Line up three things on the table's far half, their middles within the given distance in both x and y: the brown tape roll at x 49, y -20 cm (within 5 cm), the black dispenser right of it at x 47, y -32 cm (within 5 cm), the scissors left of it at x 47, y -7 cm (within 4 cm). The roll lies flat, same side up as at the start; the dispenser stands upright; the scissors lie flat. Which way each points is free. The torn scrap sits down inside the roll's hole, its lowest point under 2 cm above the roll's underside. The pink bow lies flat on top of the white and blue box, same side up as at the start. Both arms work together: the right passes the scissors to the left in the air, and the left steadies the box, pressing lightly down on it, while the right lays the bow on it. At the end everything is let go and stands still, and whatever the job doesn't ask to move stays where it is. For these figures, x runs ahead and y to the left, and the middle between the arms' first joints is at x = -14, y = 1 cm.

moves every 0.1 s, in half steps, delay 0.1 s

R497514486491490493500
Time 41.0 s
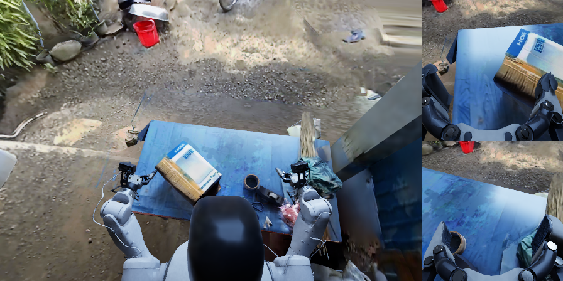C561 R590745356477527594597501524121e583769236 L416741351523530593597500476120e431765235

R496530472483480487500
R502536468479478483492
R502536468479478481492
R502534468479478481491
R502536466479478483495e578458474
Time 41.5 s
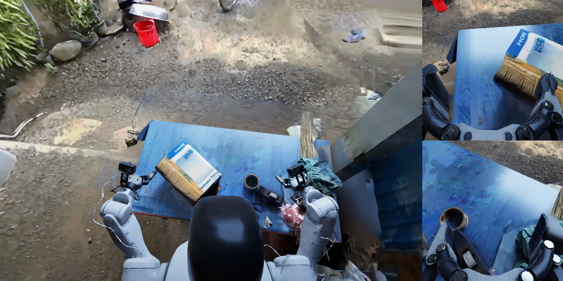C561 R588752349465544583591495541113e594765234 L416741351523530593597500476120e431765235

R502536466481478483494e584448470
R499542464479478481500
R495542464477476482493
R496540466477476482495e572436491
R498538466479476481493e577426488
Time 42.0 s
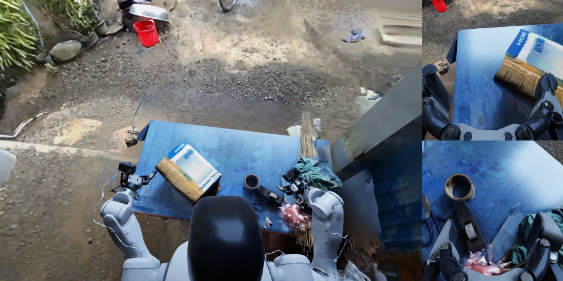C561 R587760340458562567580492559105e609756230 L416741351523530593597500476120e431765235

R499542462477476482495
R497542464477476482493
R498538466479478481500e553428508
R499522480487488491500e544434501
R500524478487488491500
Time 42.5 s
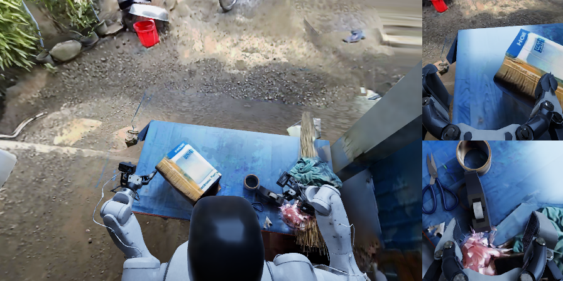C561 R587769331457579543564493576094e625738231 L416741351523530593597500476120e431765235

R500526476485486489500
R498524478485486489500e529442516
R499514488492492495500e525448508
R501514488494492494492
R501514488494492494492
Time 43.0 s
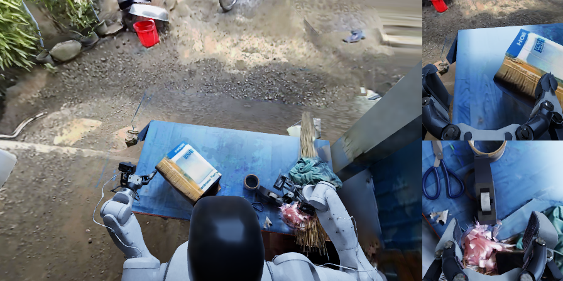C561 R586773327459586531556496583093e632726233 L416741351523530593597500476120e431765235

R499514486492492495495
R499514488492494495500e513462513
R501512490494492494500e513460513
R501514486491492493500
R501510490494496496500
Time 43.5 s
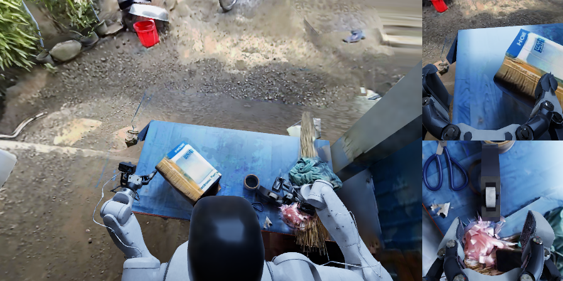C561 R586776324462589523550498587087e634719236 L416741351523530593597500476120e431765235

R500504496
hold
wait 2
R490526507500498500500
R481552513
R479564512
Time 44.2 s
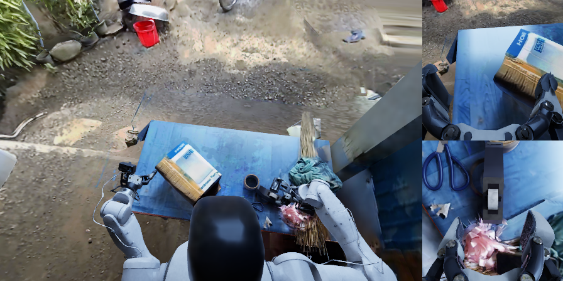C561 R585779324461590522548499588086e635715238 L416741351523530593597500476120e431765235

R481566511
R475552516e479586510
R469540518
R477542518
R481538509
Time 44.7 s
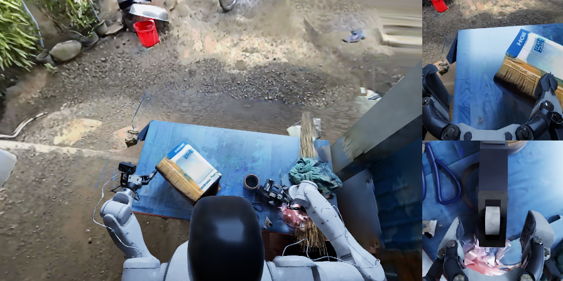C561 R580795327463590521548499588086e632724243 L416741351523530593597500476120e431765235

R484526507
R494512504502498500460
R496504502500498500460
R500500502500500500460
R500500502500500500478
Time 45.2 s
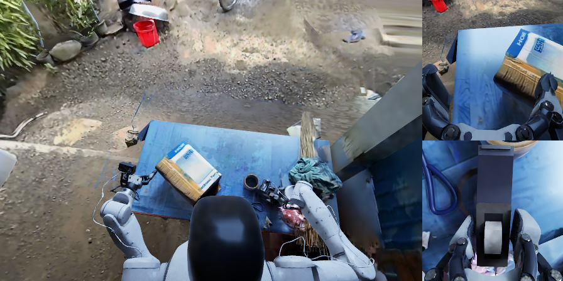C561 R577800328462590521547499588052e629730244 L416741351523530593597500476120e431765235

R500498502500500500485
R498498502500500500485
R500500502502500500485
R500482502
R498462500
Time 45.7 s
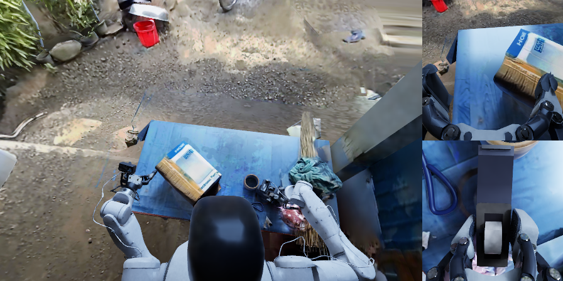C561 R577799328463590521547499588049e630730245 L416741351523530593597500476120e431765235

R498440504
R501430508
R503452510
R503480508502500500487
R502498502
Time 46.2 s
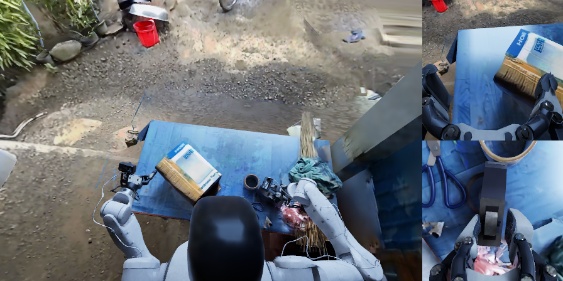C561 R577788328462590521547499588035e632724245 L416741351523530593597500476120e431765235

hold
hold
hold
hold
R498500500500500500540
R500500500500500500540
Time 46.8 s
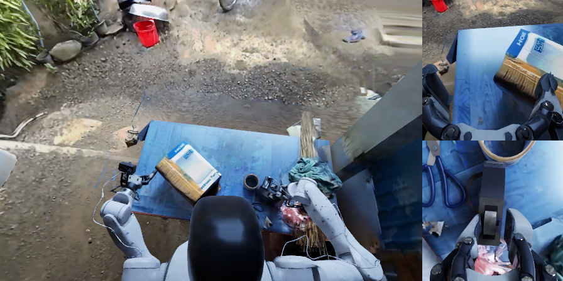C561 R577788328462590521547499588040e632724245 L416741351523530593597500476120e431765235

R500500500500500500533
R500500500500500500515
R500500500500500500505
hold
hold
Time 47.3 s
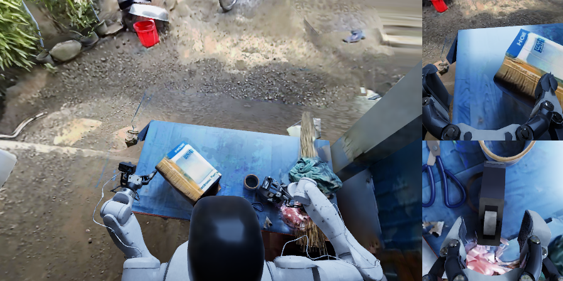C561 R577788328462590521547499588080e632725245 L416741351523530593597500476120e431765235

hold
R496524498502510500500
R492548497502518500500
R491556491498512500500
R493552492
R498540498
R498530496
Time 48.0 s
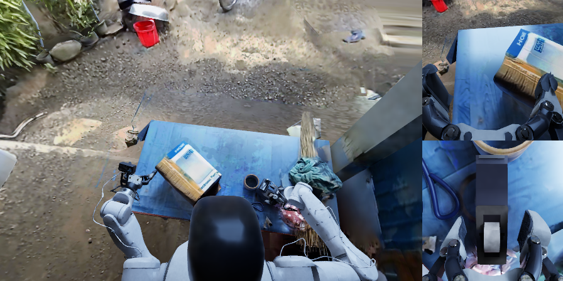C561 R576799328465590525555498584080e630729243 L416741351523530593597500476120e431765235

R498514498500502500460
R500506498500502500460
R500502498500500500460
R500500498500500500460
R500500498500500500460
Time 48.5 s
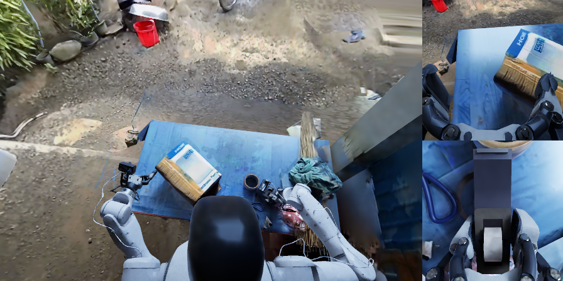C561 R576801328465590525555498583051e629731243 L416741351523530593597500476120e431765235

R498502498500500502460
R498488498
R500474498
R500446502
R503424508
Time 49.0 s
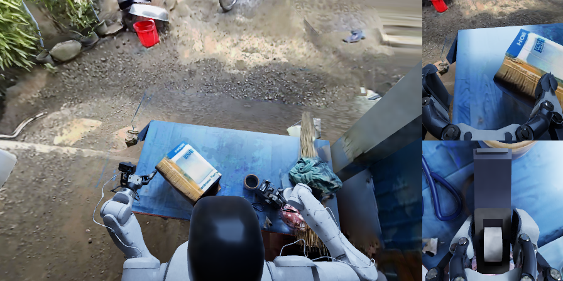C561 R576798327464590524555500583051e630729243 L416741351523530593597500476120e431765235

R503446508
R503476510
R500494504e496510500
R498496504e496510500
R498496504
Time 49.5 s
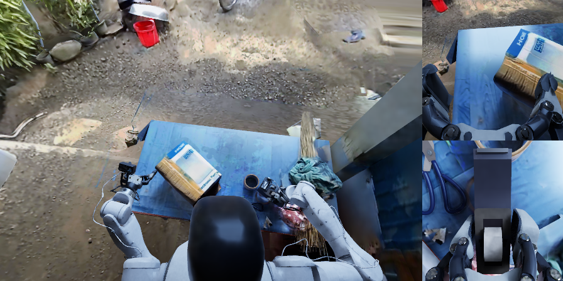C561 R576791327464590524555499583051e632725243 L416741351523530593597500476120e431765235

R498496502
R498496502
R500496502
R500496502
R500496504
R500494504
R500494504
R500494504
R514494531502512500490
R528494558502524500490
R524494552502520500490
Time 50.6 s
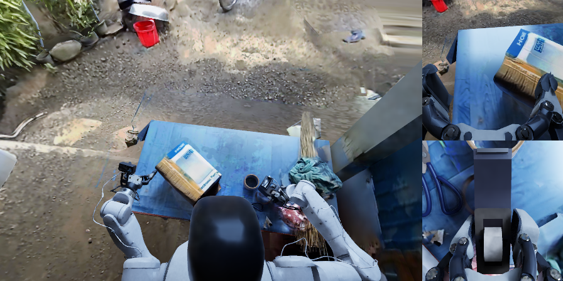C561 R578791330466590526560500580051e631727244 L416741351523530593597500476120e431765235

R522492553502520500490
R527494562502528502490
R522492559502524502490
R518494559502526500490
R521494569502532500490e481516539
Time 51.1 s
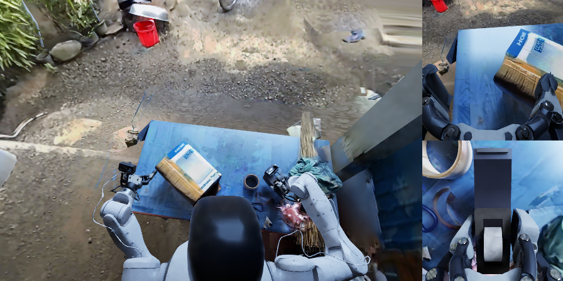C561 R585791344473591532575499566051e626735251 L416741351523530593597500476120e431765235

R514492551502522502490e492502531
R514490553504522502490
R515494567502530500490
R509494547502520500490
R500492550504516502490
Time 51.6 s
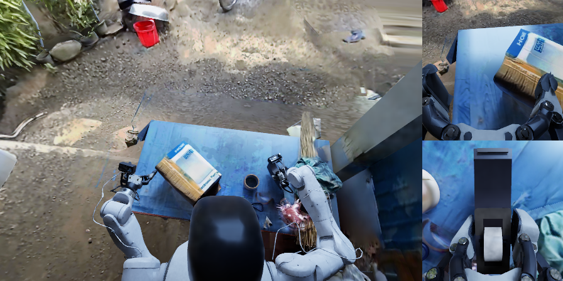C561 R589792358481591538589499546051e621739260 L416741351523530593597500476120e431765235

R503496566502522502490e476502550
R499496576502524502490e468498560
R492492577502524500490
R481494576502526500490
R475494568502524502490
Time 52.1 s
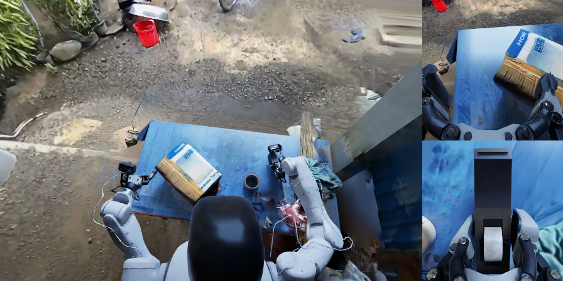C561 R589792373490591541596499527051e613740273 L416741351523530593597500476120e431765235

R475496566502524502490
R477498564502524500490
R476498558504522502490
R485496537502514502490
R493508521502506500490e491488517
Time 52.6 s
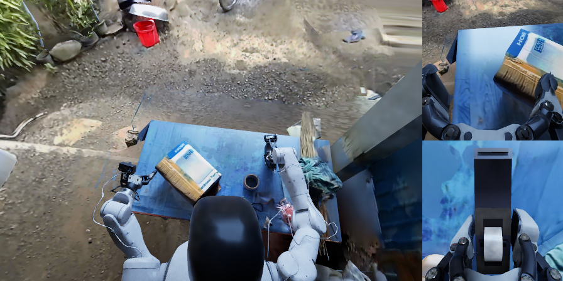C561 R583794388498590543600499507051e601740285 L416741351523530593597500476120e431765235

R497516514e497492510
R501520510500504498490
R501514512
R495510512
R499508510
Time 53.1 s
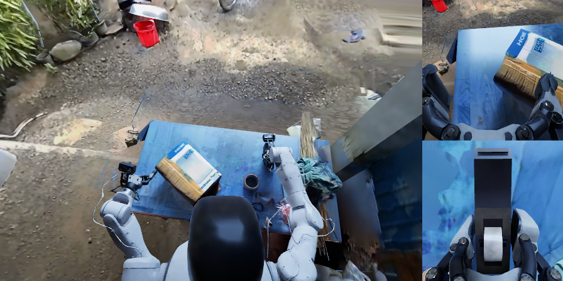C561 R582799390500591542600499503051e598740288 L416741351523530593597500476120e431765235

R499508508502502500490
R499506508
R497506508
R499502508502502500526
R500500506502502500526
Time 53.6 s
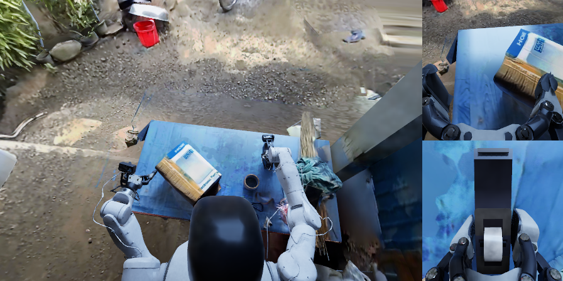C561 R582801392500590543600499502053e596740289 L416741351523530593597500476120e431765235

R500500502502502500521
R500500500500500500505
hold
hold
hold
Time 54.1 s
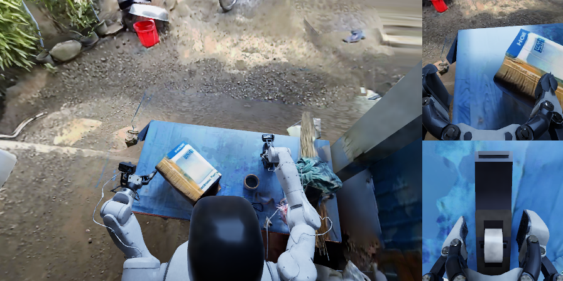C561 R581801392500590543600499502075e597740288 L416741351523530593597500476120e430765235

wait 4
R503472490 L512506505496504502487
R506444477500498500500 L525512510492508505487
R507446483 L525510510494508502492
R514464465500492500505 L521508509494508502485
R518474443498486500505 L523510508492508505486
R525472436498486498500 L525510510492508505491
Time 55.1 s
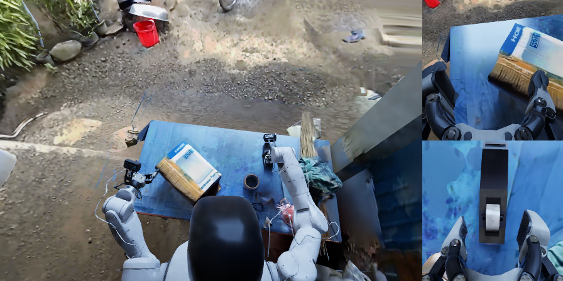C561 R582791385498590543600499507078e603739284 L421743353528535589595501470100e428765237

R517482457500492498500 L519506509496506502500e474494502
R517488457500494500500e547482462 L517506509496506502486e470492500
R518488439498492500500e557476452 L523514506492508505486
R529488430498490496500 L527514508490508505491
R516494451498494498500 L519506507494506502500
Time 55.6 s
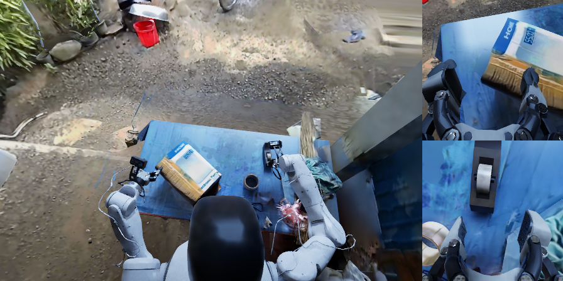C561 R587786371494591541599499516080e616735273 L427746355532541585593502464082e423763239

R519496453500494498506 L517504509496506502485e472490504
R520494438498490500506 L521510509494508502485e464488507
R527494428498488498500e552452440 L525514508492510505491
R519496453500492498500e537458459 L517510507494506502500
R520500448498488496506 L519506509494506502486
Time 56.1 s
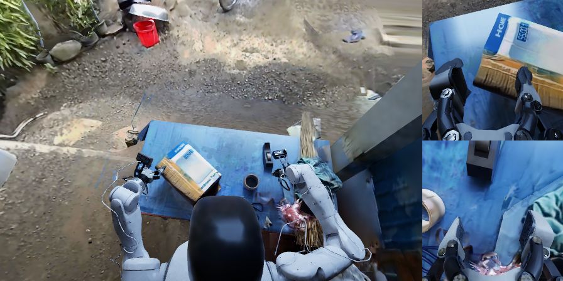C561 R592784357491591540597499524085e626728261 L431748357536547581591502459068e418761241

R517502435496482498506 L523510508492508505486e467484510
R527498428496482496500 L527510510494508504491e459482511
R521498452498488496500 L515508507496506504500
R518500451498488496505 L517508507494506502486
R517500437498486498505 L521510509492508503486
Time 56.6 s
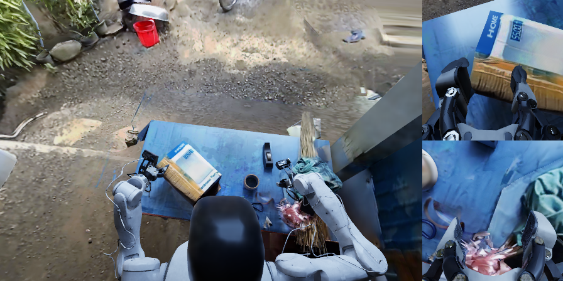C561 R596784343487592536593498537092e634715250 L436750358539552576588502453052e412759244

R527500426496484496500 L527510510492508505491e469480518
R520502448496488496500 L517508507496506504500e465480509
R520506446496490496505 L516510505494506504486
R517504435496486498505 L521512507492508503486
R526504422494486496500 L525510510492508503491
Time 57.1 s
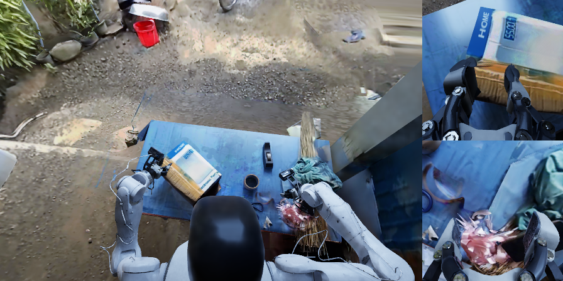C561 R600783330483593534588498548098e636695242 L441752360542557571585502448032e407755248

R520504446496490496500 L517508509496506504500e473478514
R520504446496490496500 L519506507496506504486e467474514
R517502437498488498500 L519512507492508505486
R525502430496488498500 L523512508492508503491
R518502449496492498500 L515508507494506502500
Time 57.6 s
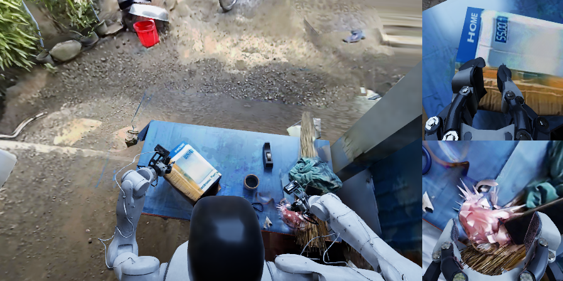C561 R605784314481594529582498558100e633677236 L447755362545562565582501443015e403751254

R515500459498494498508 L515506507496504502485e479478516
R511498461500492500508 L515506507496504502486e473476514
R513500463498494498505 L510508503496504504495
R510500469498494498500 L508504503496504502500
R504500476 L508504503
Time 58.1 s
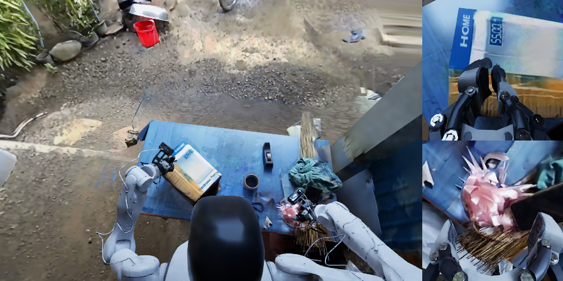C561 R608784304480594526577499563107e630669232 L450756363546565561580500440000e400748257

R505500482500498500500 L506502504e482482507
R505500484500496500500 L506504502498502502500e478480506
R505500484 L502506502
R505500484498498500500 L506504502498502502500
R503500484 L504502502
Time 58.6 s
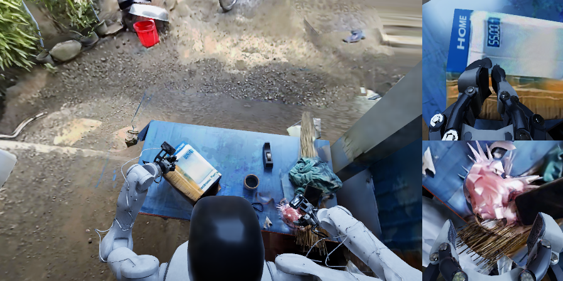C561 R609784299479595525575499566107e628666230 L452757364546566559579500438000e398745259

R503500492500498498500 Le486486505
R502500496 Le486486503
hold
hold
hold
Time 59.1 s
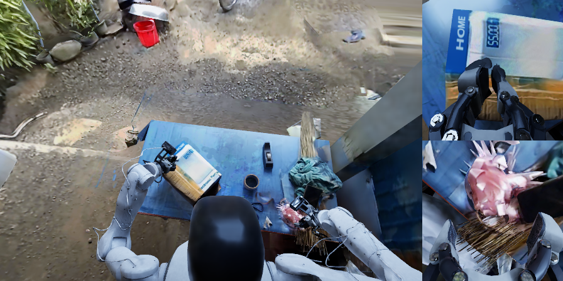C561 R610784298480595524575499567107e628665230 L452757364546567559578501438000e397744260

hold
R495528492504510506484 L500520500498502500500
R491552485511518509484 L500538500
R488548479505514508490 L500536498
R487542491500508506500 L504530498
R490540505 L504526498
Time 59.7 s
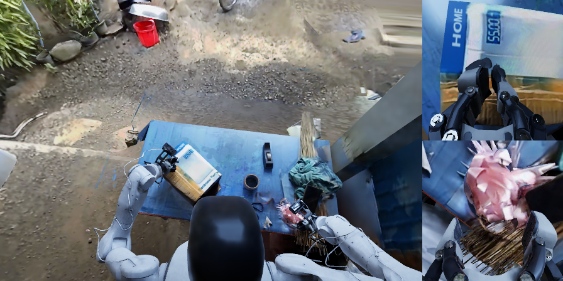C561 R609791295478593531580499560092e629668230 L452762364546567558578500437000e397744259

R492536503 L502524498
R492530505 L502518498
R494526504 L502512498
R494522504 L504510498
R498512502 L504508500
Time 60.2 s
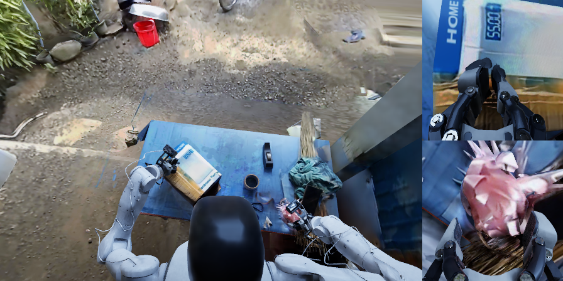C561 R607799297477592532581500559092e632676233 L452766364546567558578500437000e397745257

R498510502 L502508498
R498512504 L502510498
R496516504 L502512498
R496516504 L502512498
R498512504 L502512496
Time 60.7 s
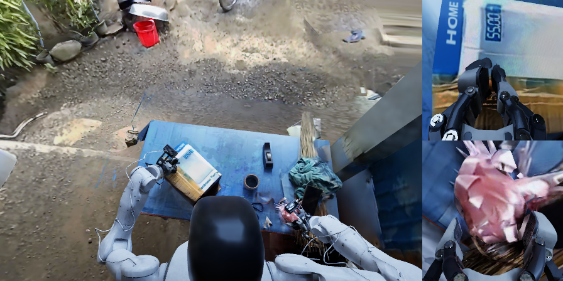C561 R606802298477592532581500559092e634679235 L452766365547567558578500437000e397746257

R500506502 L500512496
L500512496
L502512496
L502512496
L500510496
L500510496
L502512496
L502512496
L500510496
L500510496
L502512496
L502512496
L500510496
R500500500500500500464 L500510496
R500500500500500500464 L502510496
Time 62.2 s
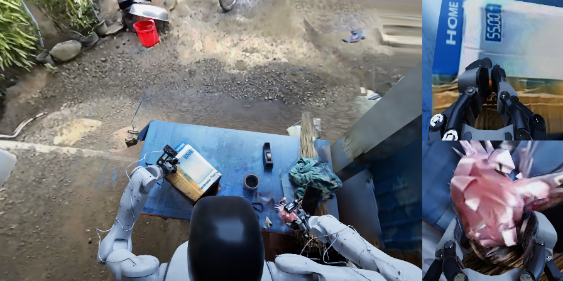C561 R606803298477592531581500559086e634680235 L452767365547566558578501437000e397746257

R500500500500500500476 L500510496
R500500500500500500478 L500510496
R500500500500500500478 L502512496
R500500500500500500479 L502512496
R484496501 L500510496
R468490504 L500510496
R462470505 L500510496
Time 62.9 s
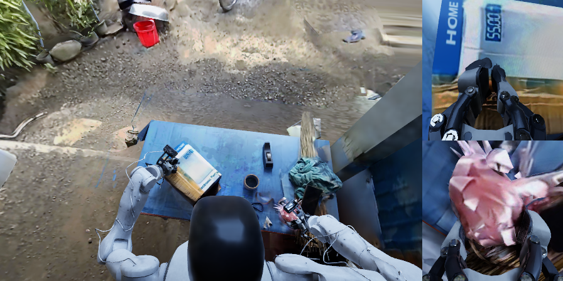C561 R605803298478593531581499558079e634679235 L452767365547566558578501437000e397746257

R472452506 L500512496
R482430507 L500512496
R482414505 L500510496
R490444505 L502510496
R498480504 L502510496
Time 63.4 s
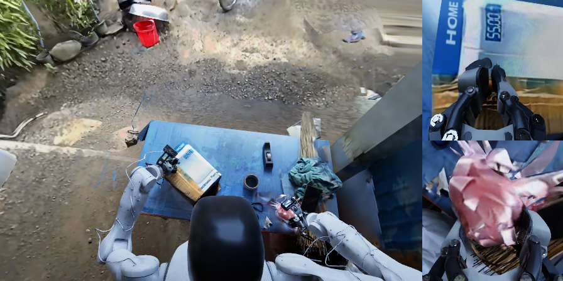C561 R599789299478592531581500558078e631672231 L452767365547566558578501437000e397746257

L500510496
L500510496
L502510496
L500510496
L500510496
L500510496
L500510496
L500510496
L502510496
L502510496
L500510496
R473490512 L500510496
R448482524 L500510496
R450482528 L500510496
R452480528504498502490 L500510496
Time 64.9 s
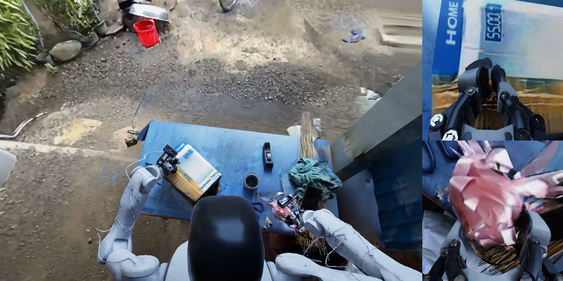C561 R593786301478593531581500558078e631673231 L452767365547566558578501437000e397746257

R444478530 L500510496
R430474533 L500510496
R456482523 L500510496
R458482523504498504490 L500510496
R448480528 L500510496
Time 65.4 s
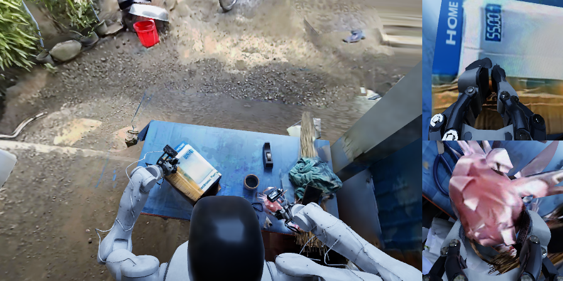C561 R581781307477592532581500559078e634681234 L452767365547566558578501437000e397746257

R432474533 L500510496
R456482523 L500510496
R456482523 L500510496
R448480528502500502490 L500510496
R430474535504500506490 L500510496
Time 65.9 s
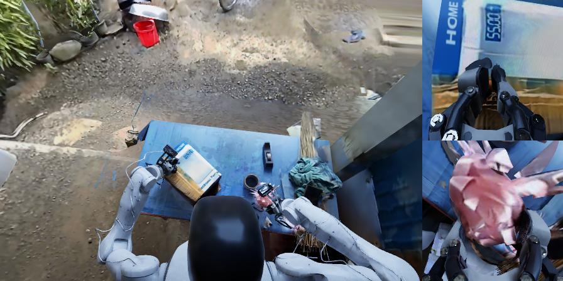C561 R569777313477592532581500559078e636695241 L452767365547566558578501437000e397746257

R458482523 L500510496
R456482523 L500510496
R446480528 L500510496
R426474535504498506490 L500510496
R454482523504498506490 L500510496
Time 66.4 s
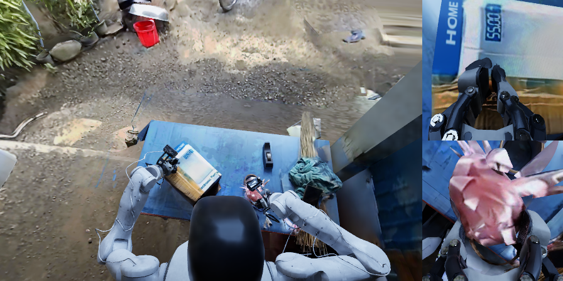C561 R556773319476591533581500559078e633717252 L452767365547566558578501437000e397746257

R457486519 L500510496
R448484524 L500510496
R428478529502500504490 L500510496
R455484521e479504548 L500510496
R457486519e481490547 L500510496
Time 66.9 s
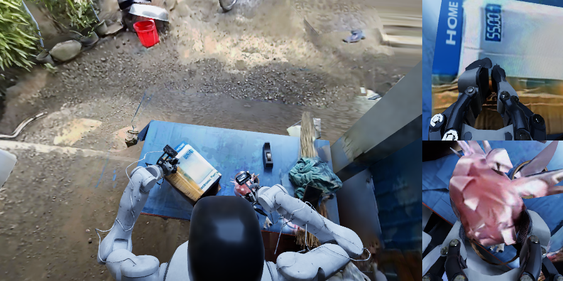C561 R542769324474590535581501559078e624730266 L452767365547566558578501437000e397746257

R452484526 L500510496
R432480529502500502490 L500510496
R455488517 L500510496
R457490515e477482542 L500510496
R445488522e466476557 L500510496
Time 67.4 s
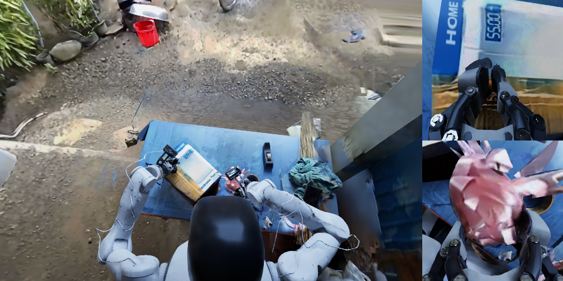C561 R531766329473590535581501559078e616730278 L452767365547566558578501437000e397746257

R434482529504498500490 L500510496
R459490519 L500510496
R457494513 L500510496
R441494520e459472547 L500510496
R427490521e450464556 L500510496
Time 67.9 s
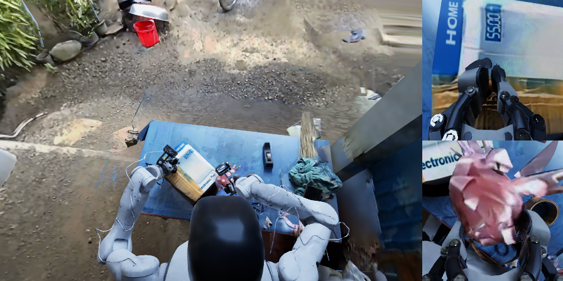C561 R518763334473589536581501559078e607727289 L452767365547566558578501437000e397746257

R461492517 L500510496
R457494513502500502490 L500510496
R441498516e456478533 L500510496
R427498517e445470540 L500510496
R459498513 L500510496
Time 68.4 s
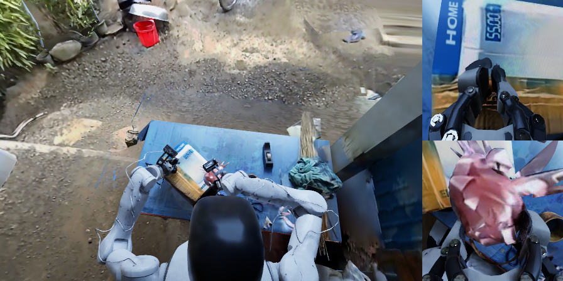C561 R503762338472589537581501559078e596722299 L452767365547566558578501437000e397746257

R457500511 L500510496
R443504516500502502490 L500510496
R435502515e448476524 L500510496
R457502511e467470518 L500510496
R479514510 L500510496
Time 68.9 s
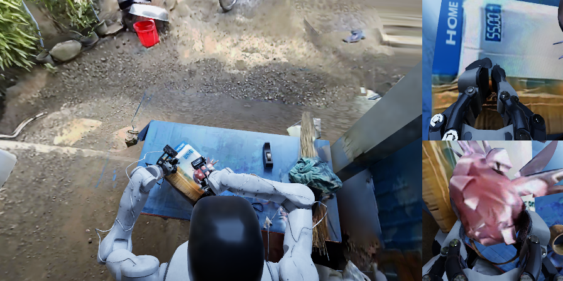C561 R490762341471588537581502559078e585718305 L452767365547566558578501437000e397746257

R486526505 L500510496
R488532501 L500510496
R490528501 L500510496
R492522501 L500510496
R492518499e496498502 L500510496
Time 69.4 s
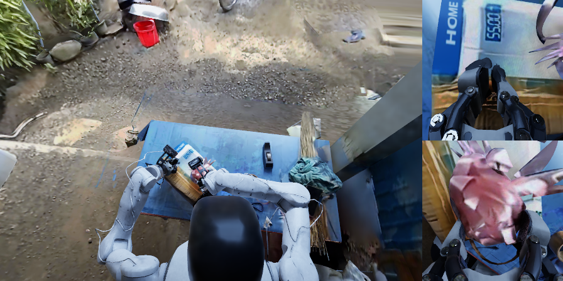C561 R487767343472588538581501559078e581718306 L452767365547566558578501437000e397746257

R492516499e496496502 L500510496
R494514502 L500510496
R494514502 L500510496
R494514500 L500510496
R496510498500500500527 L500510496
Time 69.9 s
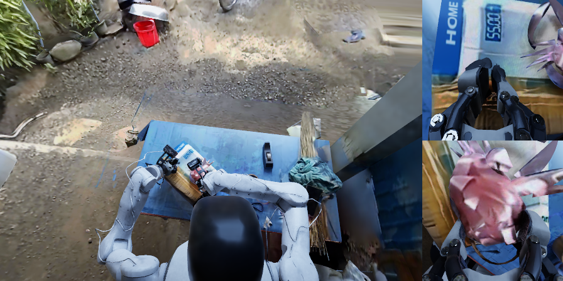C561 R485771343472588537581501559078e580719306 L452767365547566558578501437000e397746257

R498504498500500500527 L500510496
R498504498500500500521 L500510496
R498502498500500500505 L500510496
L500510496
L500510496
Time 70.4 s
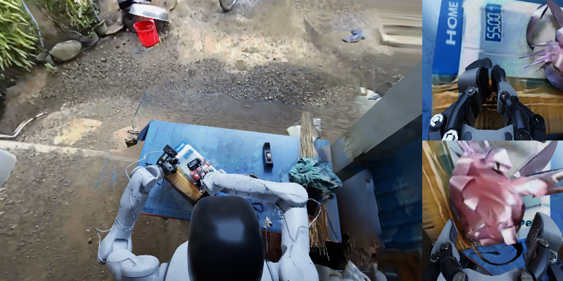C561 R485772343472588538581501559103e580719306 L452767365547566558578501437000e397745257

L500510496
L500510496
L500510496
L500510496
L500510496
L500510496
L500510496
L500510496
L500510496
L500510496
L500510496
L500510496
L500510496
L500510496
R513472491 L500478496
R525444482 L498448496
R543450479498500498493 L492436503
R556476474496502496493 L488438507
R566494471494504496495 L488446503
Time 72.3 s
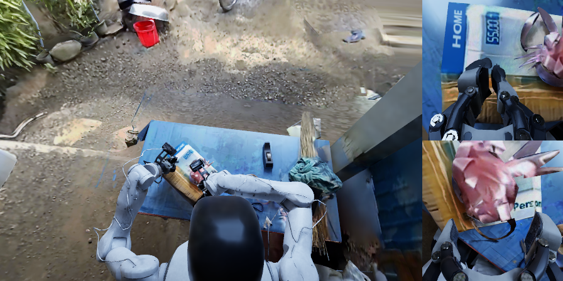C561 R489765339473589536581501559102e584715306 L452761364547568557578499437000e397744259

R539494483 L494464502
R539498483498500498495e537476489 L494470504
R552504474498500498495e551474482 L492468503e478474506
R568510473498502496500 L490460503e472466506
R541504483 L492476503
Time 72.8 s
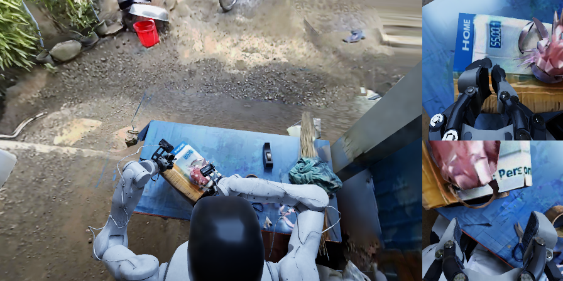C561 R504766331476592532582501558093e597712301 L449751364547568557578499437000e394740262

R539508481498500498500 L498482500
R552514472496500496500 L496480500
R564520465496502496500e554490466 L494474500e482476501
R539512479e533486480 L496480502e480474499
R541510481496502496486 L498492502
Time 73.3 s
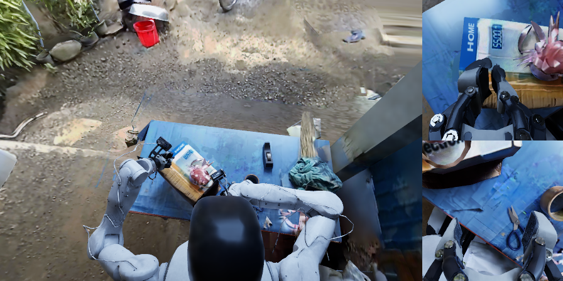C561 R516770325478593529582501557092e608711295 L448747364547567557578499437000e391735262

R552514476492502495486
R564520467489502493492 L500496500
R539510481496502494500 L500496500
R537512479496502494491 L500496500e488486497
R550518472494502494491 L500496500e486484497
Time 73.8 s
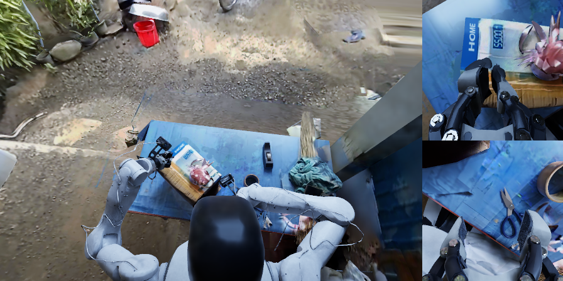C561 R527773318483596524583501556078e615709288 L448746364547568557578500437000e389734262

R564522467492502495495 L500496500
R539514481494502496500e524482474 L502496500
R539514479494502496493e522482474 L502496500
R552516476496500494493 L502496500
R562522469494502494495 L502496500
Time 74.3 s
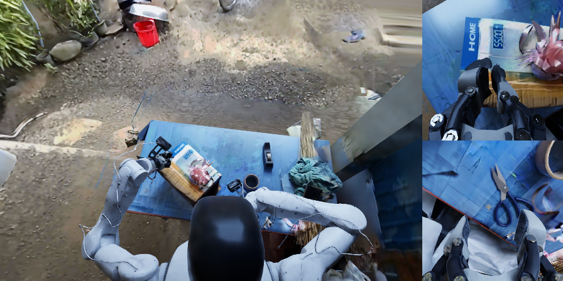C561 R539778312487598518584501555067e622707281 L448746364546568557578500437000e388732262

R537512481 L502496500
R539514479496502496493 Le492488499
R552520472494500496493 Le490486499
R562524463492502495495
R537514479496502496500
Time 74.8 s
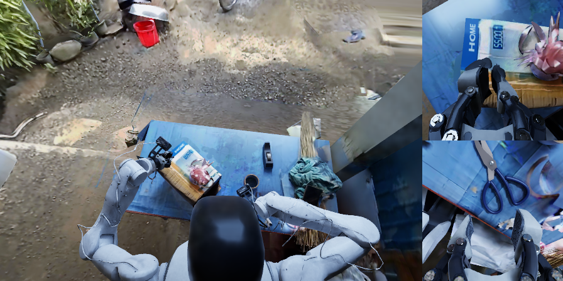C561 R552782305491599514584500554058e629707270 L448746364546567557578500437000e387730262

R536514477496502496493
R550520472494502496493
R558524466492502497500
R539516479
R529512482496502498493
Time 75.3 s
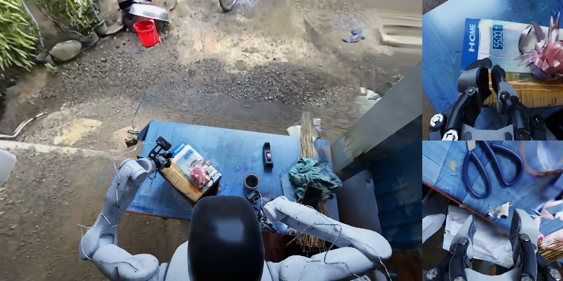C561 R563787299495599509585500553051e634706258 L448746364546567557578500437000e387730262

R529510484496502496493
R529512484
R523510486
R519508489498500498500
R515506491
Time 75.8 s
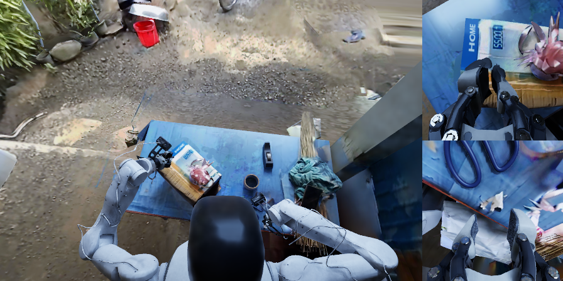C561 R570790295497600506585499552044e635705252 L448746364546567558578500437000e387730262

R514504493
R514504493498502500500
R512504493
R512506493
R508504495
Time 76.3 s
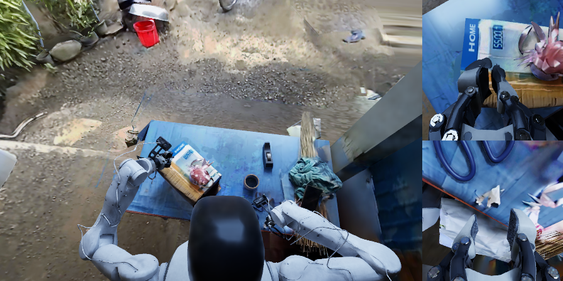C561 R573791293498600505586499552044e636705249 L448746364546567558578500437000e387730262

R504500498
hold
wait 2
R498500532504506502500
R498502562508514503500
R500500552508510503500
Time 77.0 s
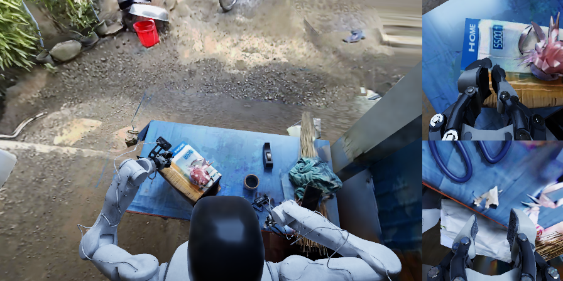C561 R573792296497600506587500549044e636705248 L448746364546567558578500437000e387730262

R500520502512514503500
R500542468517520507500
R500556450506514506500
R501556458500508502500
R500542478
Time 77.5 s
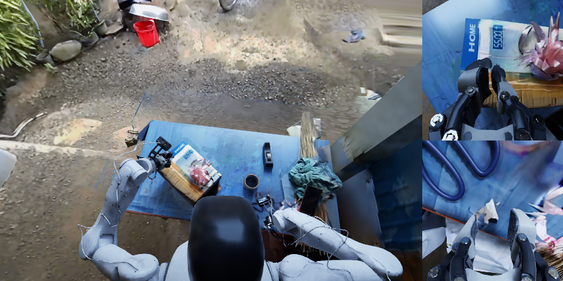C561 R573799296494598518593499537044e636705245 L448746364546567558578500437000e387730262

R501530490
R502514498500502500463
R502506498500502500463
R506506500500502498476
R508504499500502498484
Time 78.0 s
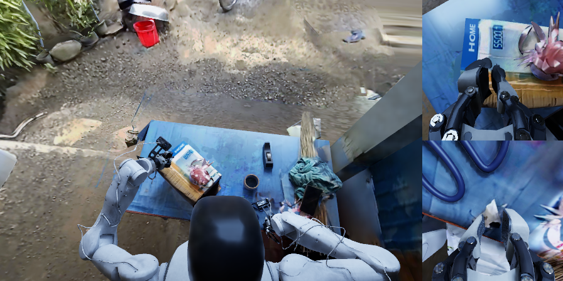C561 R572804294493598518593500537025e636706246 L448746364546567558578500437000e387730262

R508504499500502498484
R508504499500502498484
R506486502
R506466506
R502446522
R498436534
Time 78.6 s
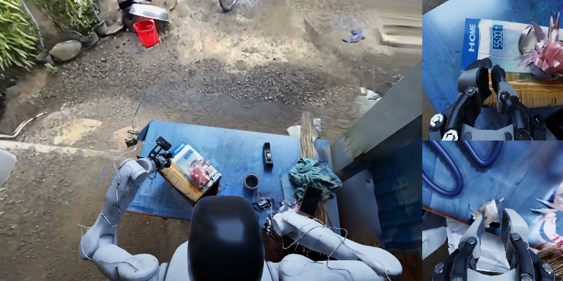C561 R573800293495599516593499536024e636705244 L448746364546567558578500437000e387730262

R498458528
R499484516
R500496504
hold
hold
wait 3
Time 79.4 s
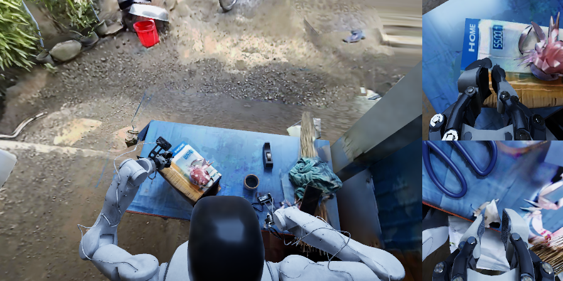C561 R573794297495598517593499536024e636704244 L448746364546567558578500437000e387730262

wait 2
R504496530
R506492560502502500490
R507490564
R504490560504502502490
R503492568502504502490
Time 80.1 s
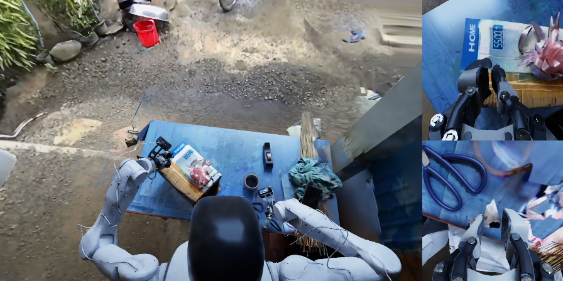C561 R574792307494598518594499535024e636705249 L448746364546567558578500437000e387730262

R506490578504506500490
R502492554
R500494552
R499494564502502500490
R500492578504504502490
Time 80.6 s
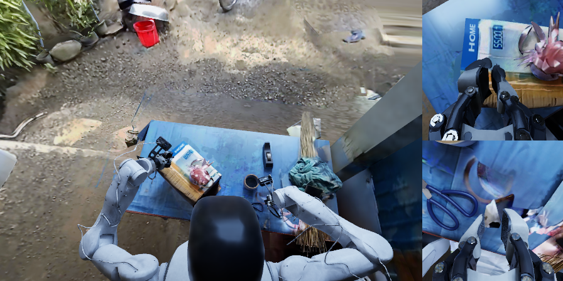C561 R574790322494598520595499532024e633706259 L448746364546567558578500437000e387730262

R500494552
R498496552504504500490e486516531
R493498565e481518541
R489500573502504502490
R493502549
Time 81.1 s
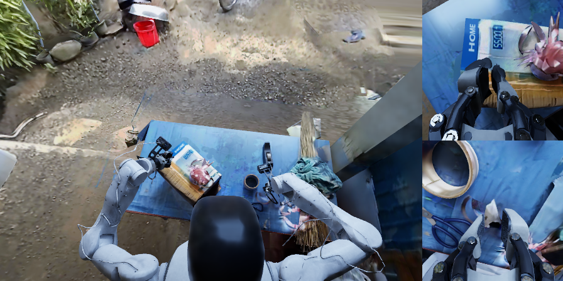C561 R574788338494597523596499529024e629708269 L448746364546567558578500437000e387730262

R491502549502504500490
R486502561
R481502572502504500490
R488500551
R484502549502502500490
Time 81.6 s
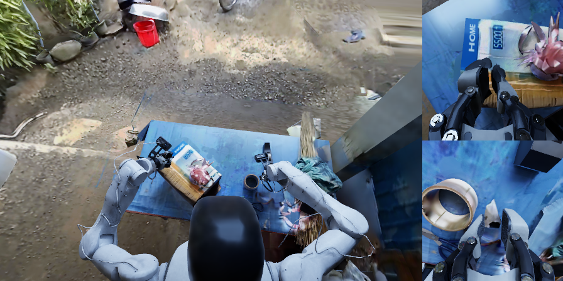C561 R571789353495597524596499526024e623710279 L448746364546567558578500437000e387730262

R478506560502502502490
R471506568504504502490e455522545
R481506547e468520530
R475512542
R472516552500502500490
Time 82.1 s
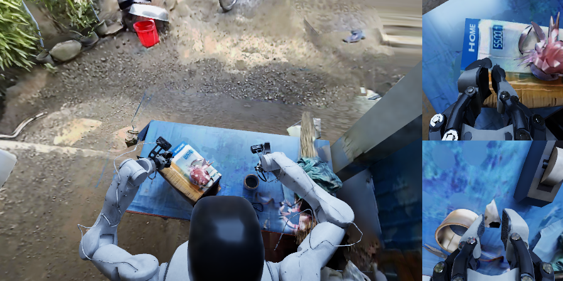C561 R566790366495596527597499524024e614713288 L448746364546567558578500437000e387730262

R464514563502504500490
R475512542
R475512542502502500490
R470516554502504502490
R466516557
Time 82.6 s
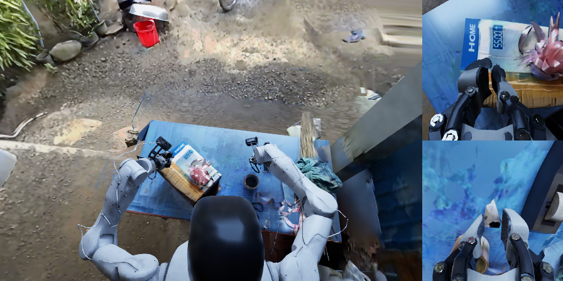C561 R559792380495596528598499522024e603715297 L448746364546567558578500437000e387730262

R475512542
R486522525500504500490
R489532517e468524506
R491536511
R490530507
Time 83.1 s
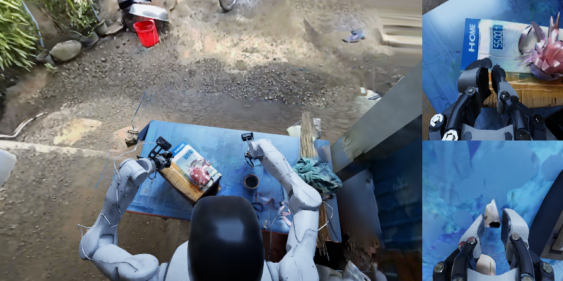C561 R554797389495595529598499520024e592718302 L448746364546567558578500437000e387730262

R494522506
R496518504
R494518504
R494518504
R496518504502500500490
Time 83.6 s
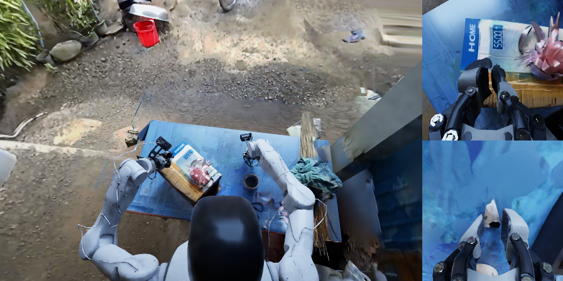C561 R553801390495596529598499519024e587720303 L448746364546567558578500437000e387730262

R496518504
R498512500500500498521
R498506498500500498521
R498504498500500500516
R500504498
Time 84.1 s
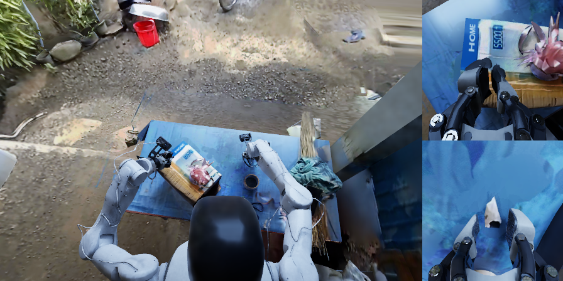C561 R552803391495595530598499520042e585721304 L448746364546567558578500437000e387730262

R500504498
R500504498
R500504498
R500504498
R500504498
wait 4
R503468486
R502436472
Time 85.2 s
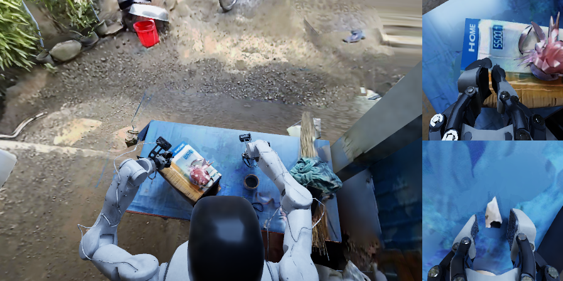C561 R552803390495595530598499519043e587721303 L448746364546567558578500437000e387730262

R503438456502500500521
R500458442504498502521
R501474432502498502512
R503484454
R501484452502498500517
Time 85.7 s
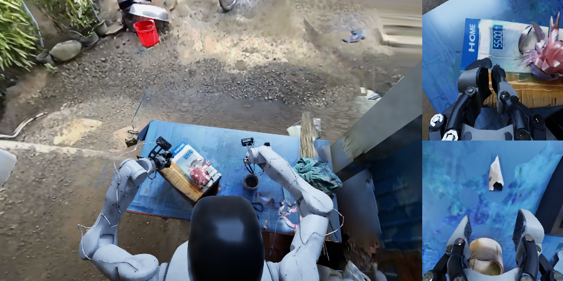C561 R553792377495595531598499519063e603718296 L448746364546567558578500437000e387730262

R502480440502500500517
R501478430502498502510e547506459
R501484452e532510470
R501484452500498502517
R502480442502500500517
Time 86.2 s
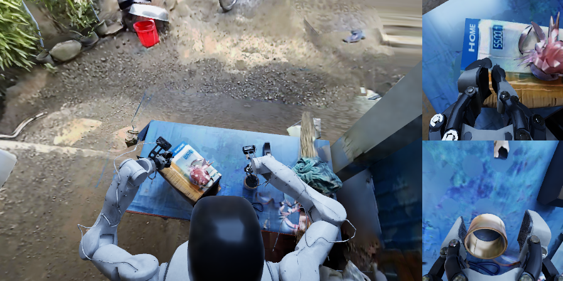C561 R554788364494594532598499519082e612718289 L448746364546567558578500437000e387730262

R503478436502500500510
R501484452
R501486462502498500516
R501488464502500500516
R502488466502500502510
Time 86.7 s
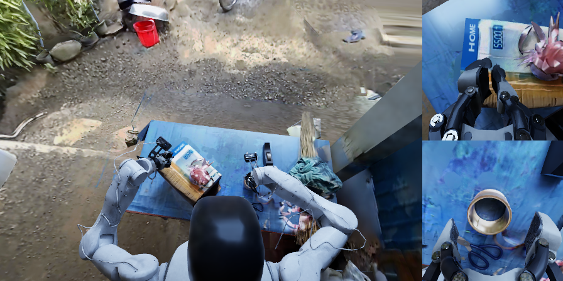C561 R554784351495594534598499519105e619716282 L448746364546567558578500437000e387730262

R500490472
R501492480
R501494484
R501494486
R501494486
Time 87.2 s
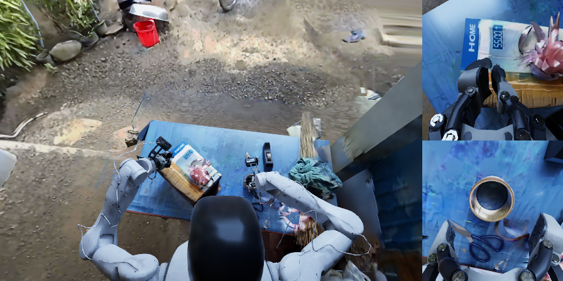C561 R554782345494594534598499519111e622715278 L448746364546567558578500437000e387730262

R501494486
R501494486
R501494492
R500496498
hold
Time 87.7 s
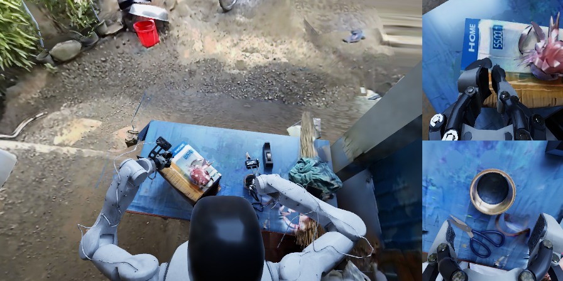C561 R554782342494594534598499519111e623715277 L448746364546567558578500437000e387730262

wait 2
R497526512
R496554524
R497550516
R497552512
R493562521
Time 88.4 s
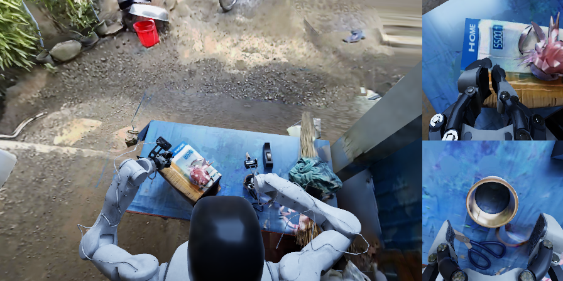C561 R554789346494594535598499519111e621718279 L448746364546567558578500437000e387730262

R497552512
R498536506e490526501
R499528508e490524499
R498520502500500500460
R498508500502500500460
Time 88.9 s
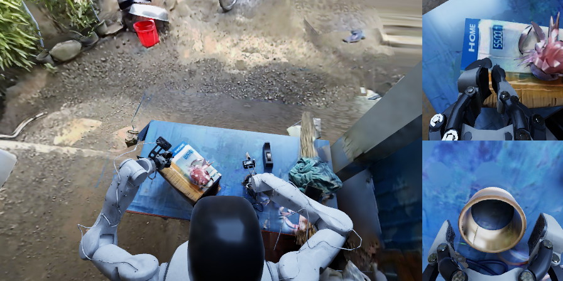C561 R553799349494594534598499519111e618724280 L448746364546567558578500437000e387730262

R498500502502500500471
R498500500500500500479
R500500500500500500479
R500500500500498500479
R500482500
R500464500
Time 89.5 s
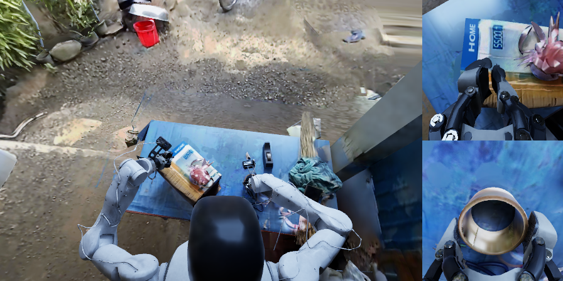C561 R553799348494594535598499519092e618724280 L448746364546567558578500437000e387730262

R500444504
R500432506
R498456506
R499482508
hold
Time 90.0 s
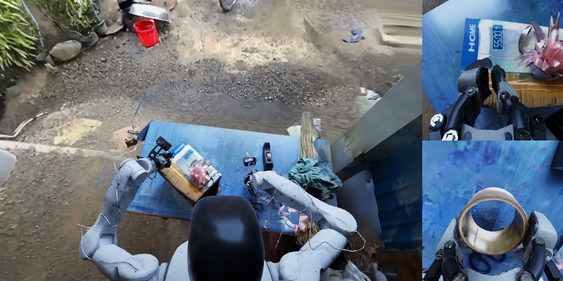C561 R553788349494593535598499520092e619720281 L448746364546567558578500437000e387730262

hold
R500498530
R500498560
R500498554
R498496556
R495498567
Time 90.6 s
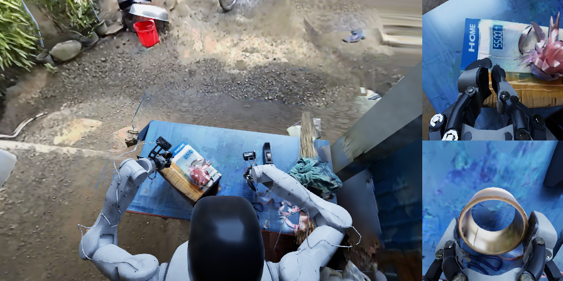C561 R553789358494594535598499520092e615720285 L448746364546567558578500437000e387730262

R497496574
R497496574
R497494574
R497494574
R497498574e444506534
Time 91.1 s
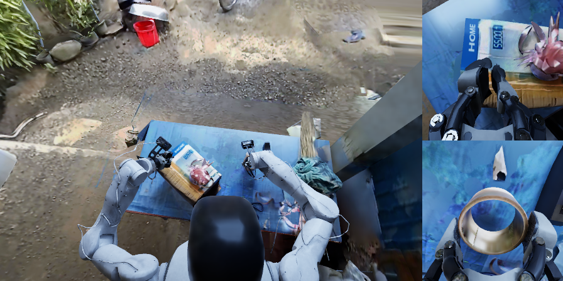C561 R552789375494594535598499520092e605720294 L448746364546567558578500437000e387730262

R497502574e440506534
R495506565
R499502542
R500512524
R499526514
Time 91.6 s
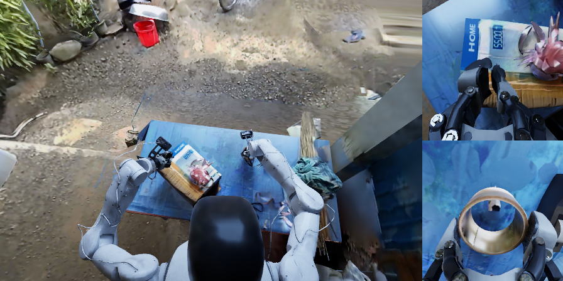C561 R552789389494594535598499520092e594720301 L448746364546567558578500437000e387730262

R498532506
R498530504
R500524504
R500520502
R500518502
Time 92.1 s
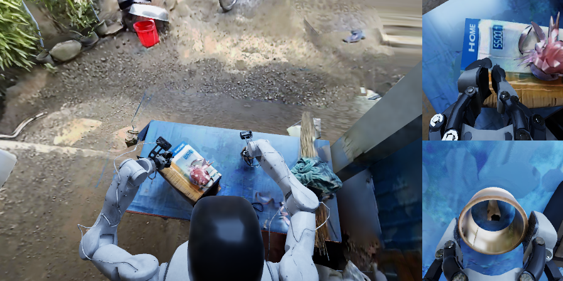C561 R552795392494593535598499519092e590723302 L448746364546567558578500437000e387730262

R498518502
R498520502
R500518500
R500510500498500500517
R500504500500500500517
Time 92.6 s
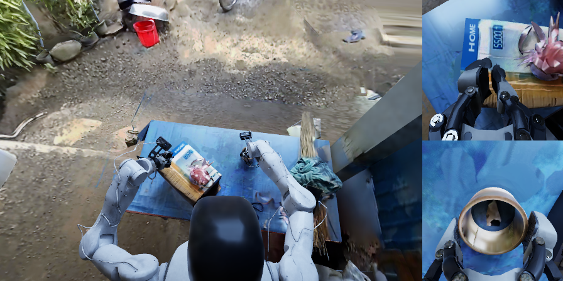C561 R552799393494593535598499519093e588724302 L448746364546567558578500437000e387730262

R498502498500500500513
hold
hold
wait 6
R501472486500496498500
R500442472498494498500
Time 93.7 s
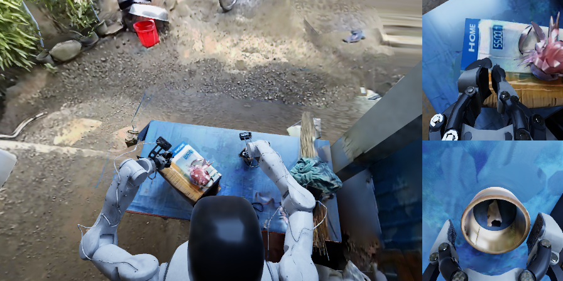C561 R551799392494594535598499520107e589724301 L448746364546567558578500437000e387730262

R495450456500486498488
R488474443500478498488
R489494429496476498492
R493498452498484498500
R493498452498484498489
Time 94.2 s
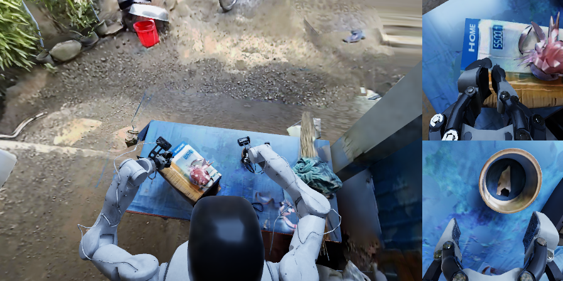C561 R550791379491594531594498533096e601721296 L448746364546567558578500437000e387730262

R489496437496480498489
R491498426496476496493
R493498452498484498500
R492498450498484498489
R491498436496480496489
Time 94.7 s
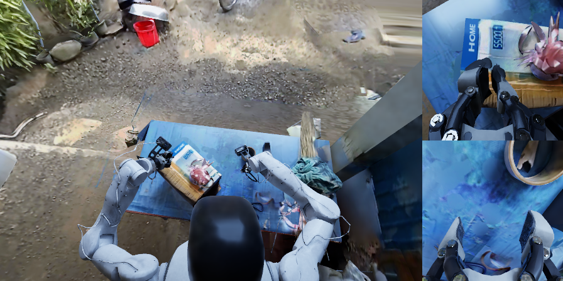C561 R548790365488595527588497547084e608720292 L448746364546567558578500437000e387730262

R489498425496476496493
R493498452498484498500
R495498452498484498488
R491498436496478498489
R489498425496476496493
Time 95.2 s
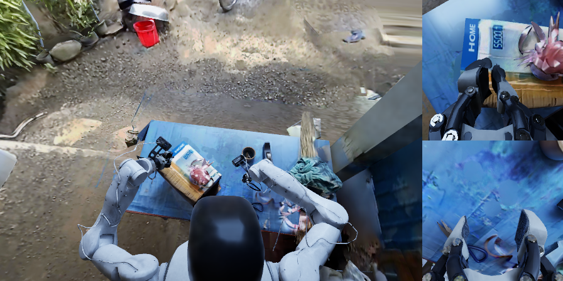C561 R546789350486596522579497561068e614719287 L448746364546567558578500437000e387730262

R494498450498484498500
R492498450496484498489
R492496438496480498489e517482489
R489496431496478498493e517480487
R495494454498484498500
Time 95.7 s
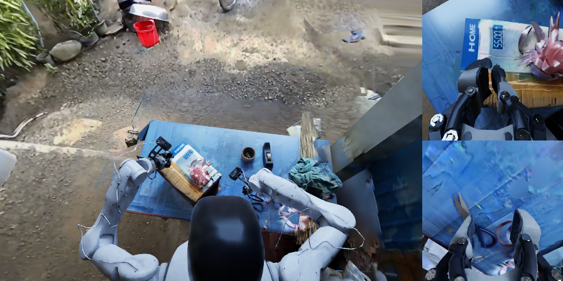C561 R544789334485598516568498574054e618717283 L448746364546567558578500437000e387730262

R493496462500486498489
R495496462500488498489
R495496464498488498493
R496498474498490498500
R497498480500492500500e504482502
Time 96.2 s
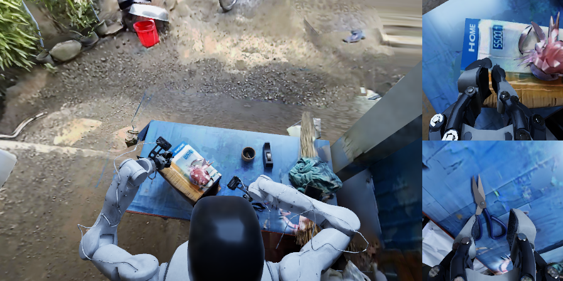C561 R543788324485598513559499581043e621715281 L448746364546567558578500437000e387730262

R497498482500494500500e504478502
R499496486500494498500
R497496488
R497496486500494500500
R499498486500494500500
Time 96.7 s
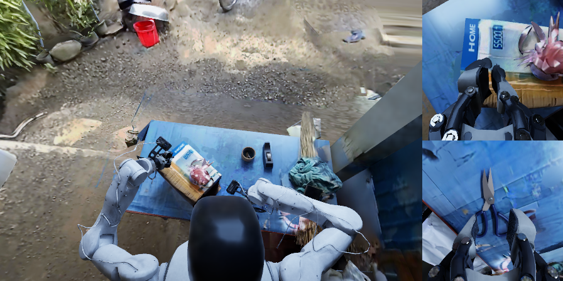C561 R543788320485598511555499583043e621713281 L448746364546567558578500437000e387730262

R499498492
Re500486504
Re498486506
R500498504
hold
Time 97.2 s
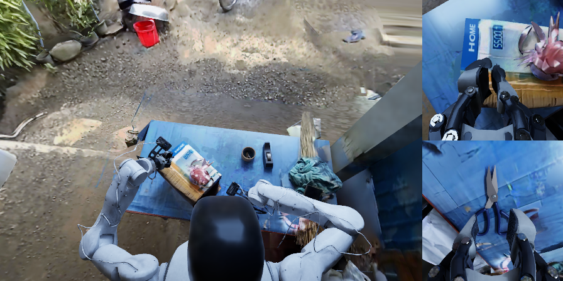C561 R543788317485598511553499585043e622712281 L448746364546567558578500437000e387730262

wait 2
R492528503
R488558505
R492556499
R494550498
R492552503498502500500
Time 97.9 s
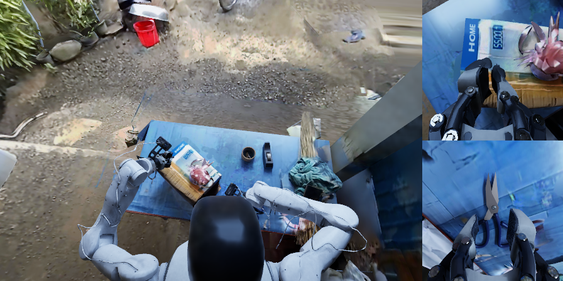C561 R541797319484598511553499585043e620714282 L448746364546567558578500437000e387730262

R494546498
R496530498
R498514498500500500465
R500506498500500500464
R502504500500500498477
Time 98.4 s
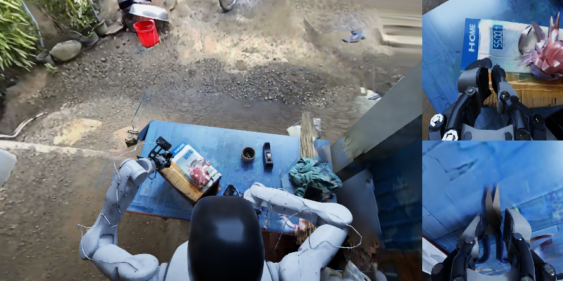C561 R539804319484598511554499584025e617717284 L448746364546567558578500437000e387730262

R504504500500500498488
R504504500500500500488
R504504500500500500488
R502480498
R502454498
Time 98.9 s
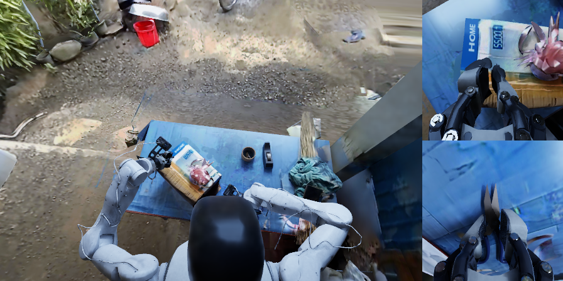C561 R540804319485598511554499584020e617717284 L448746364546567558578500437000e387730262

R498426504
R499412508
R499444508
R499478508
hold
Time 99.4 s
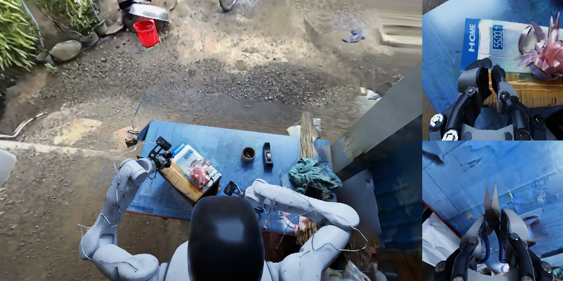C561 R540790319485598510553499585020e620712283 L448746364546567558578500437000e387730262

hold
R495476518495506512490 L524492492495500484514
R490452535490512527490 L549486482488498471510
R492440553490518533490 L559484480486496467518
R492440551488518533490 L561482478486498467511
R491440549488516533490 L561482478488498467518
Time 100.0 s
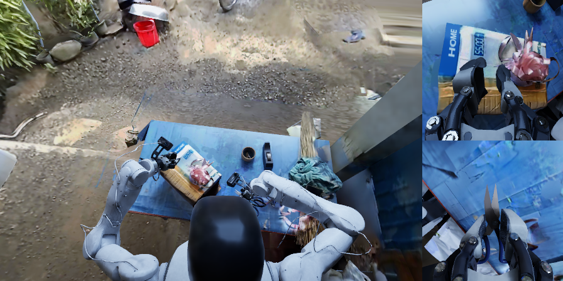C561 R537782323470595505558514580020e622711281 L456744361556563554577483439013e388733262

R492440551488516533490 L559482478488498467512
R492442551488516533490 L560482476486498467518
R491442549488516533490 L561482478486498467512
R491444547488516533490 L561482478486498467518
R491444547488516533490 L559484478486498467512
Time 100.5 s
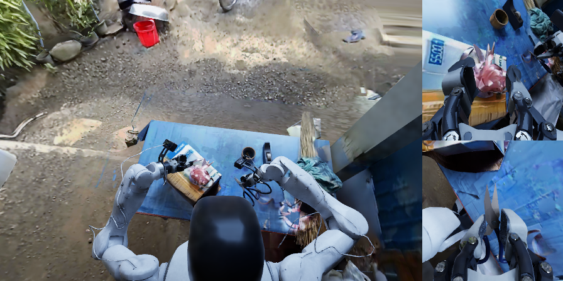C561 R533765336440580500559544567020e623710279 L473738355574548547567450446042e395741261

R489444547486516533490 L555484478486498467518
R487444547486516535490 L553484478486496467513
R489444545488516535490 L549484480486496467518
R491444545488516533490 L547486479485498465512
R489444545486514533490 L541488481485498465518e548542474
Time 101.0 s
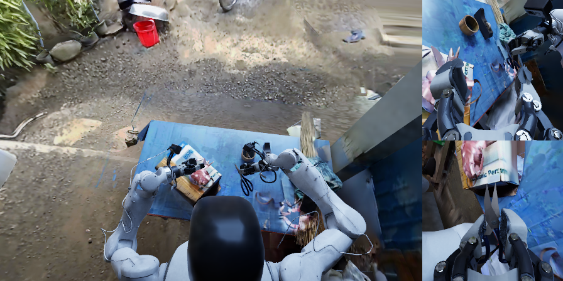C561 R530749347418558501550569552020e622712280 L487734349584530544550425456069e403749258

R487444545486514533490e485524513 L539490481486498467512
R487446545486514533490e485528511 L537488483488498469515
R487444543486516535490 L535488481488498473510
R485448541486516533490 L536488469488498477513
R481452539486514533490 L539484455490498479508
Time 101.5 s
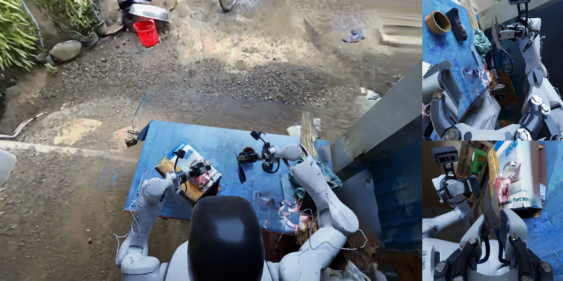C561 R527733358405531508531587537020e619716283 L497730344589512544528410466093e413758252

R472460532488514531490 L536488467490498475515
R472472524488512527490 L527494484490500475511
R473480514491508521490 L518500495491498481507
R475486510493506517490 L518500501491498485512
R476490506495504514490 L520500505493500486511
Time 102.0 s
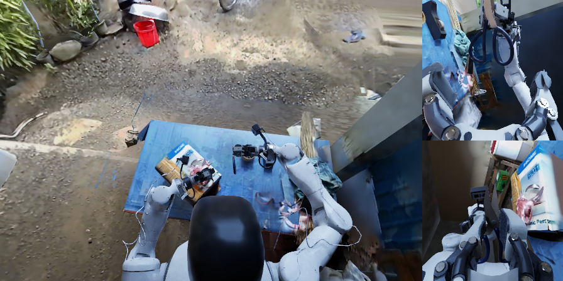C561 R521724365402508516513596526020e616720285 L503727340589498545511404474110e421762245

R478494504495504510490 L517500507495500488507
R482494503497504508490 L512500505495500490500
R486492503497502508490 L512500503495500492500
R486494503497502508490 L512500505495500492500
R484494503497504508490e490518501 L512498505497500492500
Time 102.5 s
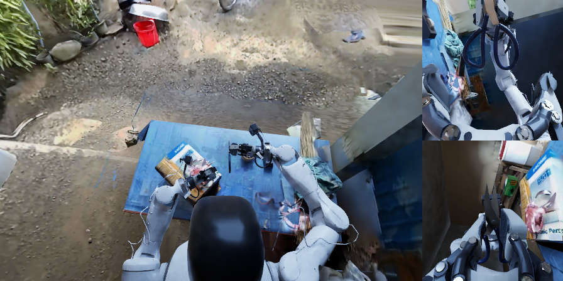C561 R517722367402501520505597522020e614723285 L507727341589492546503402478119e426764244

R486496503499502508490e490518499 L510498503497500492500
R490498501 L508500501
L504502500
hold
hold
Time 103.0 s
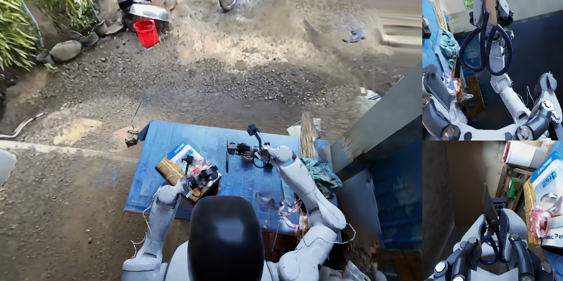C561 R515721367402497521502598521020e613725285 L508727342588489546499402479119e428764244

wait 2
L521506509510498499500
L537512515518498501500
L535512512514500499500
L527504512506500500500
L525500512
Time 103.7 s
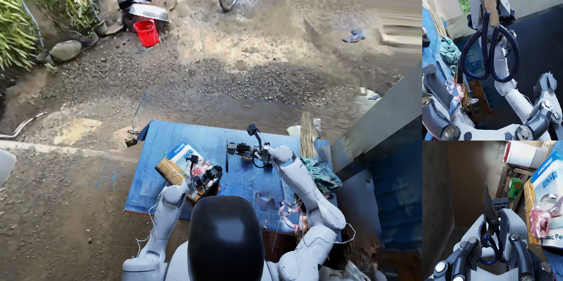C561 R515721367402497521501598521020e613725286 L514729344588485546499405470119e431765246

L523496510
L519498509
L517498509
L515498509
L513498507
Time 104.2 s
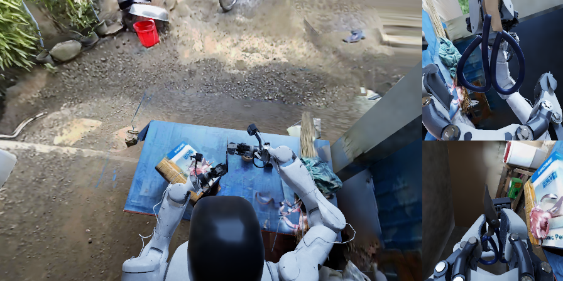C561 R515721367402497521501598521020e613725286 L519728346588485545499405470119e434765249

L513500507502500500500
L512500505
L506500504500500500460
L502498502500500500460
L500498502500500500463
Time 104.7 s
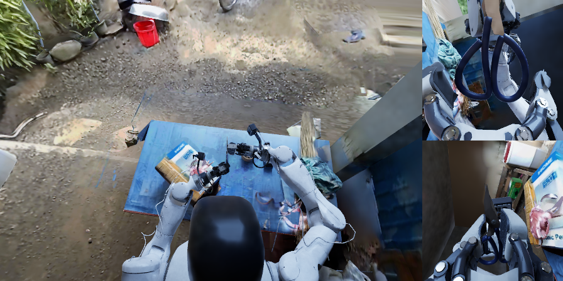C561 R515721367402497521501598521020e613725286 L521728347588484545499405469101e435764251

L500500502500500500475
L500500502500500500475
L500500502500500500475
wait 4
R500500498500500500525
R500500498500500500525
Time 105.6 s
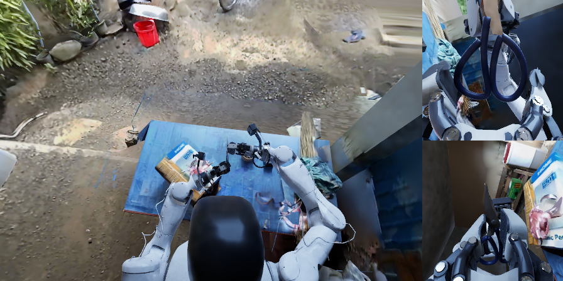C561 R515721367402497521501598521022e613725286 L521728347588484545498405469095e435764251

R500500498500500500519
R504502502
R504504504
R504504504
R504502504
R532504498
R562504492
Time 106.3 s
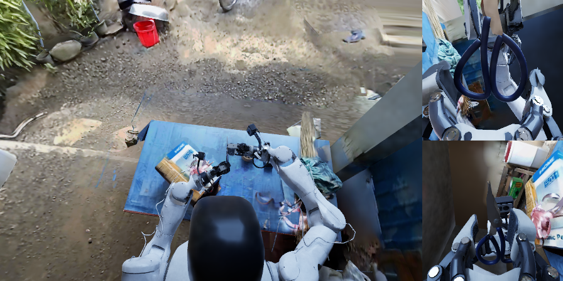C561 R515721366402496520501598521044e613725285 L521728348588484545498405469095e435764251

R552506498
R550506496 L511502515499498510490
R561506490 L524504532495496520490
R572506495 L529498534498496522490
R570506493 L531502536498496524490
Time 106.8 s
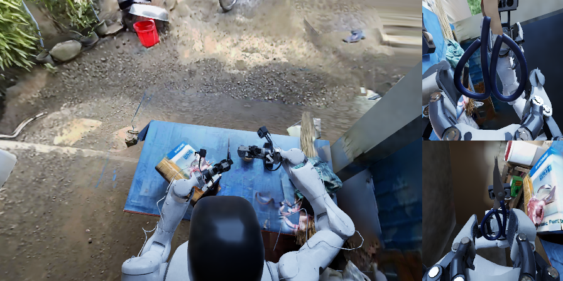C561 R529721363402496520500598521044e619723279 L524729352588494548508405472095e436763256

R574506493 L533508542496494528490
R556506496 L524504530497496520490
R546506499e509506481 L522510528498498522490
R544504495e509506483 L523526538492494533490
R548506499 L523530540494494534490
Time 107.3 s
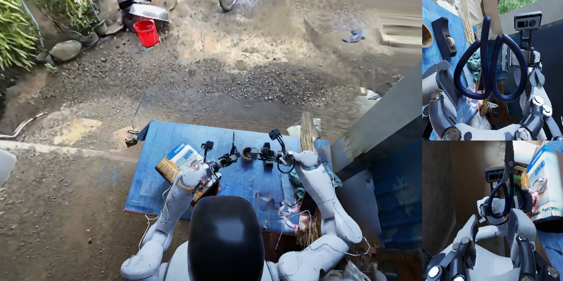C561 R542721361402496519500598522044e623722274 L530733361584516552532408477095e437758269

R544506497 L521530535496496534490
R534504500 L512542529493494537490
R526504500 L510540525492494535490
R516502501 L508546522494494534490
R510504503 L501550520495494536490
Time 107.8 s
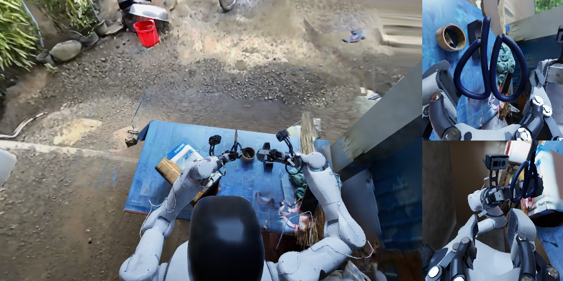C561 R550722359402496520501598521044e625722271 L533743370570545555561422485095e439749283

R506502504 L497556516493494537490e520472531
R504502504 L495558516495494536490e526476524
R504502502 L495564510492494535490
R504502502 L489570511492492535490
R504502504 L485570509493492537490
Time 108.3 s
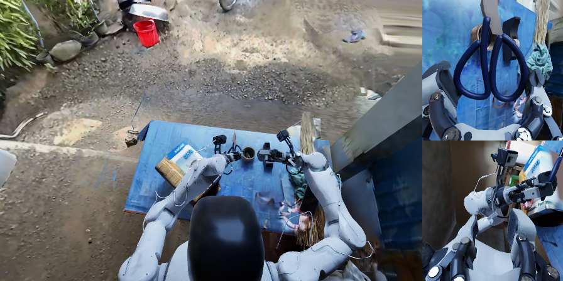C561 R550722359402496520501598521044e625722271 L531759374548568556583445495095e443742290

R504502504 L482572507493494537490
R504502502 L490544505498498522490e526496502
R502502502 L488546505495496520490e532500498
R502502504 L486564503492492527490
R504502504 L488546505495496520490
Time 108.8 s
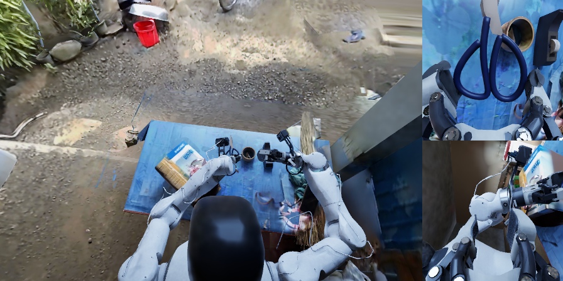C561 R550722359402496520501598521044e625722271 L527774376526580554595468502095e450738293

R504502502 L490544505496496522490
R502502502 L482560507494494530490
R502502504 L490546503496496522490e544492495
R504502504 L488546503496496522490e551492490
R504502502 L492558501492494523490
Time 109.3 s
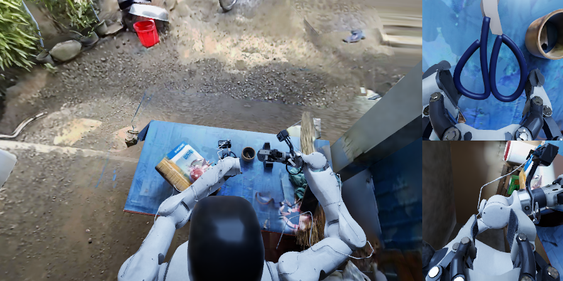C561 R550722359402496520501598521044e625722271 L523786378506585553599490506095e459734294

R504502502 L492548499493494519490
R502502504 L492536503499498510490
R504502504 L496534502
R504502502 L496536496
R502502502 L498532496
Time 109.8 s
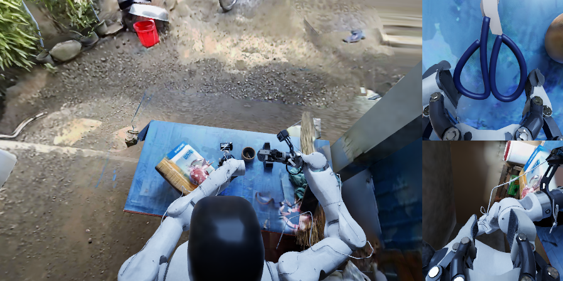C561 R550722360402496520501598521044e625722271 L522795378495586551600500509095e468732292

R502502502 L498526498
R504502504 L498522498
R504502504 L498518498
R504502504 L500518496
R504502502 L500518498
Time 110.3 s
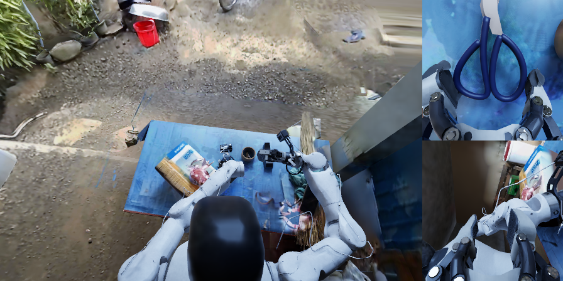C561 R550722360402496520501598521044e625722271 L522801378495586550600500509095e470732291

R504502502 L500516498
L498510498498500500514
L500506496498500500514
L500504498498500500511
hold
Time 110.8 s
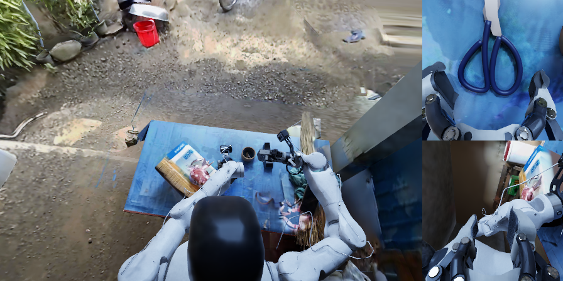C561 R551722360402496520501598521044e625722271 L522803378495587550600500509106e471732290

hold
hold
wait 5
L500472498
L500446496
L500422496
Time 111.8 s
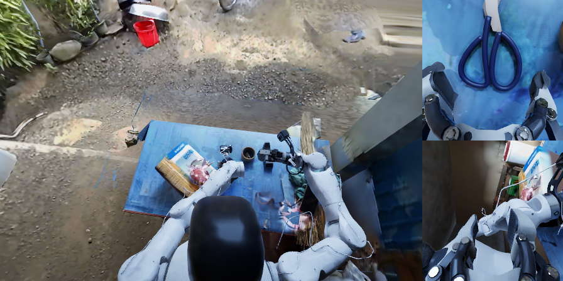C561 R551722360402497521501598521044e625722271 L522801377495588548600500509107e470732291

L499414488
L501418486
L499428488
L501446490
L500458494
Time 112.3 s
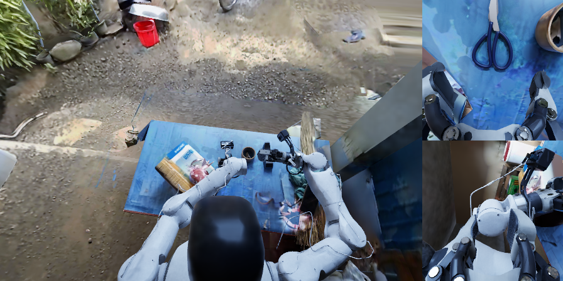C561 R551722360402497521501598521044e625722271 L522781373495587549600501508107e463731294

L498478498
L498492502
hold
hold
hold
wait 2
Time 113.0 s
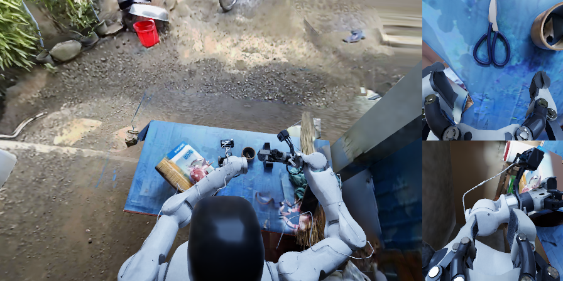C561 R551722360402497521501598521044e625722271 L522777373495587549600500509107e462731295

hold
hold
hold
hold
hold
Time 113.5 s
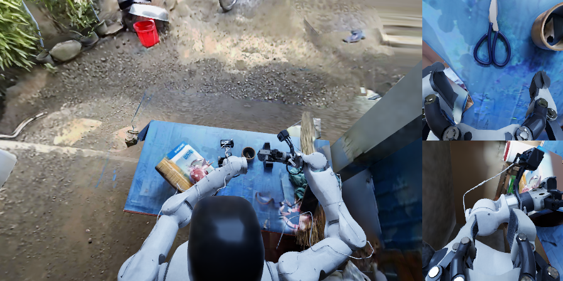C561 R551722360402497521501598521044e625722271 L522777373495587549600500509107e462731295

hold
hold
hold
hold
hold
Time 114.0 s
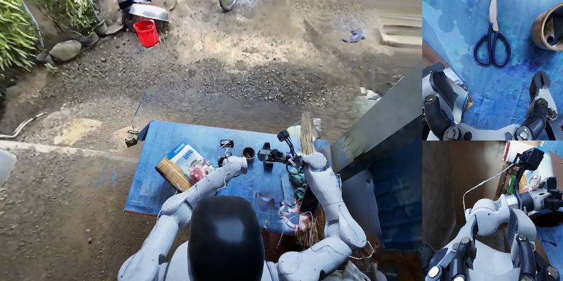C561 R551722360402497521501598521044e625722271 L522777373495587549600500509107e462731295

done
